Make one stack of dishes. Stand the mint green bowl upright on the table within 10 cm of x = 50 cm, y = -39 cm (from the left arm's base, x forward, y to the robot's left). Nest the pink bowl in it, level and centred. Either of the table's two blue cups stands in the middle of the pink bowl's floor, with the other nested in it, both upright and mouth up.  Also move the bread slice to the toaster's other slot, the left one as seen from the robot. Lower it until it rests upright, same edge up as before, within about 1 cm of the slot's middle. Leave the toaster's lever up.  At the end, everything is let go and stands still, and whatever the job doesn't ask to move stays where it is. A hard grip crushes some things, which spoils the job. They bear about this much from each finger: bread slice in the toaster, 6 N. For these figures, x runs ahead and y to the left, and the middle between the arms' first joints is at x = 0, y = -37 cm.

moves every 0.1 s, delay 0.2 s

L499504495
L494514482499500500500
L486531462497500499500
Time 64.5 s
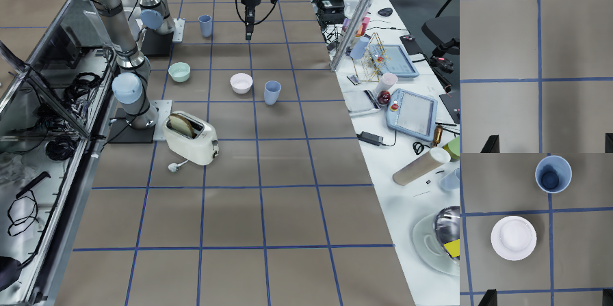C561 R516640462498600500498500400088 L522637576508600499502499400087

L474550439495500499500
L458569417494500499500
L438586400492500499500
L446571419493500499500
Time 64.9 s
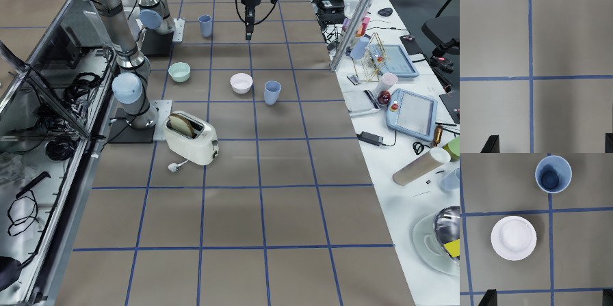C561 R516640462498600500498500400088 L519644568508600497502497400087

L428580413492501500500
L443558438494501500500
L422571430493501501500
L398581427492501502500
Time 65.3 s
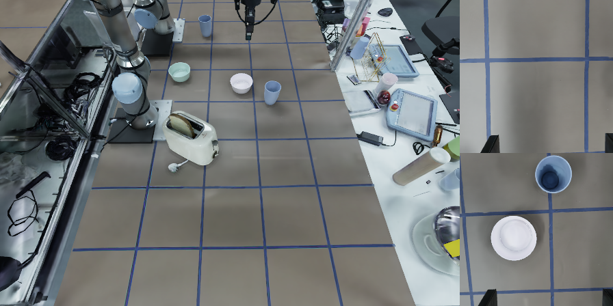C561 R516640462498600500498500400088 L506662547509599491501491400087

L413567441493500502500
L392575442492501502500
L418554460494500502500
L399561463494501503500
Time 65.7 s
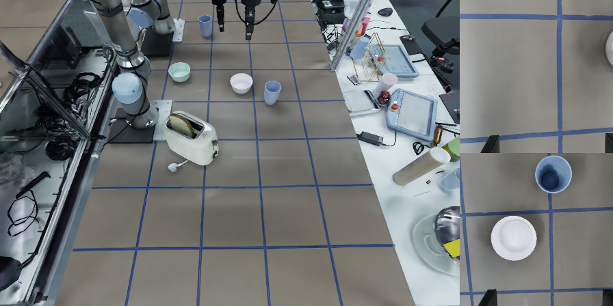C561 R516640462498600500498500400088 L486680530508599485501485401087

L385564469493501504500
L405552477495501503500
L397552483494501504500
L399548491495501504500
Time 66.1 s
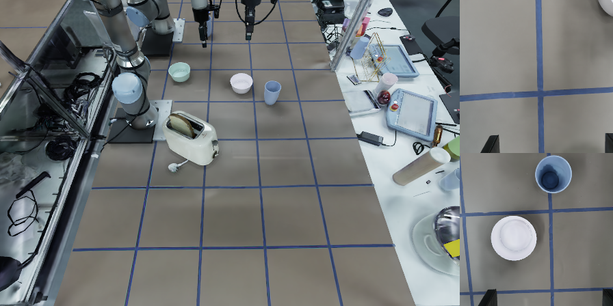C561 R516640462498600500498500400088 L462695521505598480501480402087

L405543496495501504500
L423534500496501503500
L447522502497500502500
L469513502
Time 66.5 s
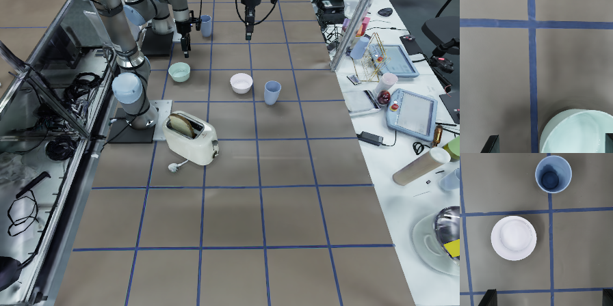C561 R516640462498600500498500400088 L438707518502597476501476403087

L484506501
L492502500
L496500499
L498500499
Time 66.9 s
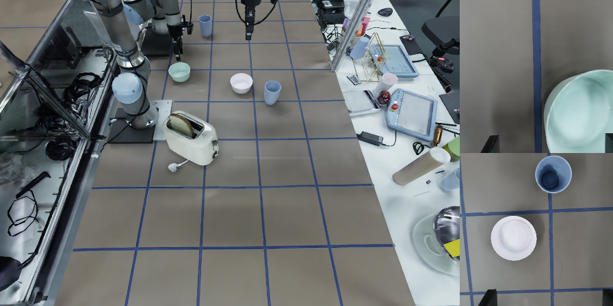C561 R516640462498600500498500400088 L429711518500597475501475403087

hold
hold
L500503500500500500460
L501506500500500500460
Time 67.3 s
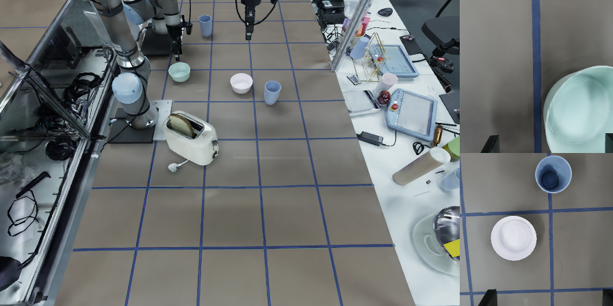C561 R516640462498600500498500400088 L428712518500597474501474403087

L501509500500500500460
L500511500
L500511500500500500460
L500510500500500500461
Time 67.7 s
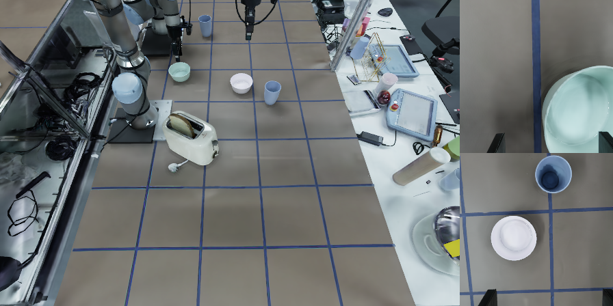C561 R516640462498600500498500400088 L428712518501597474501474403071

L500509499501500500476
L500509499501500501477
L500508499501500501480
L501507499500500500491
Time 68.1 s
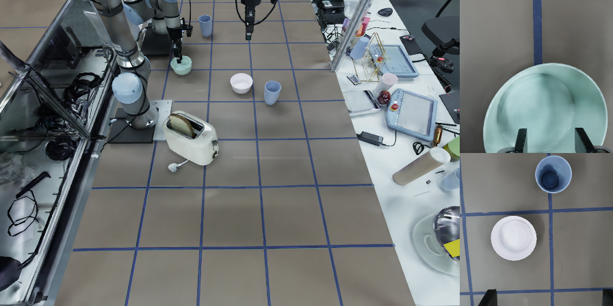C561 R516640462498600500498500400088 L427715518501596474501474404038

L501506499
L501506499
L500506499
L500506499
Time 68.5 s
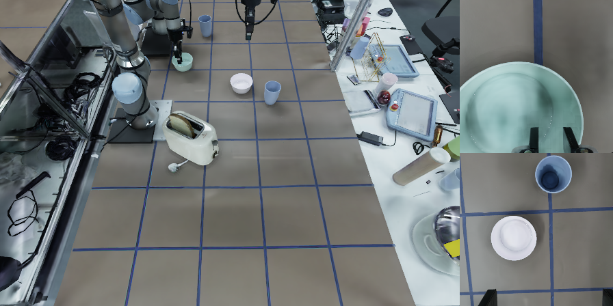C561 R516640462498600500498500400088 L428716517501597474501474403024

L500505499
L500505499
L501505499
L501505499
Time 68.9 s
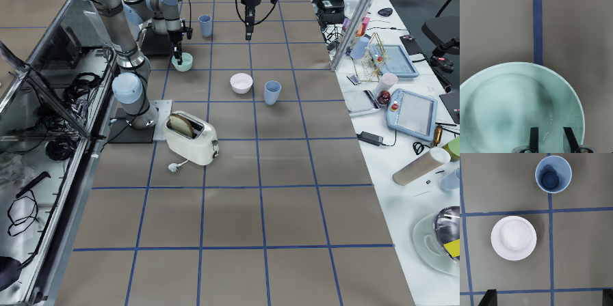C561 R516640462498600500498500400088 L427717517501596474501474404024

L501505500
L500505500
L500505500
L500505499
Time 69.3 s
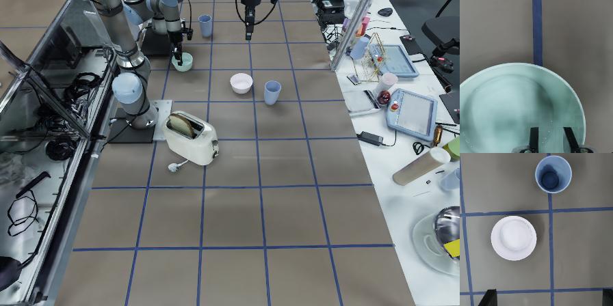C561 R516640462498600500498500400088 L428718517501596474501474404024

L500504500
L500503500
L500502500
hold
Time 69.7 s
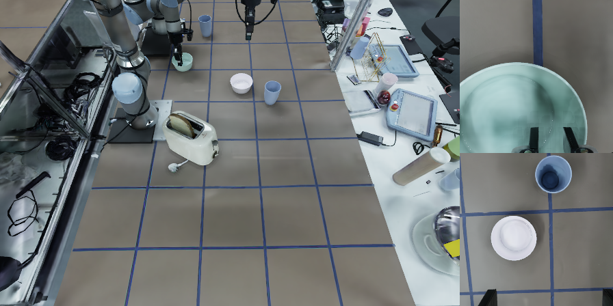C561 R516640462498600500498500400088 L427719516501596474501474404024

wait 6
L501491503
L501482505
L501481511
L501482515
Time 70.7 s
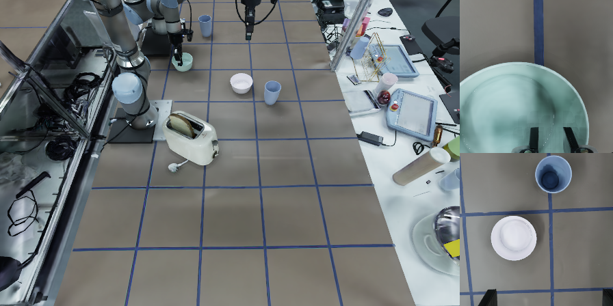C561 R516640462498600500498500400088 L427719517501597474501474403024

L501485519
L501489522
L501491523
L501492523
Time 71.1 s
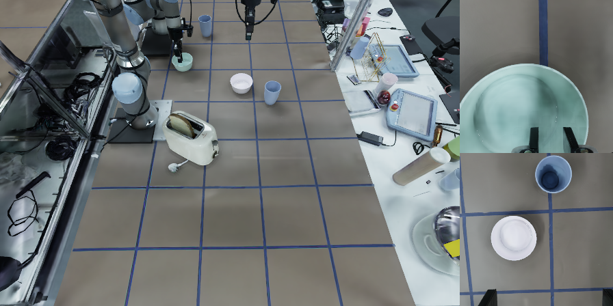C561 R516640462498600500498500400088 L428715520501597474501474403024

L501494523
L501496522
L500497521
L500498520
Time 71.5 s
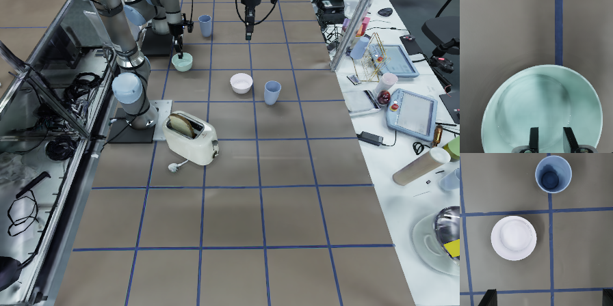C561 R516640462498600500498500400088 L429713525501597474501474403024

L500499518
L500499517
L500499515
L500500514
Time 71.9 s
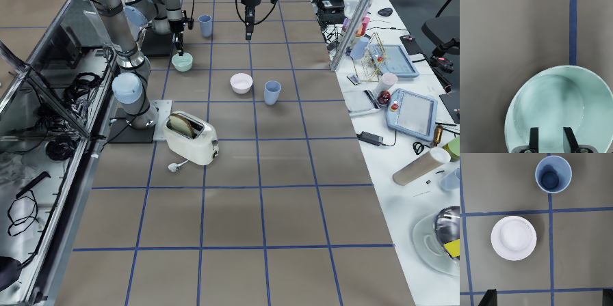C561 R516640462498600500498500400088 L429712530501597474501474403024

L500500513
L500500512
L500500509
L500500508
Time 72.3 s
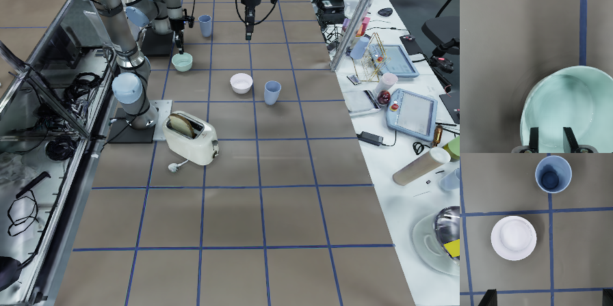C561 R516640462498600500498500400088 L429712533501597474501474403024

L500500507
L500500507
L499500507
L499500506
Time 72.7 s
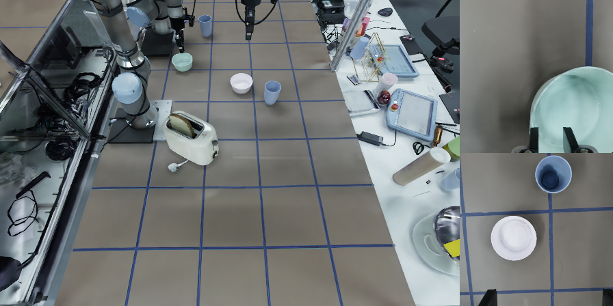C561 R516640462498600500498500400088 L429712535501597474501474403024

L499500506
L499500505
L499500505
L500500505
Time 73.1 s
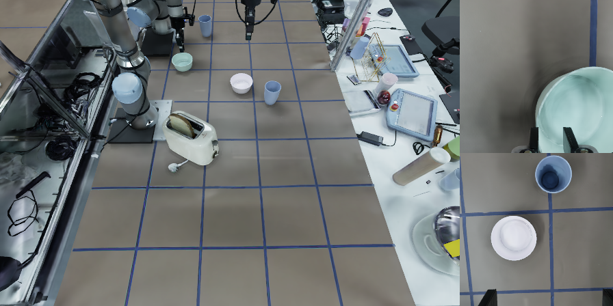C561 R516640462498600500498500400088 L429712537501597474501474403024

L500500505
L500500504
L499500504
L499500504
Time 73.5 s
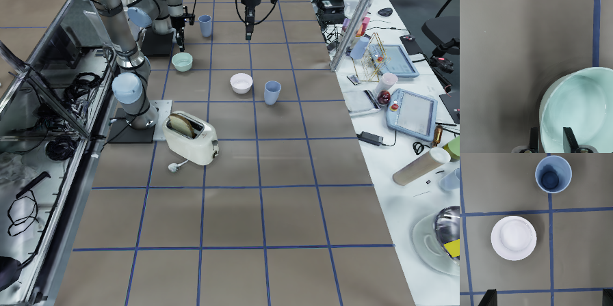C561 R516640462498600500498500400088 L430712538501597474501474403024

L499501504
L499501504
L499501504
L499500503
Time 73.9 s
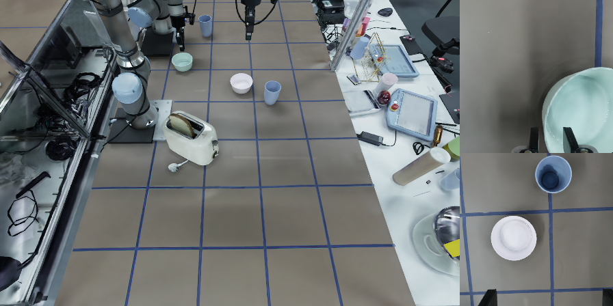C561 R516640462498600500498500400088 L430712539501597474501474403024

L499500502
hold
hold
hold
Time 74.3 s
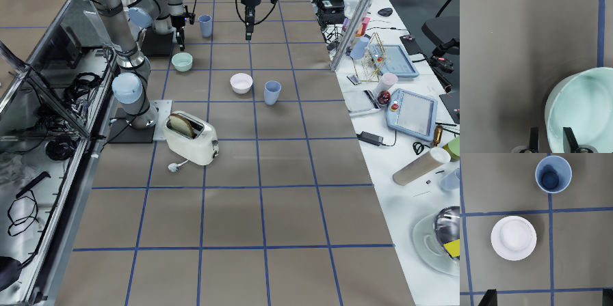C561 R516640462498600500498500400088 L430712540501597474501474403024

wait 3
L500504500
L500506499
L500508498
L500510497
L500510497
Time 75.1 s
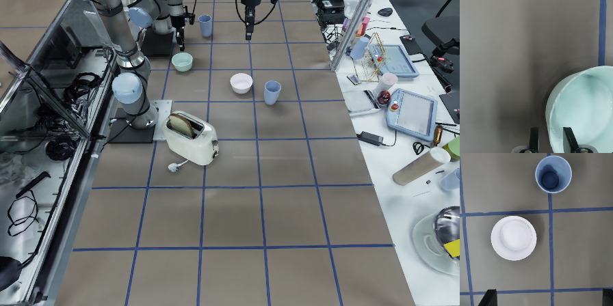C561 R516640462498600500498500400088 L429712540501596474501474404024

L500509497
L500509498
L500508498
L500507498
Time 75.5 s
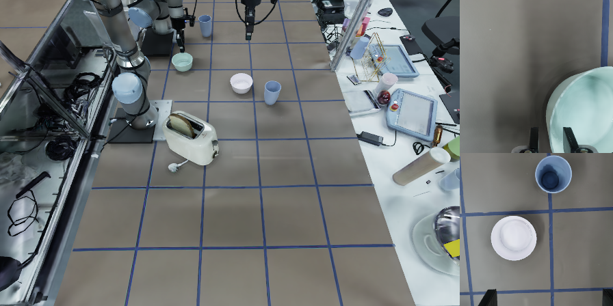C561 R516640462498600500498500400088 L429715539501596474501474404024

L501506498
L501506498
L501505499
L500505499
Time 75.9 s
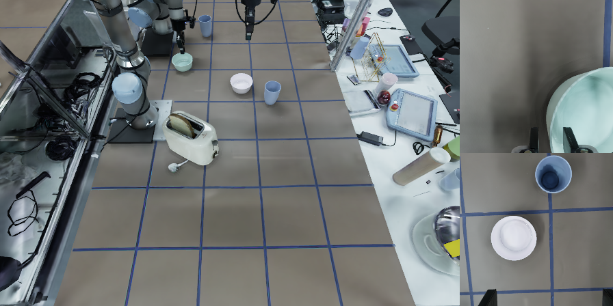C561 R516640462498600500498500400088 L429716539501596474501474404024

L500505499
L500504499
L500504499
L500504499
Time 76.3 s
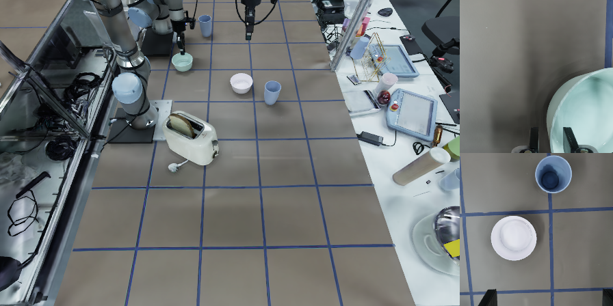C561 R516640462498600500498500400088 L429717539501596474501474404024

L500504499
L500504499
L500504499
L501504499
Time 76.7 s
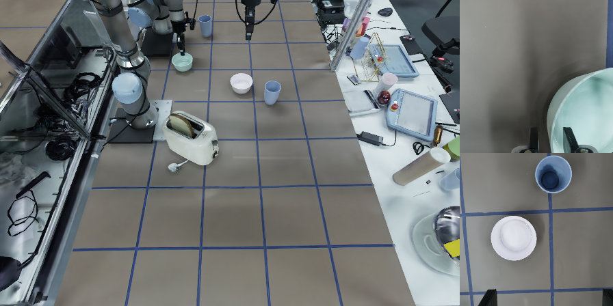C561 R516640462498600500498500400088 L429718538501596474501474404024

L501504499
L501503499
L500502499
hold
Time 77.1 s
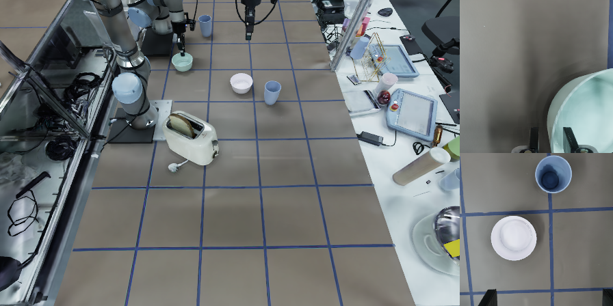C561 R516640462498600500498500400088 L429719538501596474501474404024

hold
L500500500501500500476
L500500500501500500476
L501500500500500500476
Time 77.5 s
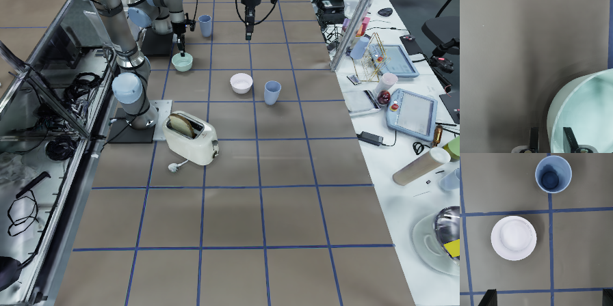C561 R516640462498600500498500400088 L429720538501596474501474404024

L501499500
L501499500500500500484
hold
L500493500
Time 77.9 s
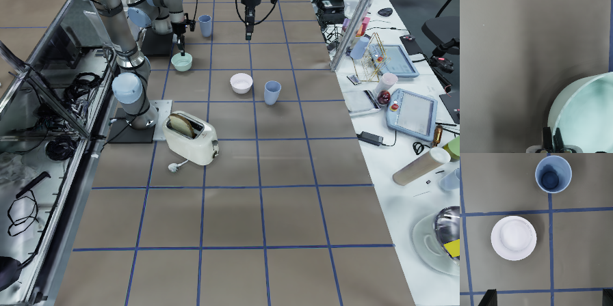C561 R516640462498600500498500400088 L429720538501597474501474403003

L500487500
L500481500
L500478500
L500482500
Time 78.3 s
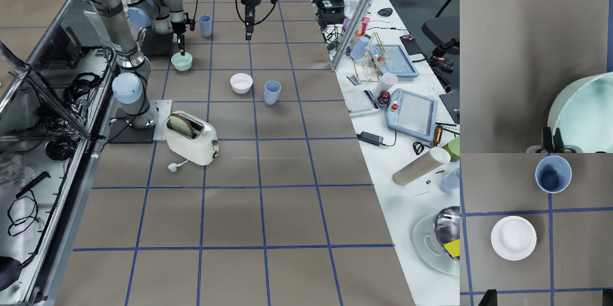C561 R516640462498600500498500400088 L429719538500597474501474403003

L500488500
L500493500
L500497500
hold
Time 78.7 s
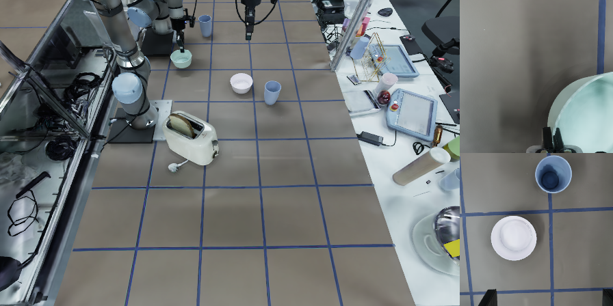C561 R516640462498600500498500400088 L429714538500597474501474403003

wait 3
L506498498
L525492494
L553485489
L587480485
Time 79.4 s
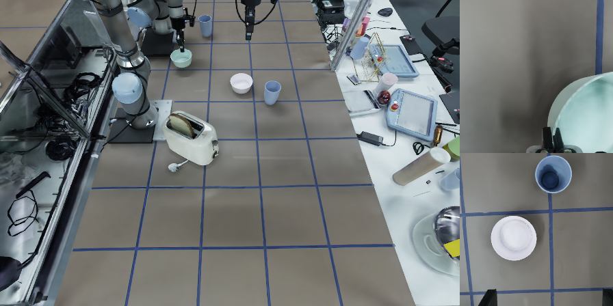C561 R516640462498600500498500400088 L430713538501597474501474403003

L621478483
L603483486
L623488489
L638497494
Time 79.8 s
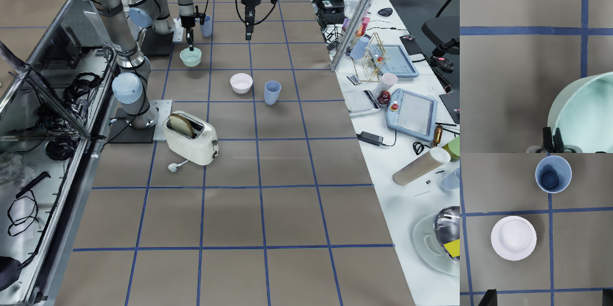C561 R516640462498600500498500400088 L448709534501597474501474403003

L613500497
L627509503
L631517509
L604516509
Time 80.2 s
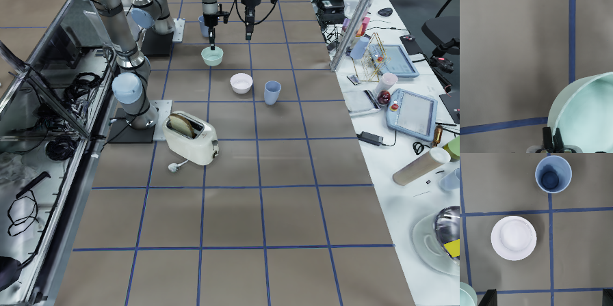C561 R516640462498600500498500400088 L477706532501597474501474403003

L605522513
L593524515
L577522514
L554517511
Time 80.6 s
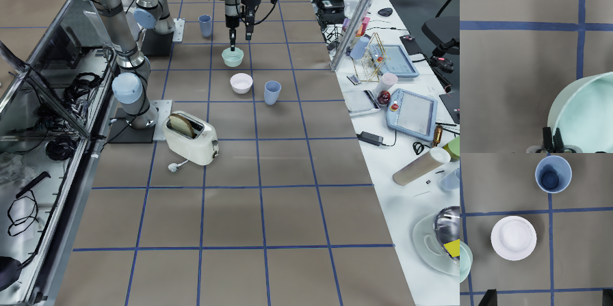C561 R516640462498600500498500400088 L505710534501597474501474403003

L533512507
L517507504
L508504502
L504503501
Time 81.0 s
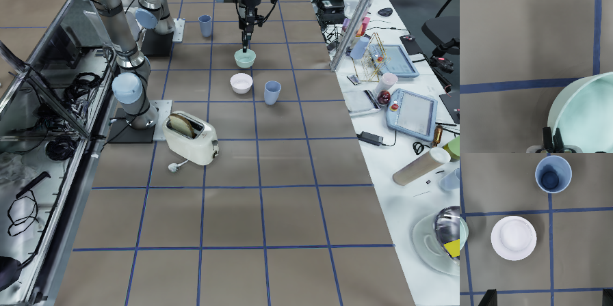C561 R516640462498600500498500400088 L520714536501597474501474403003

L502502501
L501502501
hold
hold
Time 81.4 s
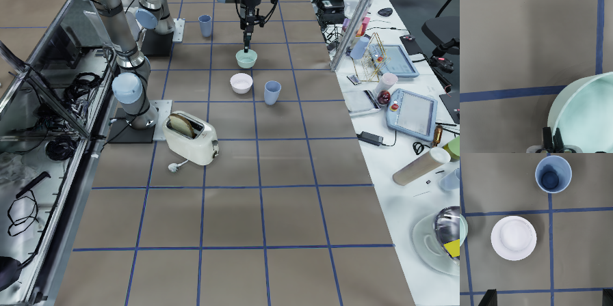C561 R516640462498600500498500400088 L521715537501597474501474403003

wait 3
R502506500
R507523501502500500500
R513549501505500500500
R518579502508499500500
R518606502510499500500
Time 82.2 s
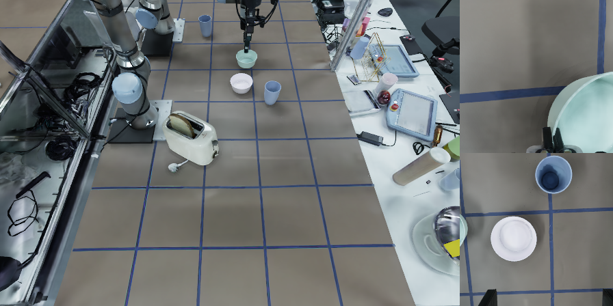C561 R516642462498600500498500400088 L521715537500597474501474403003

R513626502512499500500
R508602501510499500500
R500608501511499500500
R490610502512499499500
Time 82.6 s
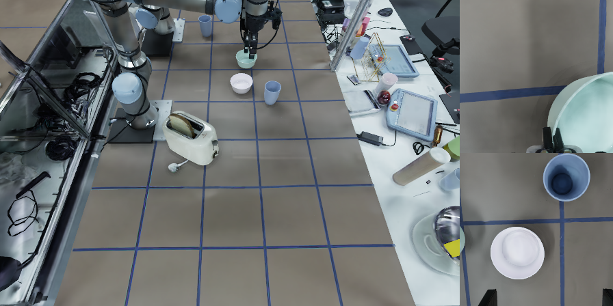C561 R521664463498600508499508400088 L521715537500597474501474403003

R482613503513499499500
R475608504512499498500
R472593504511499498500
R475569503508499498500
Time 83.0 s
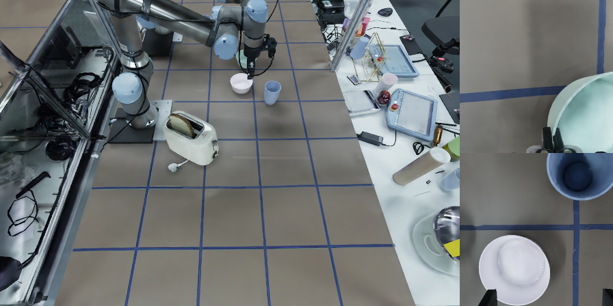C561 R520691463498598517500517402088 L521715537500597474501474403003

R482545502506499499500
R489526501503500499500
R494513501
R497506501
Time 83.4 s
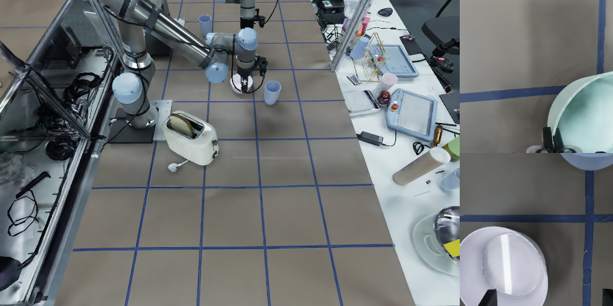C561 R514708464499597524501524403088 L521715537500597474501474403003

R498503500
hold
hold
hold
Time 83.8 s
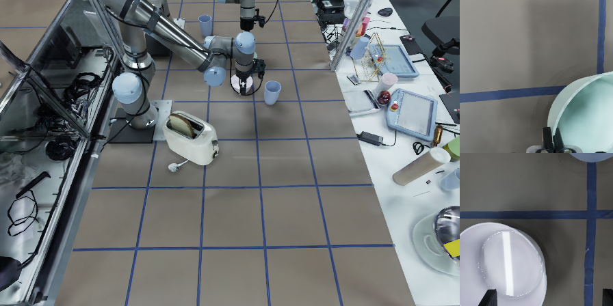C561 R513711464500597526501526403088 L521715537500597474501474403003

hold
R501502501500500500460 L500502500
R501504502500500500460 L500503500
R501506503500500500460 L500505500
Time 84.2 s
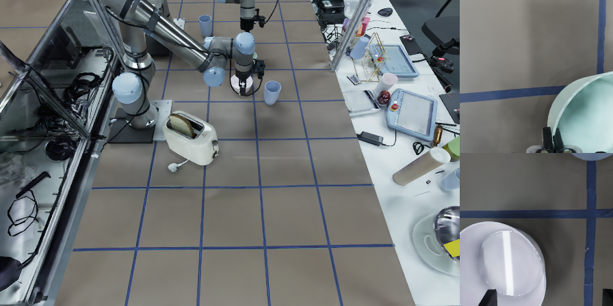C561 R513711464500597526501526403088 L521715537500597474501474403003

R501507503 L500506500
R501508504500499500460 L499507500
R501507503500499500463 L499507500
R501507503500499500476 L499507500
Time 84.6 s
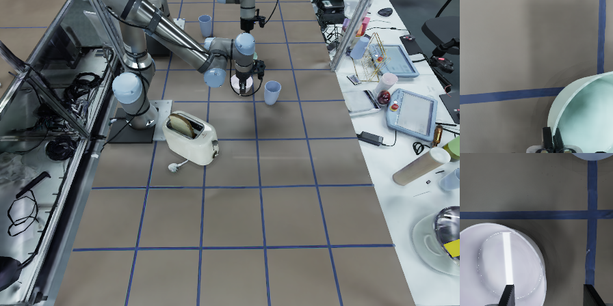C561 R513713465500597526500526403054 L521715537501597474501474403003

R500505502500500500476 L499506500
R500505502500500500485 L499505500
R500504502 L498505500
R500504502 L498505500
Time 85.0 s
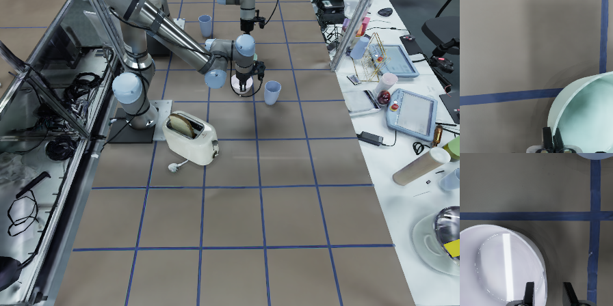C561 R513714465500597526501526403026 L521717537501597474501474403003

R500504502 L499505500
R500504502 L499505500
R500504502 L499504500
R500504502 L499504500
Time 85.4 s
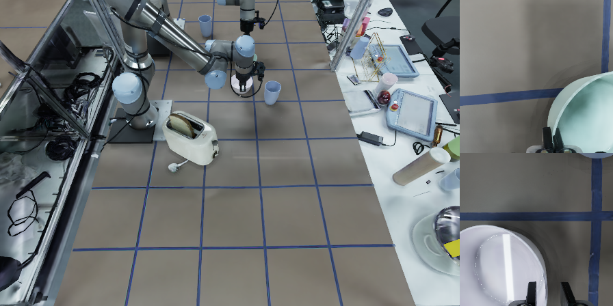C561 R513715465500597526501526403024 L521717537501597474501474403003

R500504502 L499504500
R500504502 L499504500
R500504502 L499504500
R500504502 L499504500
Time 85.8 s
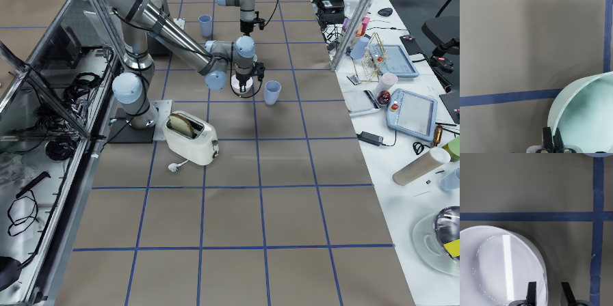C561 R513716466500597526501526403024 L521718537501597474501474403003

R500504501 L499504500
R500503501 L499503500
R500502501 L499503500
hold
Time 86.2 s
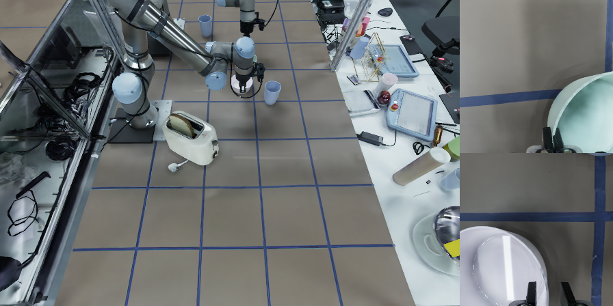C561 R513717466500597526501526403024 L521719537501597474501474403003

hold
hold
hold
R500500500500500500476
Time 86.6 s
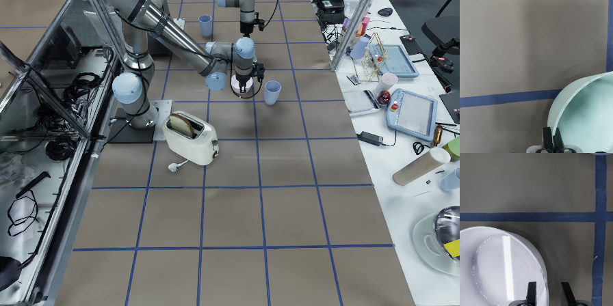C561 R513718466500597526501526403024 L521720537501597474501474403003

R500500500500500500476
R500499500500500500476
hold
R500499500500500500488
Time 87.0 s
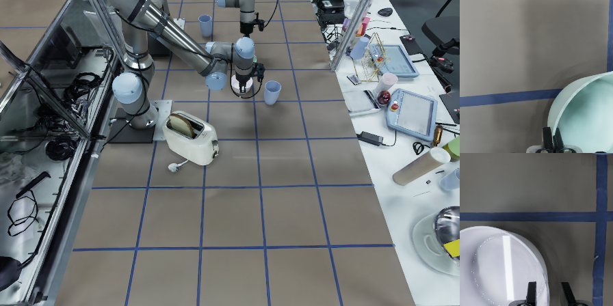C561 R513718466500597526501526403018 L521720537500597474501474403003

hold
R500491500
R500483500
R501469500
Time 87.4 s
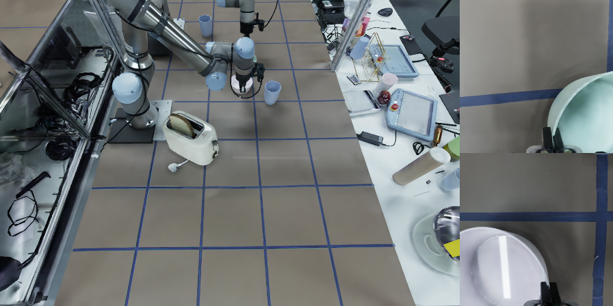C561 R513718466500597526501526403003 L521720537500597474501474403003

R501457500
R500455500
R500456500
R500468500
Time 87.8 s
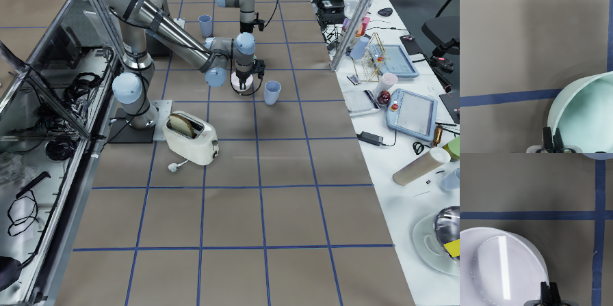C561 R513712466500597526501526403003 L521720537500597474501474403003

R500479500
R500488500
R500494500
R500497500
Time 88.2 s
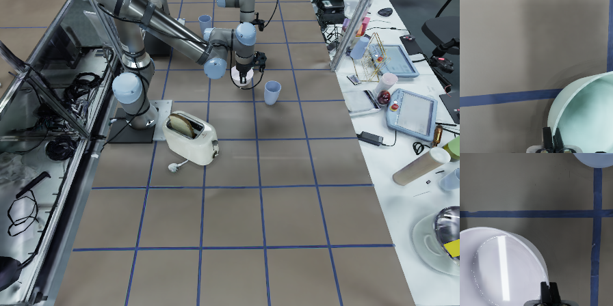C561 R513703466500597526501526403003 L521720537500597474501474403003

hold
hold
R501502500
R501502500
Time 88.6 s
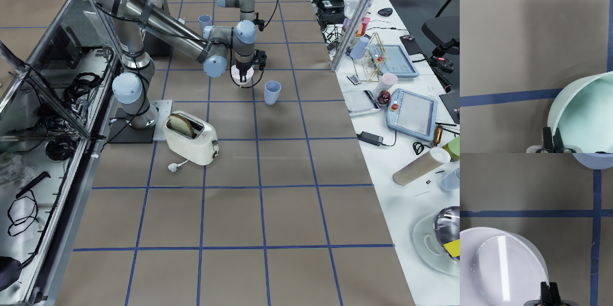C561 R513702466500597526501526403003 L521720537500597474501474403003

R501502500
R500502500
hold
hold
L501499500500500500540
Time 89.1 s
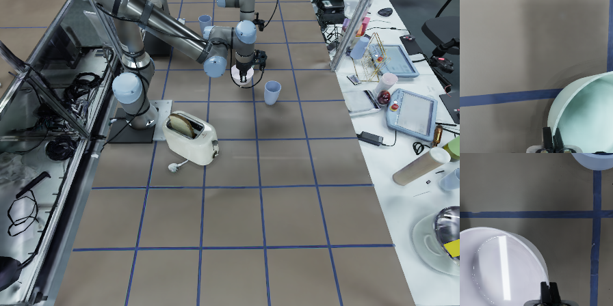C561 R513702466500597526501526403003 L521720537500597474501474403003

L501499500500500500540
L501499500500500500540
L500499500500500500540
L500492502500500500540
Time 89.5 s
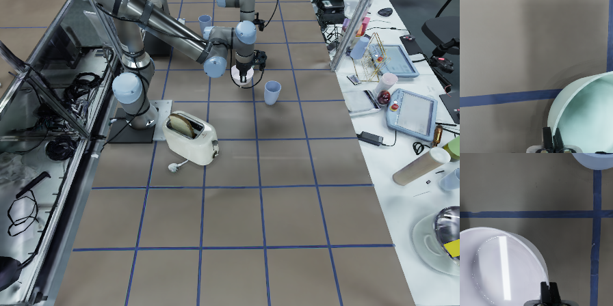C561 R513702466500597526501526403003 L521720537500597474501474403003

L500484505500500500540
L500477507500500500540
L500472508500500500540
L500477507500500500540
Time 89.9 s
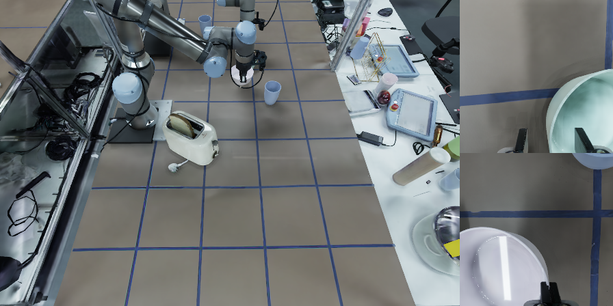C561 R513702466500597526501526403003 L521718537500597474501474403045

L500484505500500500530
L500491503500500500514
L500495502500500500505
L500498501
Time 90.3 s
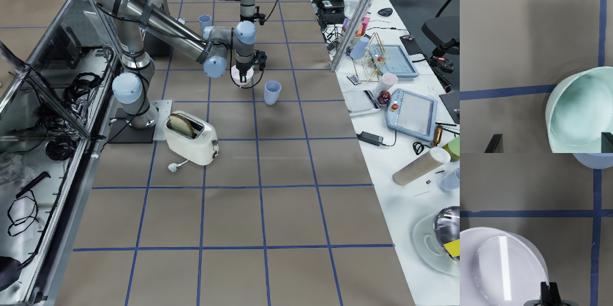C561 R513702466500597526501526403003 L521713539500597474501474403082

hold
hold
hold
hold
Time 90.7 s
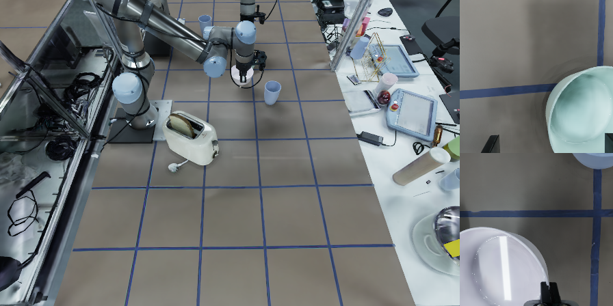C561 R513702466500597526501526403003 L521712539500597474501474403087

L498498505
L491490522502500499500
L478479546504500499500
L461469572507500498500
L441462595509500498500
L421461609511500498500
L433471587509500499500
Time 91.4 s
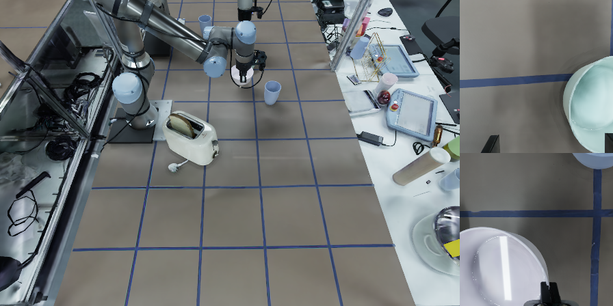C561 R513702466500597526501526403003 L517707549501597477501477403087

L419476587510500499500
L408485584511500500500
L396492583512500501500
L415497563510500501500
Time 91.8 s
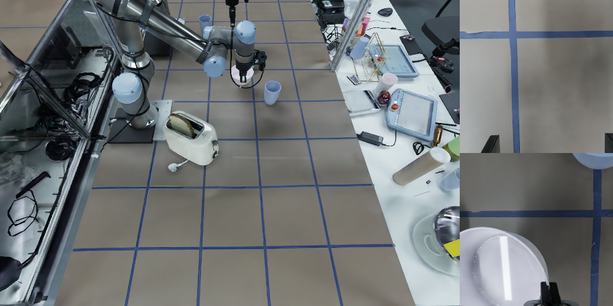C561 R513702466500597526501526403003 L500698572503599485501485401087

L414505555509500502500
L419511545509500503500
L425514538508500503500
L439514529506500503500
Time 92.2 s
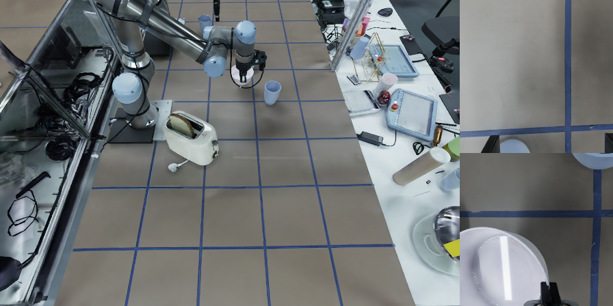C561 R513702466500597526501526403003 L478697589503600494501494400087

L458511518504500502500
L475507510
L487504505
L493503502
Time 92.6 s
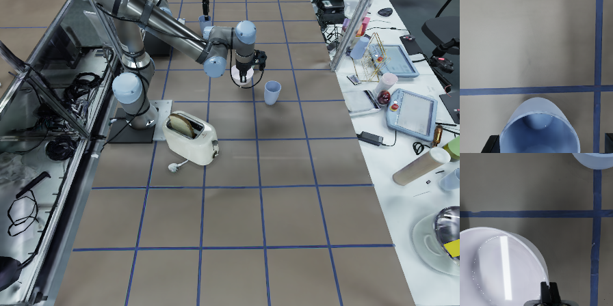C561 R513702466500597526501526403003 L464699597501600499501499400087

L496502501
L498502501
L498501500
hold
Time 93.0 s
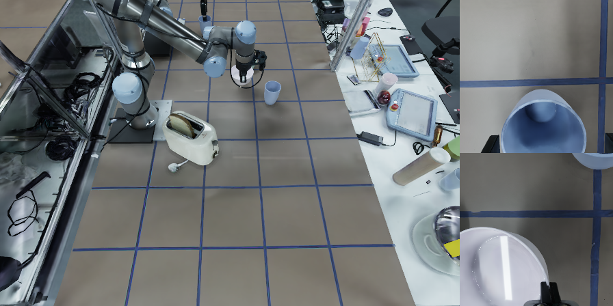C561 R513702466500597526501526403003 L461700598501600500501500400087

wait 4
R505500511
R515500539
R525500579
R529501617
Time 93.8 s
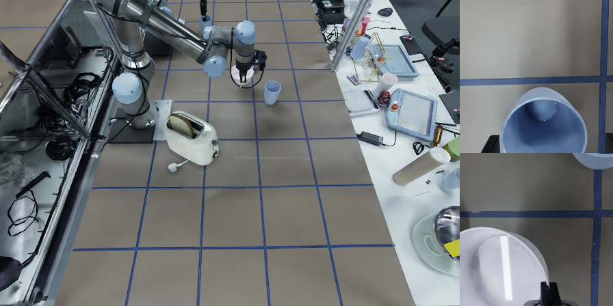C561 R513702467500597526501526403003 L460700598500600500501500400087

R523501602
R517502612
R509503595
R505502570
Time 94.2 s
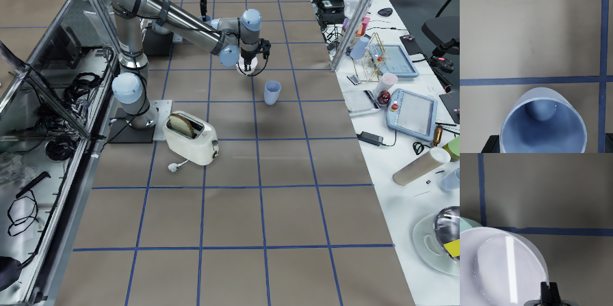C561 R520702488500597526501526403003 L460700598500600500501500400087

R502502546
R501501525
R500501513
R500500506
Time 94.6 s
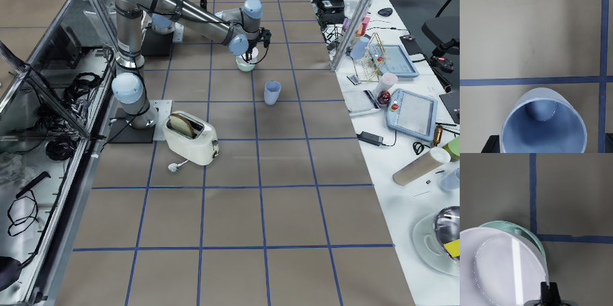C561 R521703507500597526501526403003 L460700598500600500501500400087

R500500503
hold
hold
hold
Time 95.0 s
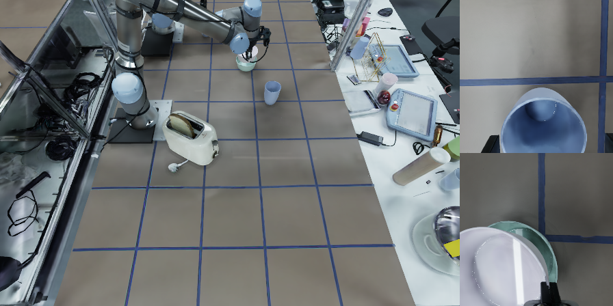C561 R521703509500597526501526403003 L460700598500600500501500400087

hold
R500505500
R500509501
R499512501
R499514501
R499515501
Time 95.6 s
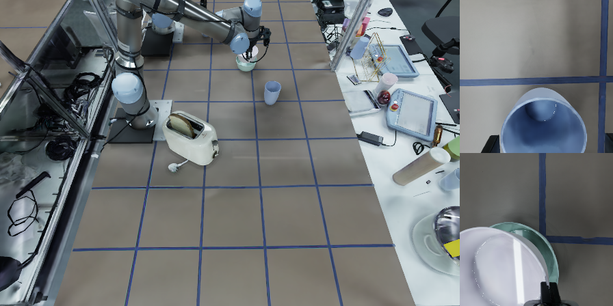C561 R522704510500597526501526403003 L460700598500600500501500400087

R499515501
R499514500
R499513500
R499512500
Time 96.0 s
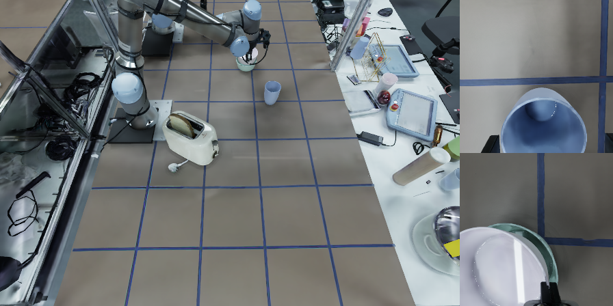C561 R522706510500597526501526403003 L460700598500600500501500400087

R499511500
R499510500
R499509500
R499508500
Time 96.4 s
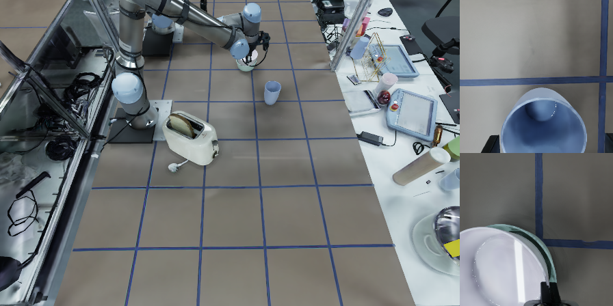C561 R522709510500597526501526403003 L460700598500600500501500400087

R499507500
R499507500
R499506500
R499506499
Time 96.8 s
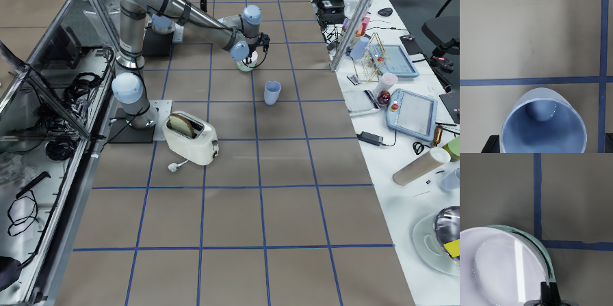C561 R522711510500597526501526403003 L460700598500600500501500400087

R499505499
R499505499
R499505499
R499505500
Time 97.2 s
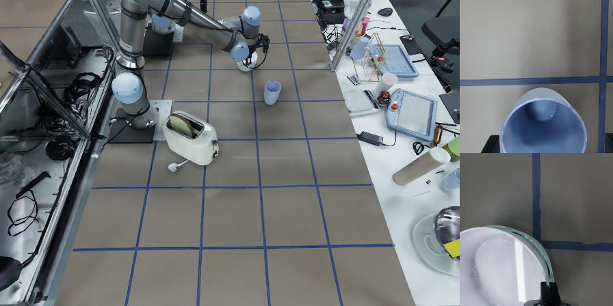C561 R522712510500597526501526403003 L460700598500600500501500400087

R499505500
R499505500
R499505500
R499505499
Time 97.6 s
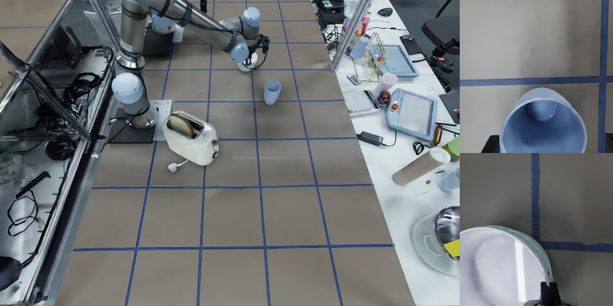C561 R522713510500597526501526403003 L460700598500600500501500400087

R499505499
R499504499
R499503499
R499502500
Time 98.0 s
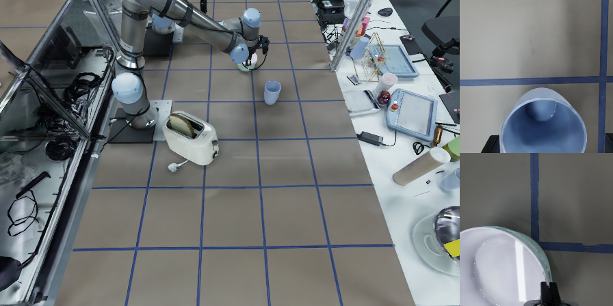C561 R522714510500597526501526403003 L460700598500600500501500400087

hold
hold
R499500500500500500540
R499500500500500500540
R500500500500500500540
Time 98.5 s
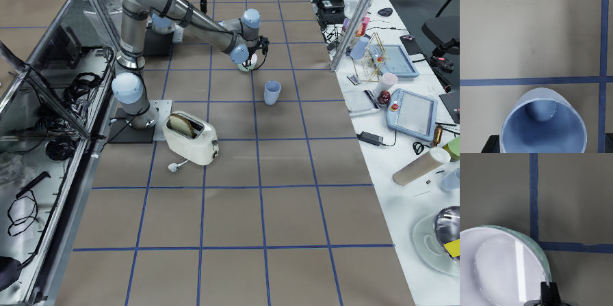C561 R521715510500597526501526403003 L460700598500600500501500400087

R500500500500500500540
R500491498500500500540
R500483496500500500540
R500468494500500500540
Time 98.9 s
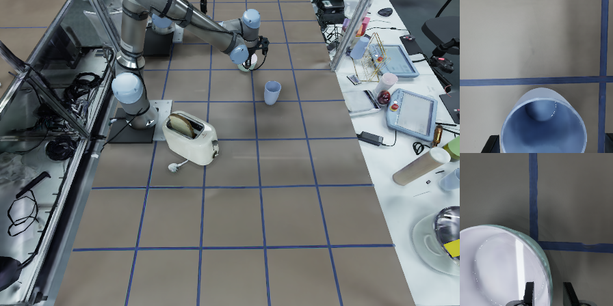C561 R521715510500597526501526403035 L460700598500600500501500400087

R501454494500500500540
R501452495500500500537
R501453497500500500524
R501465498500500500510
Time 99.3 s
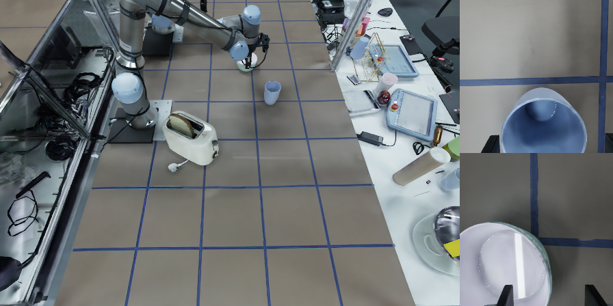C561 R521709509500597525501525403071 L460700598500600500501500400087

R501476499500500500505
R501486500
R501492500
R501495500
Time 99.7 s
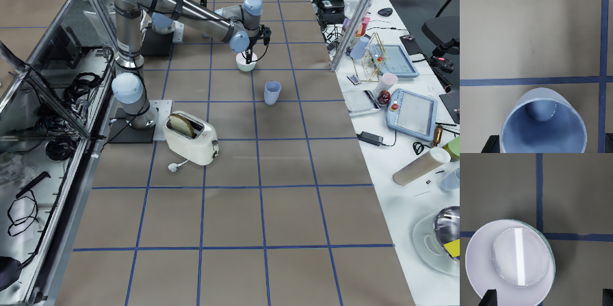C561 R521701508499597525501525403088 L460700598500600500501500400087

R501497500
R501498500
hold
hold
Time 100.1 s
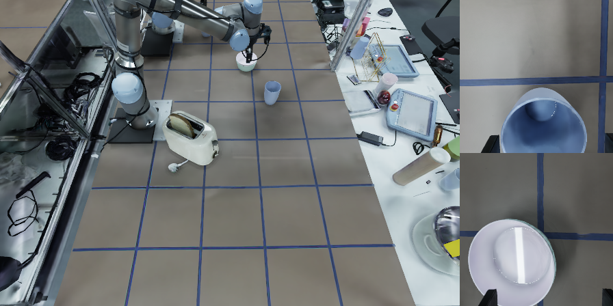C561 R521699508499597525500525403087 L460700598500600500501500400087

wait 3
R522502470496500499500
R566505400485500498500
R565505401485500498500
R589506339477500500500
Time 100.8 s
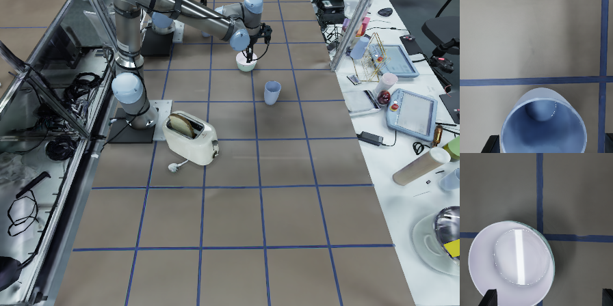C561 R523699506500597525501525403087 L460700598500600500501500400087

R567504369482500500500
R548503400486500501500
R539502402487500502500
R525502432491500502500
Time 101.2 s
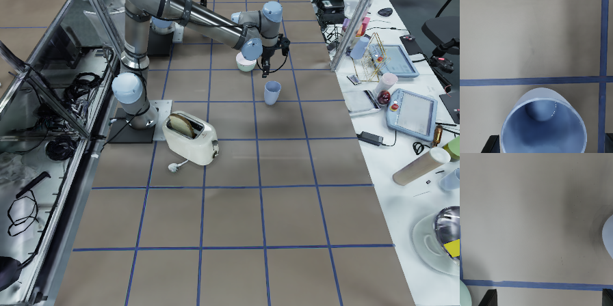C561 R542700476502600509501509400087 L460700598500600500501500400087

R517502451494500502500
R510502471496500501500
R505502485
R502501493
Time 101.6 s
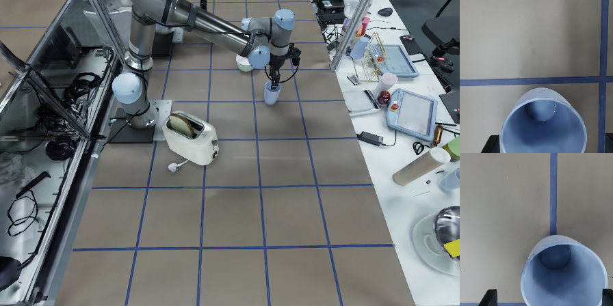C561 R549700458500600501501501400087 L460700598500600500501500400087

R500501497
hold
hold
hold
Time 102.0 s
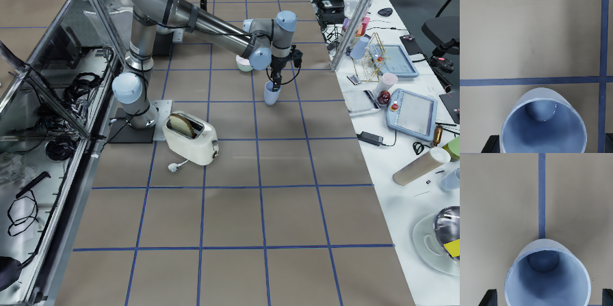C561 R550700455500600500501500400087 L460700598500600500501500400087

R500503501
R500506501
R500507501
R500508501
R500508501
R500508501
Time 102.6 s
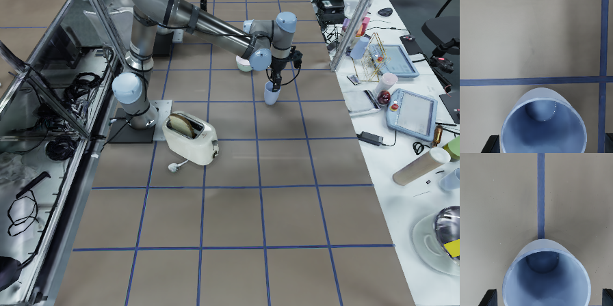C561 R550701455500600499501499400087 L460700598500600500501500400087

R500507501
R500506501
R500506501
R500505501
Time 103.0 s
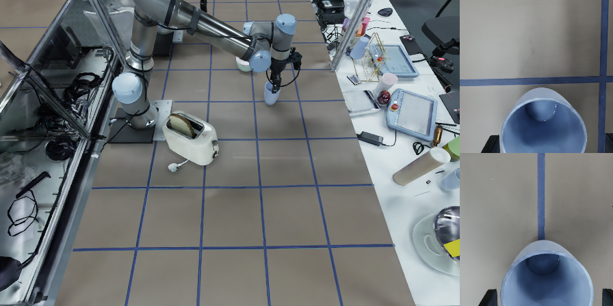C561 R550703455500600500501500400087 L460700598500600500501500400087

R500505501
R500505501
R500505501
R500504501
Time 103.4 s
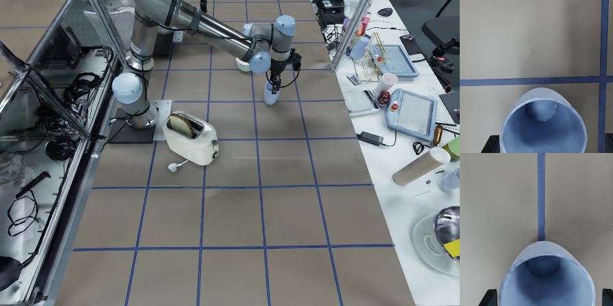C561 R550704455500600500501500400087 L460700598500600500501500400087

R500504501
R500504501
R500504501
R500504501
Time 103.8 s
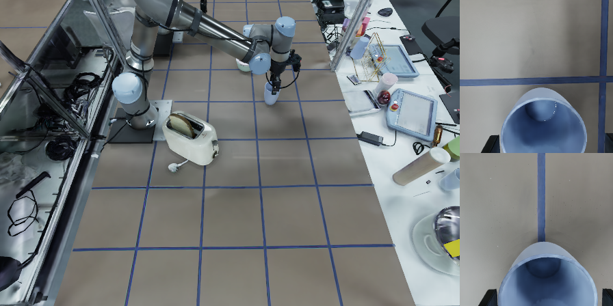C561 R550705455500600500501500400087 L460700598500600500501500400087

R500504501
R500503501
R500502501
hold
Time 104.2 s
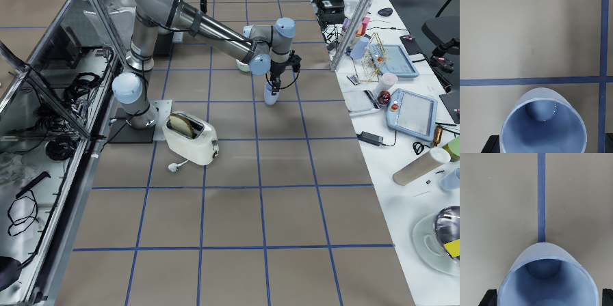C561 R550706455500600500501500400087 L460700598500600500501500400087

hold
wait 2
R500500501501500500473
R500500500501500500473
R500500500500500500473
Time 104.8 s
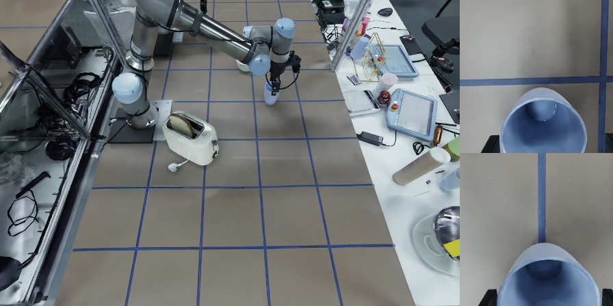C561 R550707455500600500501500400087 L460700598500600500501500400087

hold
R500498499500500500481
R500497499500500500481
R500489499500500500481
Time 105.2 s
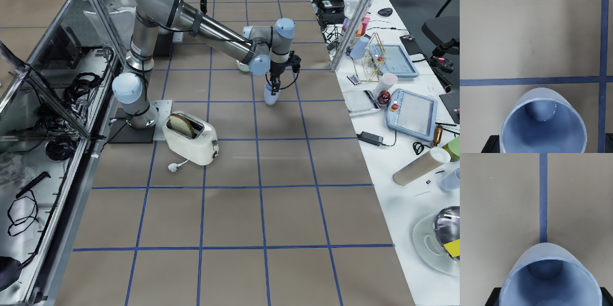C561 R550707455500600500501500400079 L460700598500600500501500400087

R500481499
R501466499
R501454499
R501452499
R501454499
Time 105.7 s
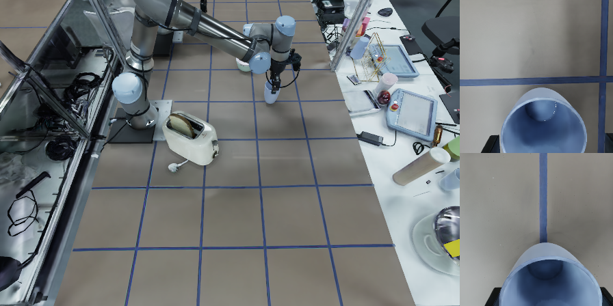C561 R550703455500600500501500400079 L460700598500600500501500400087

R500466499
R500477499
R500486499
R501492499
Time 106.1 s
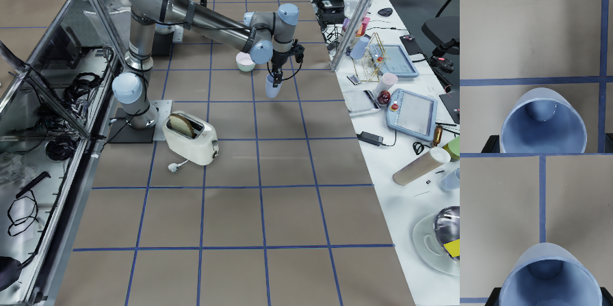C561 R550693455500600500501500400079 L460700598500600500501500400087

R501495499
R501497499
R500498499
hold
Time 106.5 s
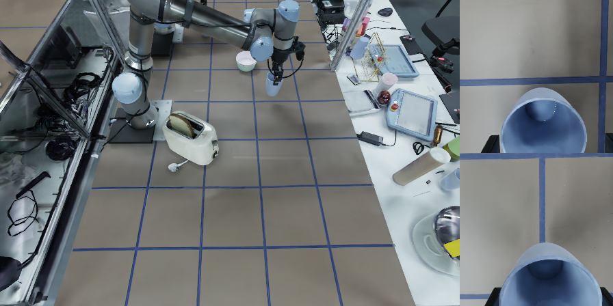C561 R550691455500600500501500400079 L460700598500600500501500400087

hold
hold
R497501516
R488501559
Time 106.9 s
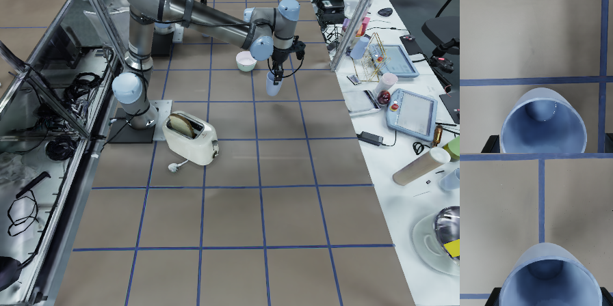C561 R550690455500600500501500400079 L460700598500600500501500400087

R470500614
R472500607
R451500644
R459500611
R440500634
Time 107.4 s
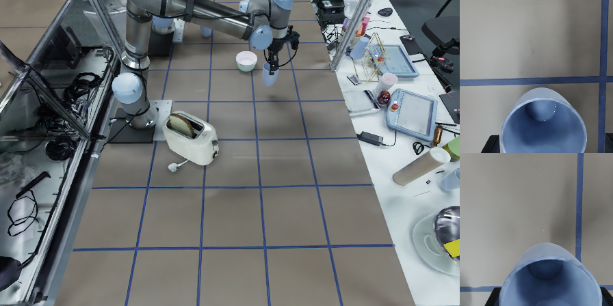C561 R547690471500600500501500400079 L460700598500600500501500400087

R451500601
R439500610
R444500594
R456501570
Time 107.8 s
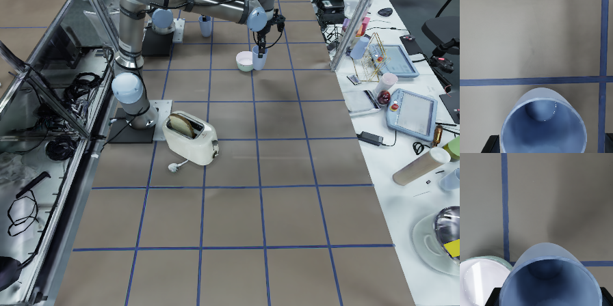C561 R534689503500600500501500400079 L460700598500600500501500400087

R470501546
R483502525
R491502512
R496502506
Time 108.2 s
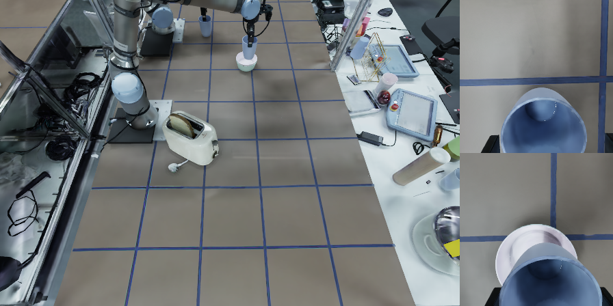C561 R523689522500600500501500400079 L460700598500600500501500400087

R498502503
R499502502
hold
hold
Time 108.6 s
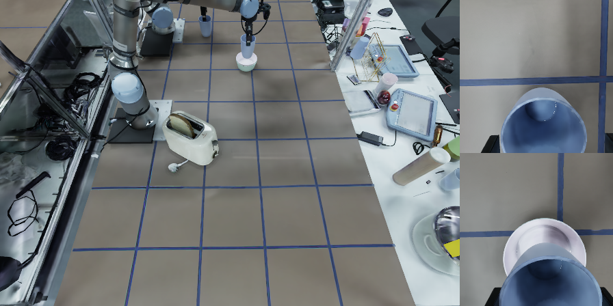C561 R521689524500600500501500400079 L460700598500600500501500400087

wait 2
R500505499 L500502501
R500510499 L499504502
R500514499 L498506503
R500517499 L497507504
R500517499 L497507504
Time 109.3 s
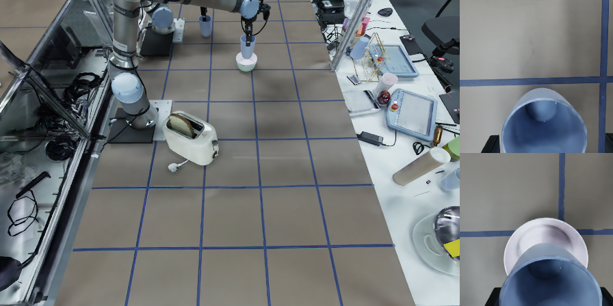C561 R521690524500600500501500400079 L460700598500600500501500400087

R500516499 L497507503
R500514499 L498506503
R500513499 L498506502
R500512499 L499506501
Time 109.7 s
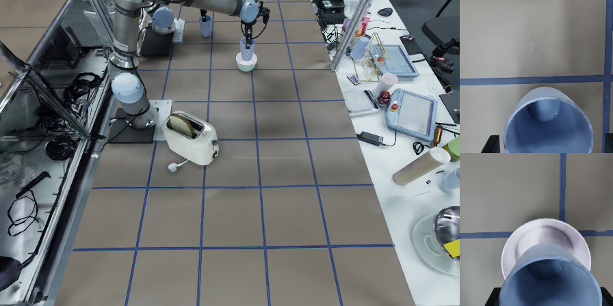C561 R521694524500600500501500400079 L460702599500600500501500400087

R500511499 L499506501
R500510499 L500506500
R500509499 L500506500
R500509499 L500506500
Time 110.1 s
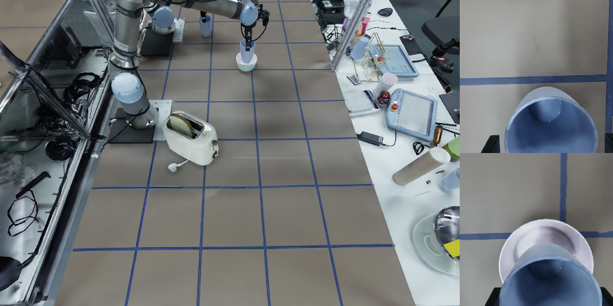C561 R521697524500600500501500400079 L460703599500600500501500400087

R500508499 L500505500
R500507499 L500505500
R500506500 L499504500
R500506500 L499504500
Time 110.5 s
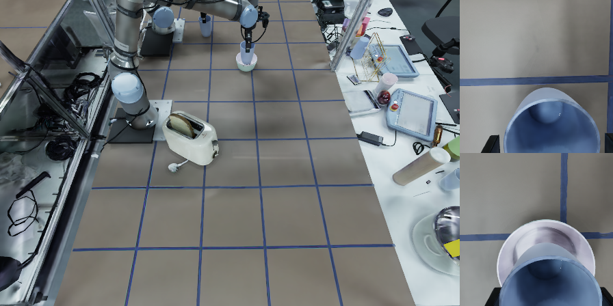C561 R521699524500600500501500400079 L460704599500600500501500400087

R500505500 L499504500
R500505500 L500504500
R500505499 L500503500
R500505499 L500503499
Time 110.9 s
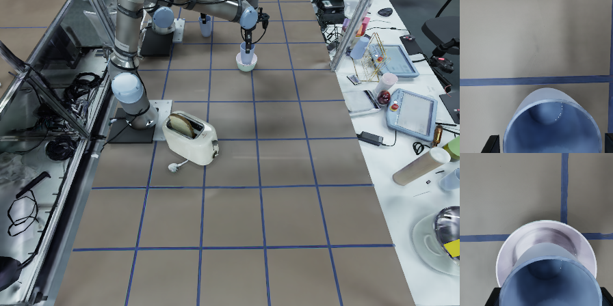C561 R521700524500600500501500400079 L459705599500600500501500400087

R500505499 L500503499
R500505499 L500503499
R500505499 L500503499
R500505500 L499503500
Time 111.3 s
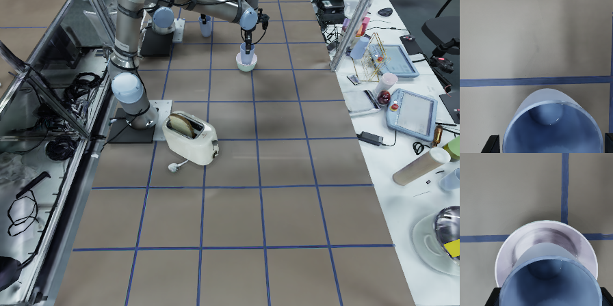C561 R521701524500600500501500400079 L460706599500600500501500400087

R500505500 L499503500
R500504500 L499503500
R500503500 L500503500
R500502499 L500502500
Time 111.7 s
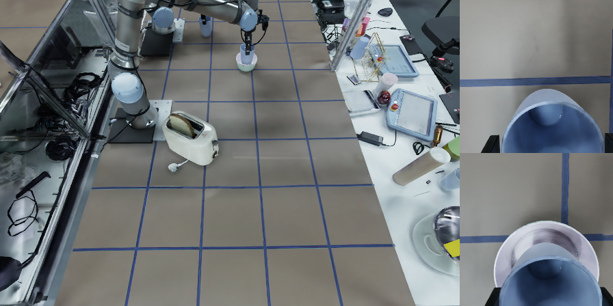C561 R521702524500600500501500400079 L460707599500600500501500400087

hold
hold
hold
R500500500500500500514 L500500499500500501473
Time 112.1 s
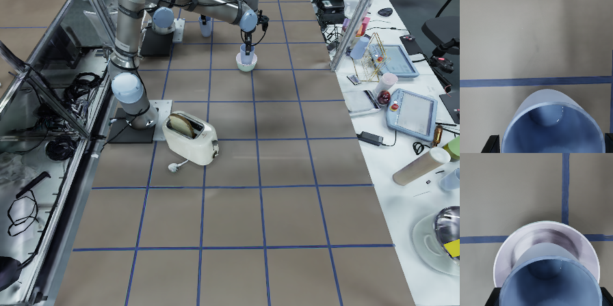C561 R521703524500600500501500400079 L460707599500600500501500400087

R500500500500500500509 L500500499500500500473
R500499500500500500509 L500500500500500500473
R500499500500500500509
R500495500500500500508 L500499500500500500481
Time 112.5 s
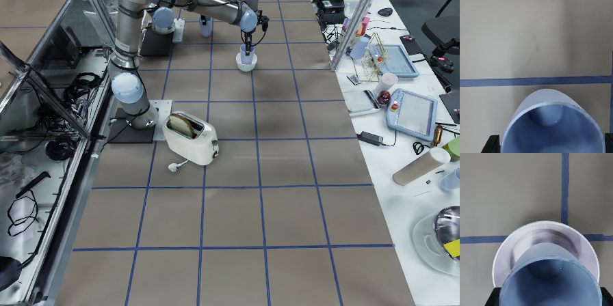C561 R521703524500600500501500400079 L459707599500600500501500400083

R500492500 L500496500500500500481
R500489500 L500497500500500500481
R500487501 L500497500
R500483501 L500491500
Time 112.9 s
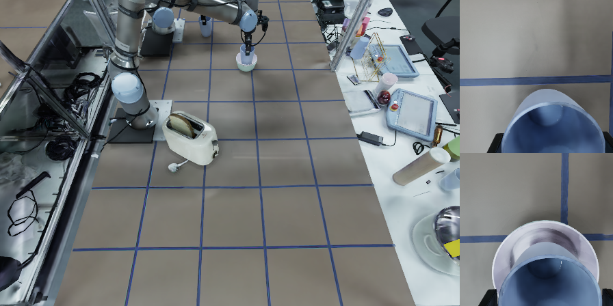C561 R521703523500600500501500400087 L459707599500600500501500400079

R500480501 L501486500
R500483501 L501485500
R500487501 L501487500
R500491501 L500490501
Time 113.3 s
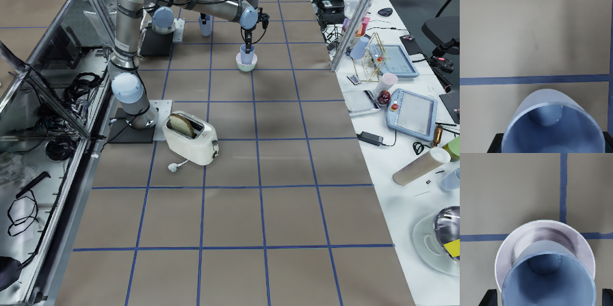C561 R521700523500600500501500400087 L459705599500600500501500400079

R500494501 L500493501
R500497500 L500494501
L500495501
L501495500
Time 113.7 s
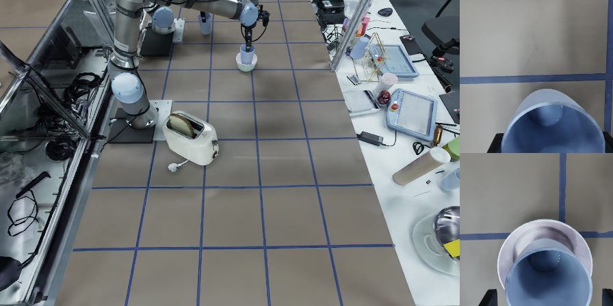C561 R521697524500600500501500400087 L459703599500600500501500400079

L501495500
L501495500
L500496500
L500496500
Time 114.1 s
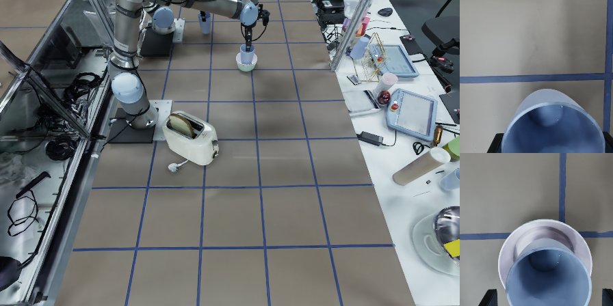C561 R521696524500600500501500400087 L459702599500600500501500400079

L500496500
L500497501
L500497501
L501498501
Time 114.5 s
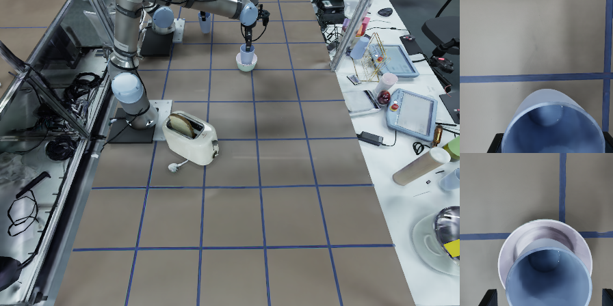C561 R521697524500600500501500400087 L459701599500600500501500400079

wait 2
R501498496
R506494483500501500500
R511487462500503500500
R517478435500504500500
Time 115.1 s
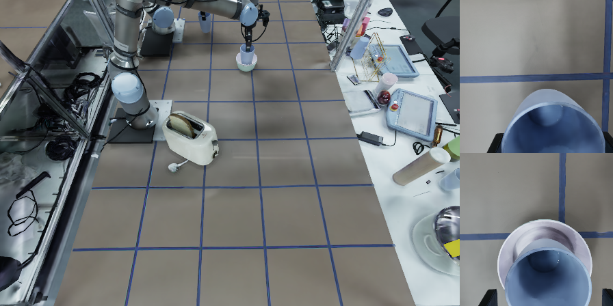C561 R521697523500600500501500400087 L459700599500600500501500400079

R520469408500506500500
R520462381500508500500
R515468402500506500500
R509465385500507500500
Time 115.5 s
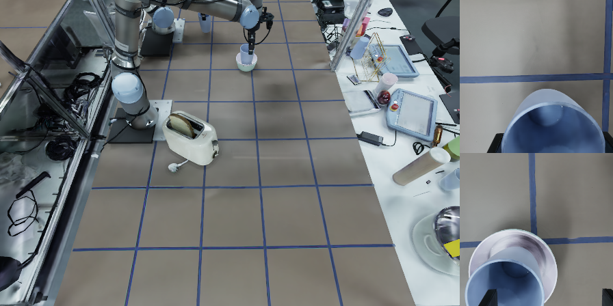C561 R524694513500600500498500400087 L459700599500600500501500400079

R500462369500509501500
R497469393500507500500
R487465374500509500500
R474463362500510500500
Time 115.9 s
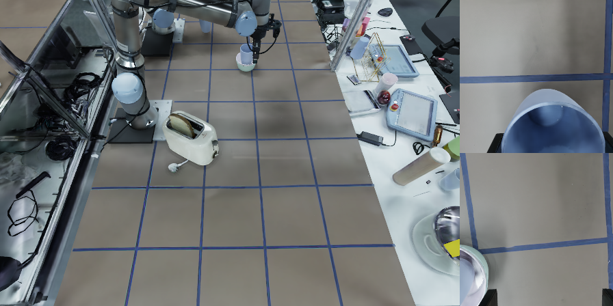C561 R528684482500600500491500400087 L460700599500600500501500400079

R475470388500508500500
R461468375500510500500
R445468369500511500500
R452475396500509500500
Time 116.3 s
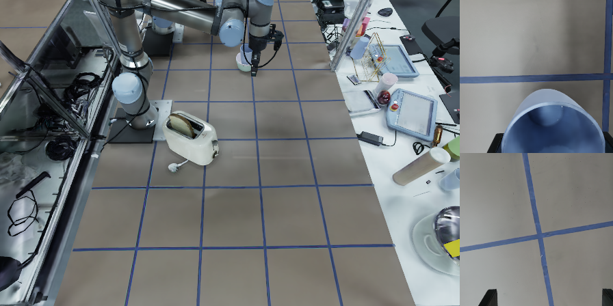C561 R525677454499600500485500401087 L460700599500600500501500400079

R437475390500510500500
R423477391500511500500
R435482415500509500500
R422483415500510500500
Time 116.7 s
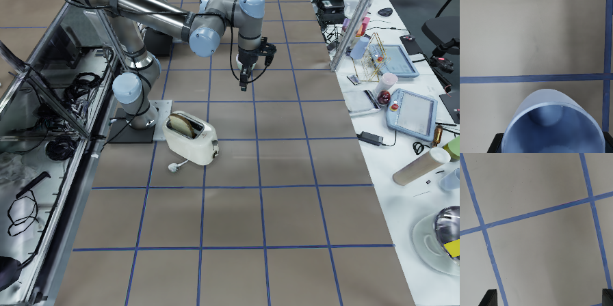C561 R512670423499600500476500403087 L460700599500600500501500400079

R413486421500511500500
R402489425500512500500
R395493432500513500500
R396497444500513500500
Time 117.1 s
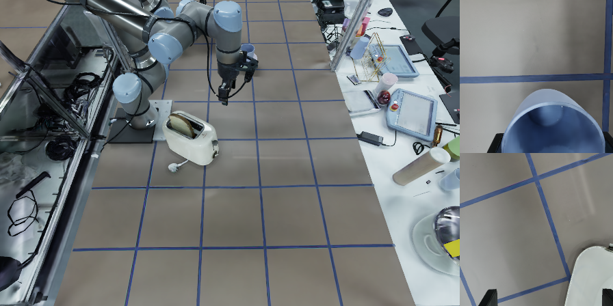C561 R494665401499600500468500405087 L460700599500600500501500400079

R402501457500512500500
R411504469500511499500
R423507479500510499500
R436508487500509499500
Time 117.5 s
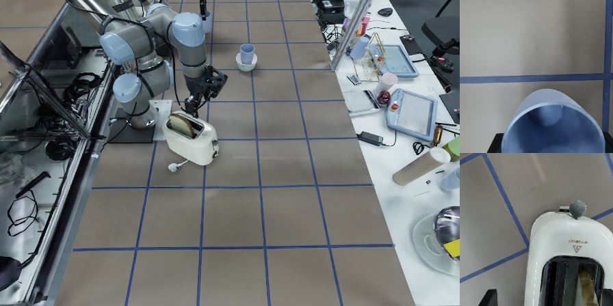C561 R469664386499600500458500409087 L460700599500600500501500400079

R450507493499507500500
R465506496499505500500
R478504499500503500500
R487502499
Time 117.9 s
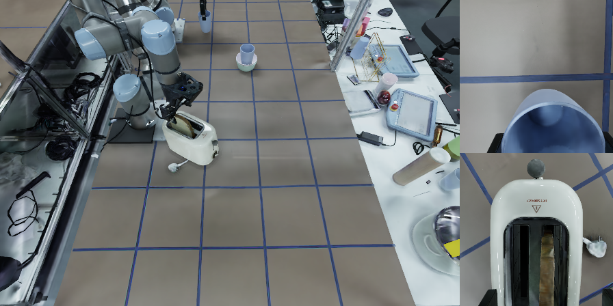C561 R453666382500600500451500413087 L460700599500600500501500400079

R493501500
R497500500
hold
hold
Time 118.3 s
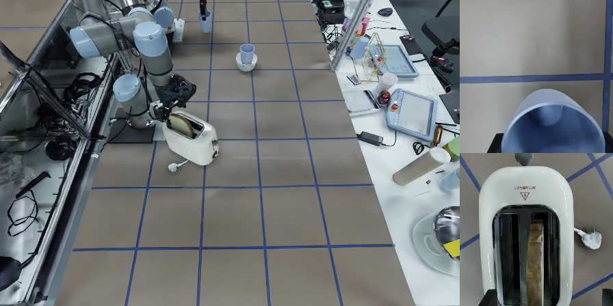C561 R449667381500600500449500414087 L460700599500600500501500400079

hold
L503497499
L512490496
L527479491
L545467483
L564456473
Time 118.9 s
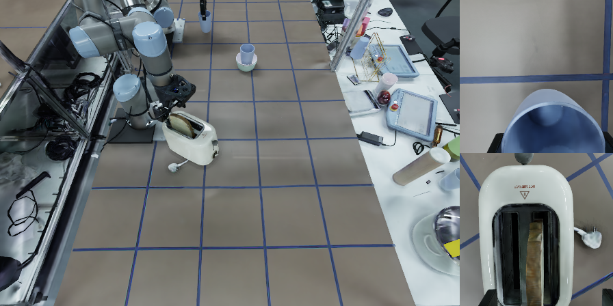C561 R449667381500600500449500414087 L460699599500600500501500400079

L581449459
L594446443
L603447424
L581461435
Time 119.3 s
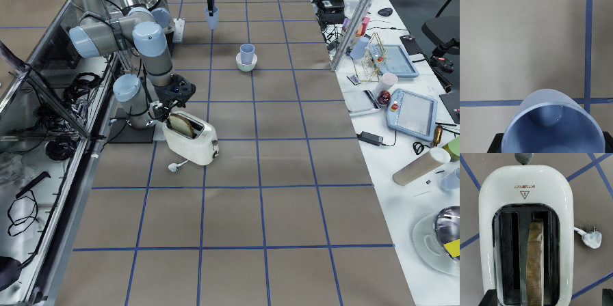C561 R449667381500600500449500414087 L474690593500600500501500400079

L582466420
L579472406
L562480422
L561484407
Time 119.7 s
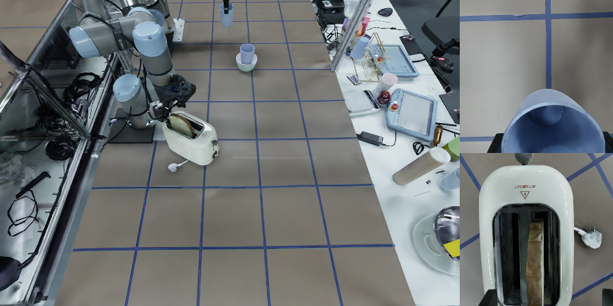C561 R449667381500600500449500414087 L493680579500600500501500400079

L557489397
L553493386
L545497384
L534500395
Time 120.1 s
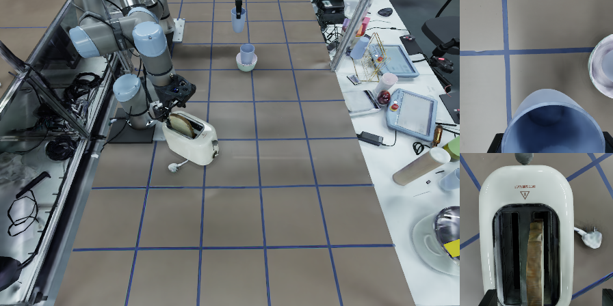C561 R449667381500600500449500414087 L511674555500600500501500400079

L523502419
L514502446
L508502468
L504501483
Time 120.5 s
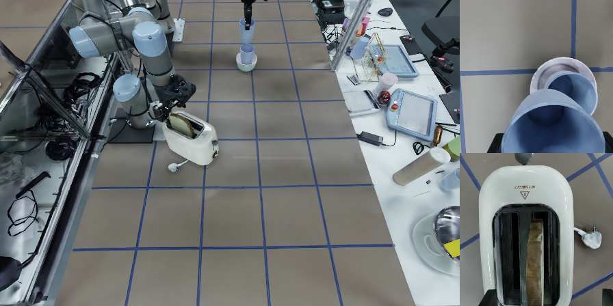C561 R449667381500600500449500414087 L520674530500600500501500400079

L502501492
L501500496
L501500499
hold
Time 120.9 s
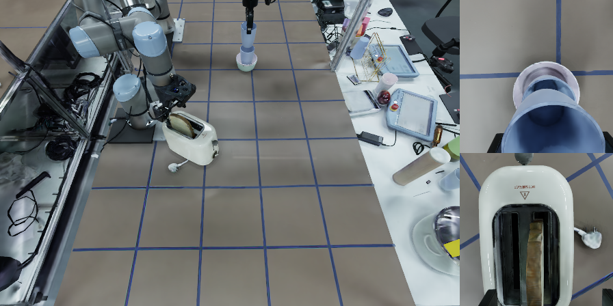C561 R449667381500600500449500414087 L521674524500600500501500400079

hold
hold
hold
R500506501500500500460 L500505500
R500512502500500500460 L499510498
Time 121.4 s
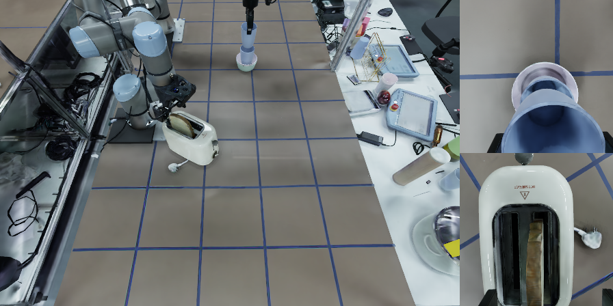C561 R449667381500600500449500414087 L522674523500600500501500400079

R500514502500500500460 L499512497
R500514503 L499517497
R500512502500500500469 L499519497
R500511502500500500483 L499520498
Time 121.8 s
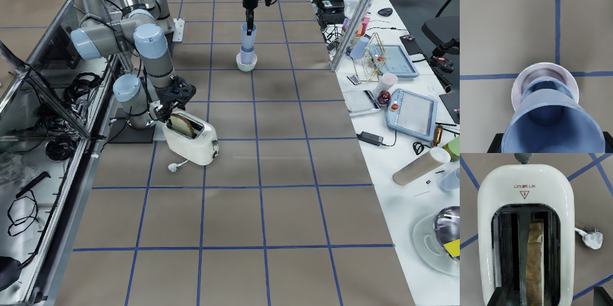C561 R449668381500600500449500414069 L522676523500600500501500400079

R500509501 L499520498
R500508501 L499519499
R500507501 L500518499
R500506501 L500515499
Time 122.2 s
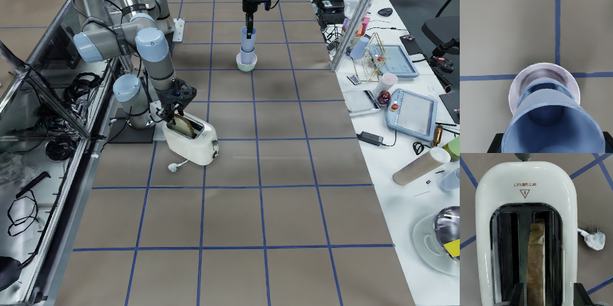C561 R449671382500600500449500414045 L521680523500600500501500400079

R500506501 L500514499
R500506500 L499513499
R500505500 L499512499
R500505500 L499511499
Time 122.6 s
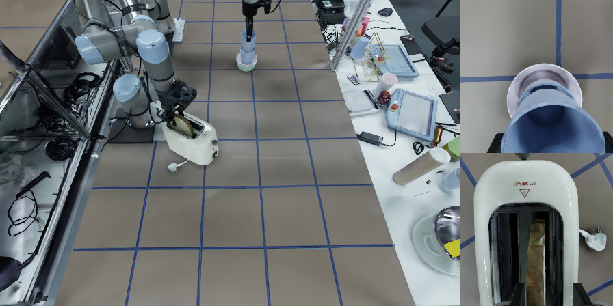C561 R449672382500600500449500414045 L522684523500600500501500400079

R500505500 L499510499
R500504501 L499510499
R500504501 L499509499
R500504501 L499508499
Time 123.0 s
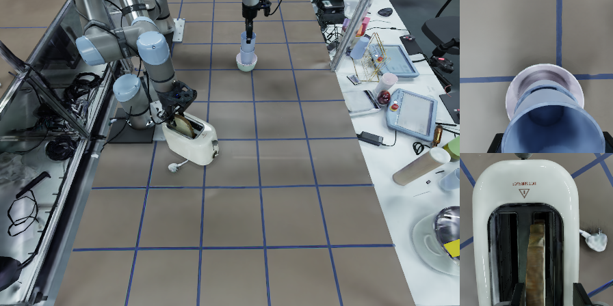C561 R449673382500600500449500414045 L521686523500600500501500400079

R500504501 L500507499
R500503500 L500507499
R500503500 L500506499
R500503500 L499506500
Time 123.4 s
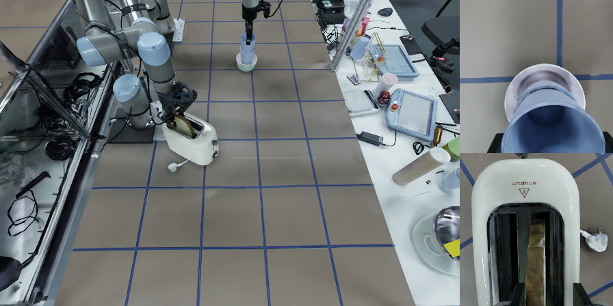C561 R449674382500600500449500414045 L521688523500600500501500400079

R500503501 L499506500
R500503501 L499505500
R500502501 L499505500
L500505499
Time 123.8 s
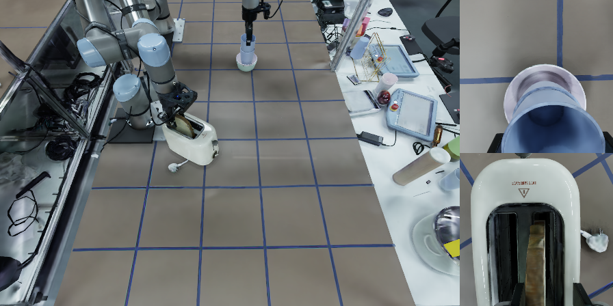C561 R449674382500600500449500414045 L521689523500600500501500400079

R500501500 L500505499
R500501500 L500505499
R500502500 L500505499
L499505500
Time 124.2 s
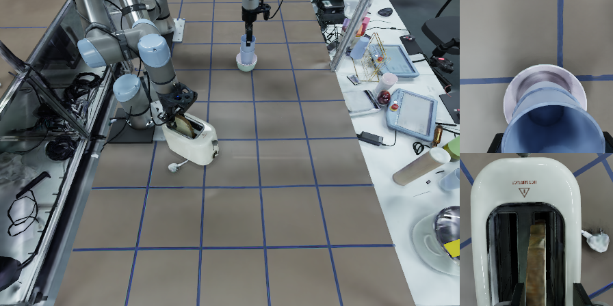C561 R449675382500600500449500414045 L521690523500600500501500400079

L499505500
L499504500
L499503500
L500502499
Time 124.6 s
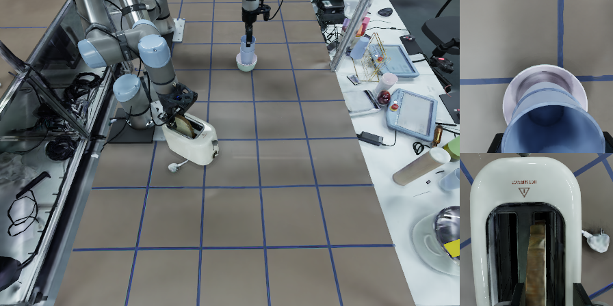C561 R449675382500600500449500414045 L521691523500600500501500400079

hold
hold
R500500500500500500461
R500500500500500500461
R500500500500500500461
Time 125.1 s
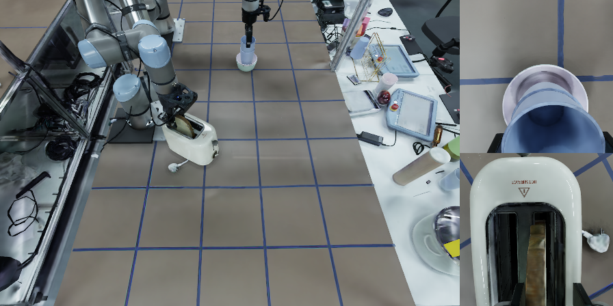C561 R449676382500600500449500414045 L521692523500600500501500400079

hold
R500499500500500500473
R500499500500500500487
hold
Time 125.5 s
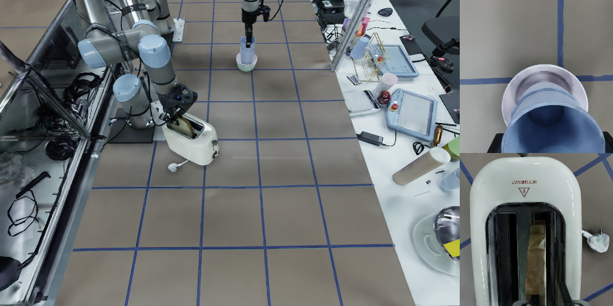C561 R449676382500600500449500414012 L521692523500600500501500400079

hold
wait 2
R500489500
R500479500
R500466500
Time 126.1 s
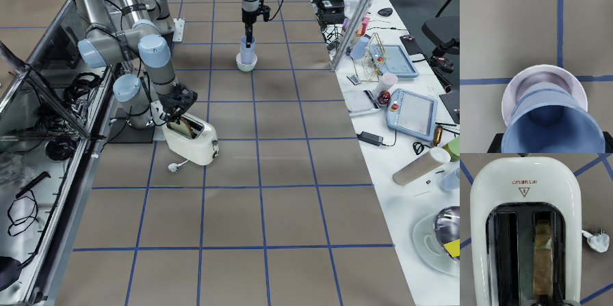C561 R449675382500600500449500414006 L521692523500600500501500400079

R500457500
R500454500
R500454500
R500465500
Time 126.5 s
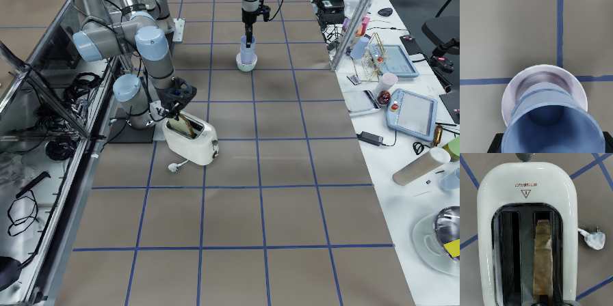C561 R449668382500600500449500414006 L521692523500600500501500400079

R500477500
R500487500
R500494500
R500497500
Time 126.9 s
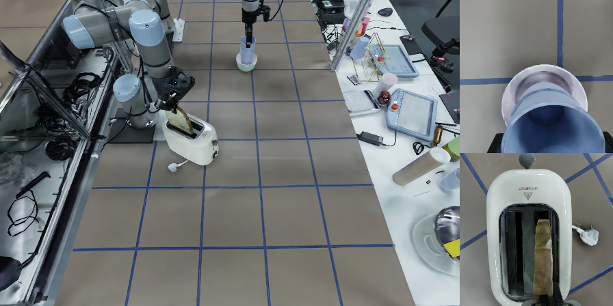C561 R449659382500600500449500414006 L521692523500600500501500400079

hold
hold
hold
L500500501500500500514
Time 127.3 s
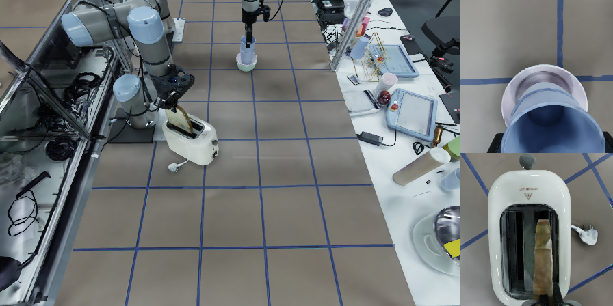C561 R449658382500600500449500414006 L521692523500600500501500400079

L500499501500500500508
L500499501500500500508
L500499500500500500508
L499490500500500500508
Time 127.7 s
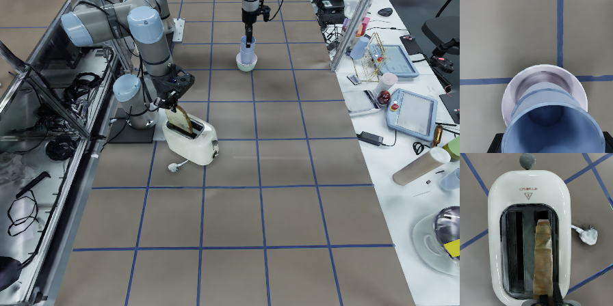C561 R449658382500600500449500414006 L521692523500600500501500400079

L499481500
L500464504
L500449508
L501447511
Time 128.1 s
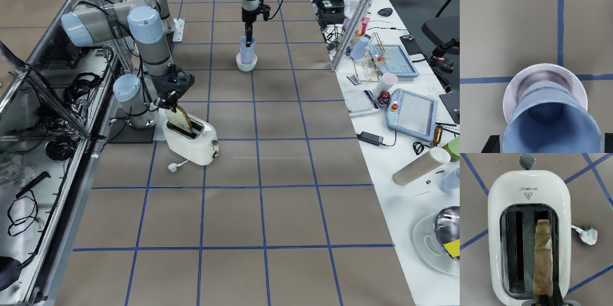C561 R449658382500600500449500414006 L521691523500600500501500400087

L500449513
L500463510
L500476507
L500487504
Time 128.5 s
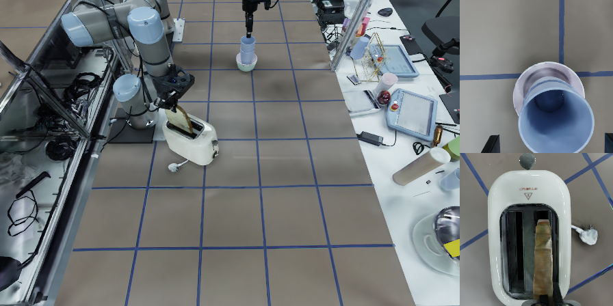C561 R449658382500600500449500414006 L521678525500600500501500400087

L501493502
L501497500
hold
L501502499
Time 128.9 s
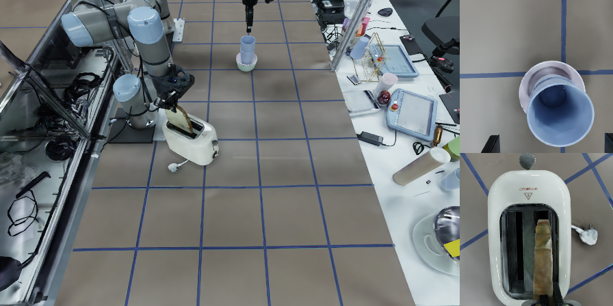C561 R449658382500600500449500414006 L521674527500600500501500400087

L500502499
L500503499
L500503499
L500503499
L499503499
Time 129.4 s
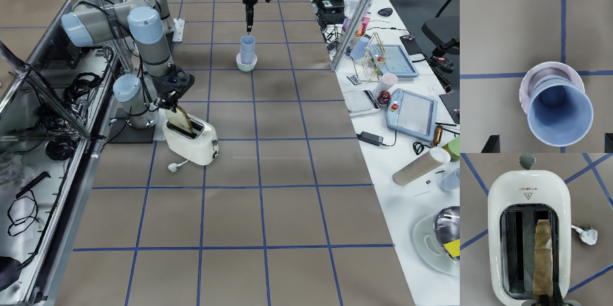C561 R449658382500600500449500414006 L521673527500600500501500400087

L499502500
hold
hold
hold
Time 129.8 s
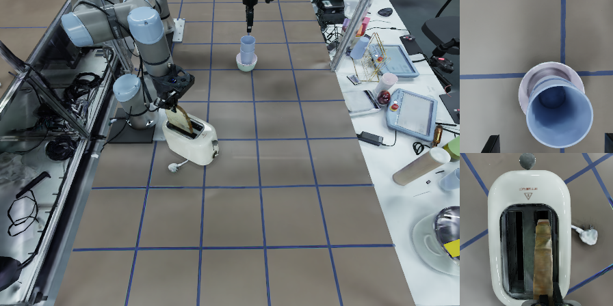C561 R449658382500600500449500414006 L521674526500600500501500400087

R503500505
R506500510
R509500515
R511500518
R512500520
R513501520
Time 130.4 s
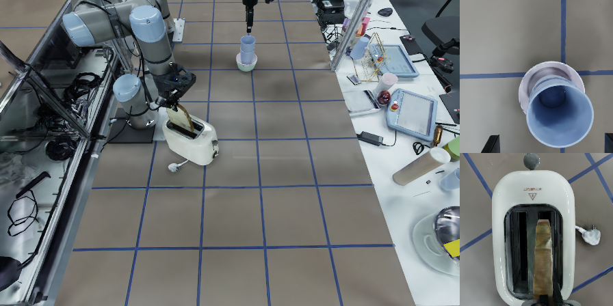C561 R450658383500600500449500414006 L521674527500600500501500400087

R513501521
R510501516
R507507511
R504513506
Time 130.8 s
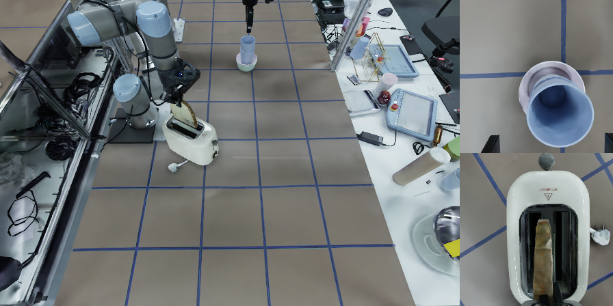C561 R453658389500600500449501414006 L521674527500600500501500400087

R502518503
R501520501
R500521501
R500520500
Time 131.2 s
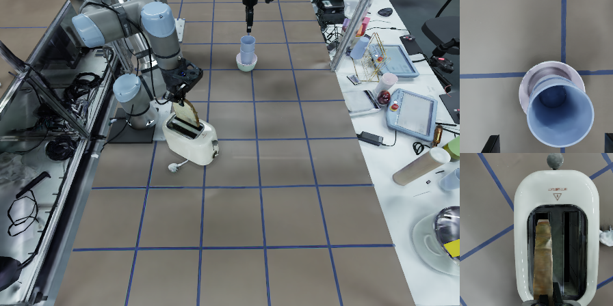C561 R455660391500600500449500414006 L521674527500600500501500400087

R500518500
R500517500
R500515500
R500514500
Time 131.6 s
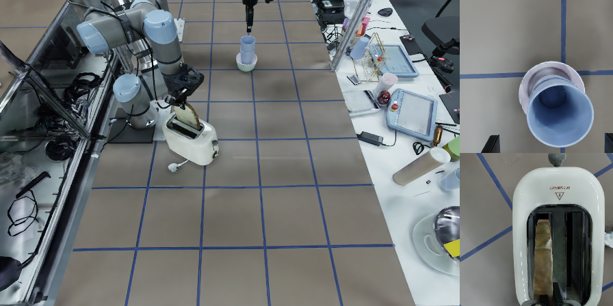C561 R455665391500600500449501414006 L521674527500600500501500400087

R500513500
R500512500
R500511500
R500510500
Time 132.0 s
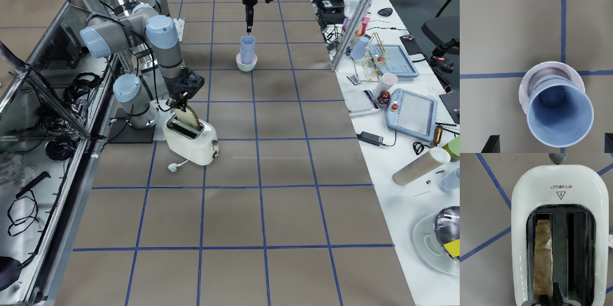C561 R455668391500600500449500414006 L521674527500600500501500400087

R500509500
R500509500
R499508500
R499507500
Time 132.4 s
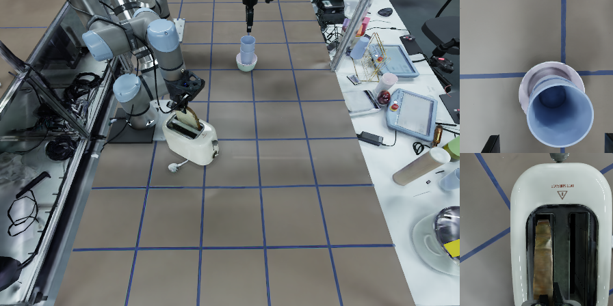C561 R455670391500600500449500414006 L521674527500600500501500400087

R499506500
R500506499
R500505499
R500505499
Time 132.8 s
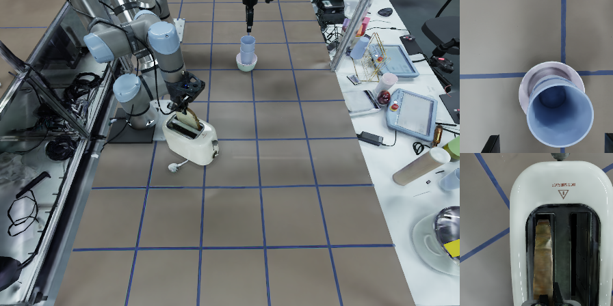C561 R455672391500600500449501414006 L521674527500600500501500400087

R500505500
R500505500
R499505500
R499505500
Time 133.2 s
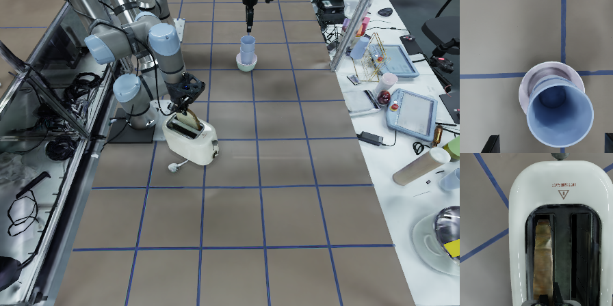C561 R455673391500600500449500414006 L521674527500600500501500400087

R499505500
R500505500
R500504499
R500503499
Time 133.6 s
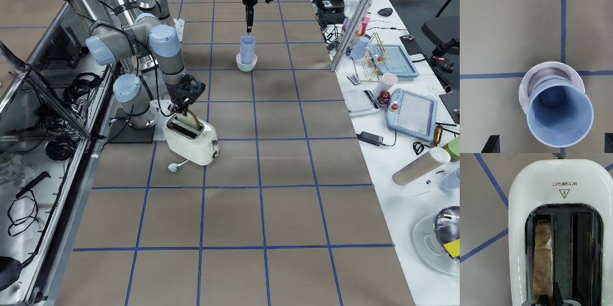C561 R455674391500600500449501414006 L521674527500600500501500400087

R500502499
R500502500
hold
hold
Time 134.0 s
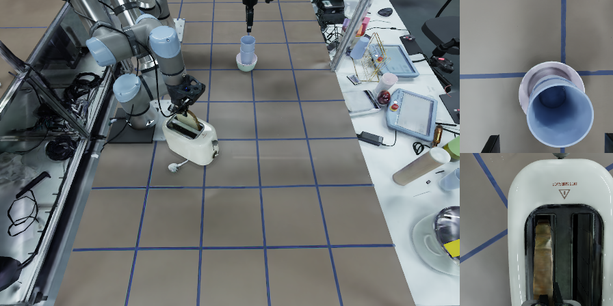C561 R455675391500600500449500414006 L521674527500600500501500400087

R500501500500500500540
R500500500500500500540
R500500500500500500540
R500499500500500500540
R500489500500500500540
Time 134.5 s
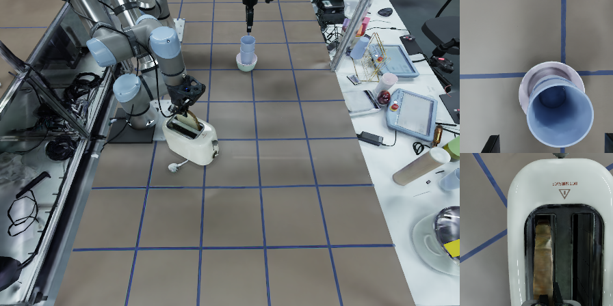C561 R455675391500600500449500414011 L521674527500600500501500400087

R500479500500500500540
R500460496500500500540
R500444492499500500540
R500442488499500500534
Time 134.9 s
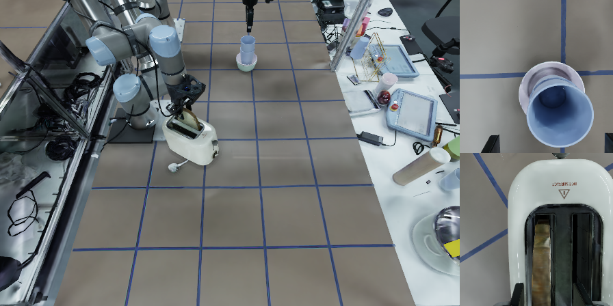C561 R455674391500600500449500414050 L521674527500600500501500400087

R499444487500500500521
R499460490500500500507
R499474493
R500485496
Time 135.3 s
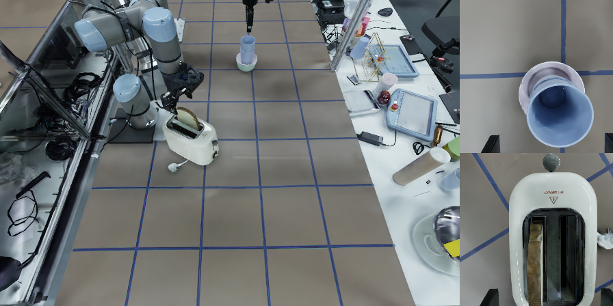C561 R455661388500600500449500414086 L521674527500600500501500400087

R500492498
R500496499
hold
hold
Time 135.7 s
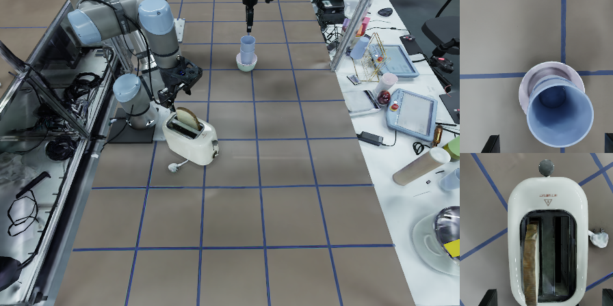C561 R455656387500600500449500414087 L521674527500600500501500400087

hold
hold
hold
hold
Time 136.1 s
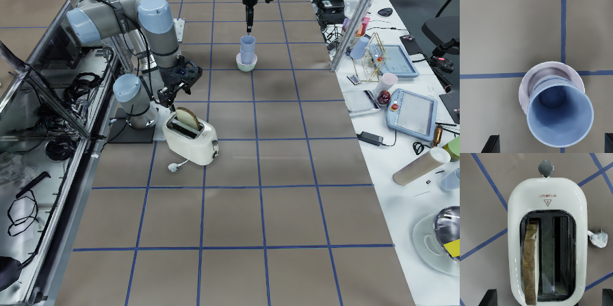C561 R455655387500600500449500414087 L521674527500600500501500400087

hold
hold
hold
hold
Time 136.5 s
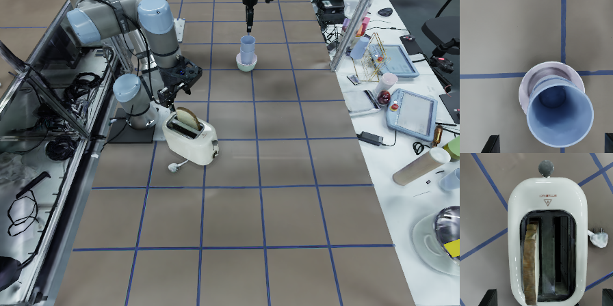C561 R455656387500600500449500414087 L521674527500600500501500400087

hold
hold
hold
hold
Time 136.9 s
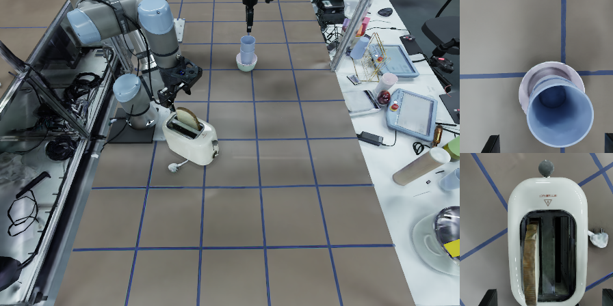C561 R455656387500600500449500414087 L521674527500600500501500400087

hold
hold
hold
hold
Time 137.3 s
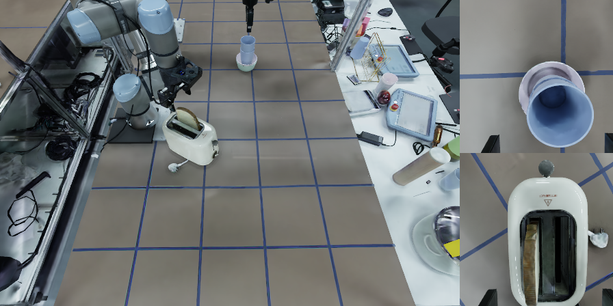C561 R455656387500600500449500414087 L521674527500600500501500400087

done
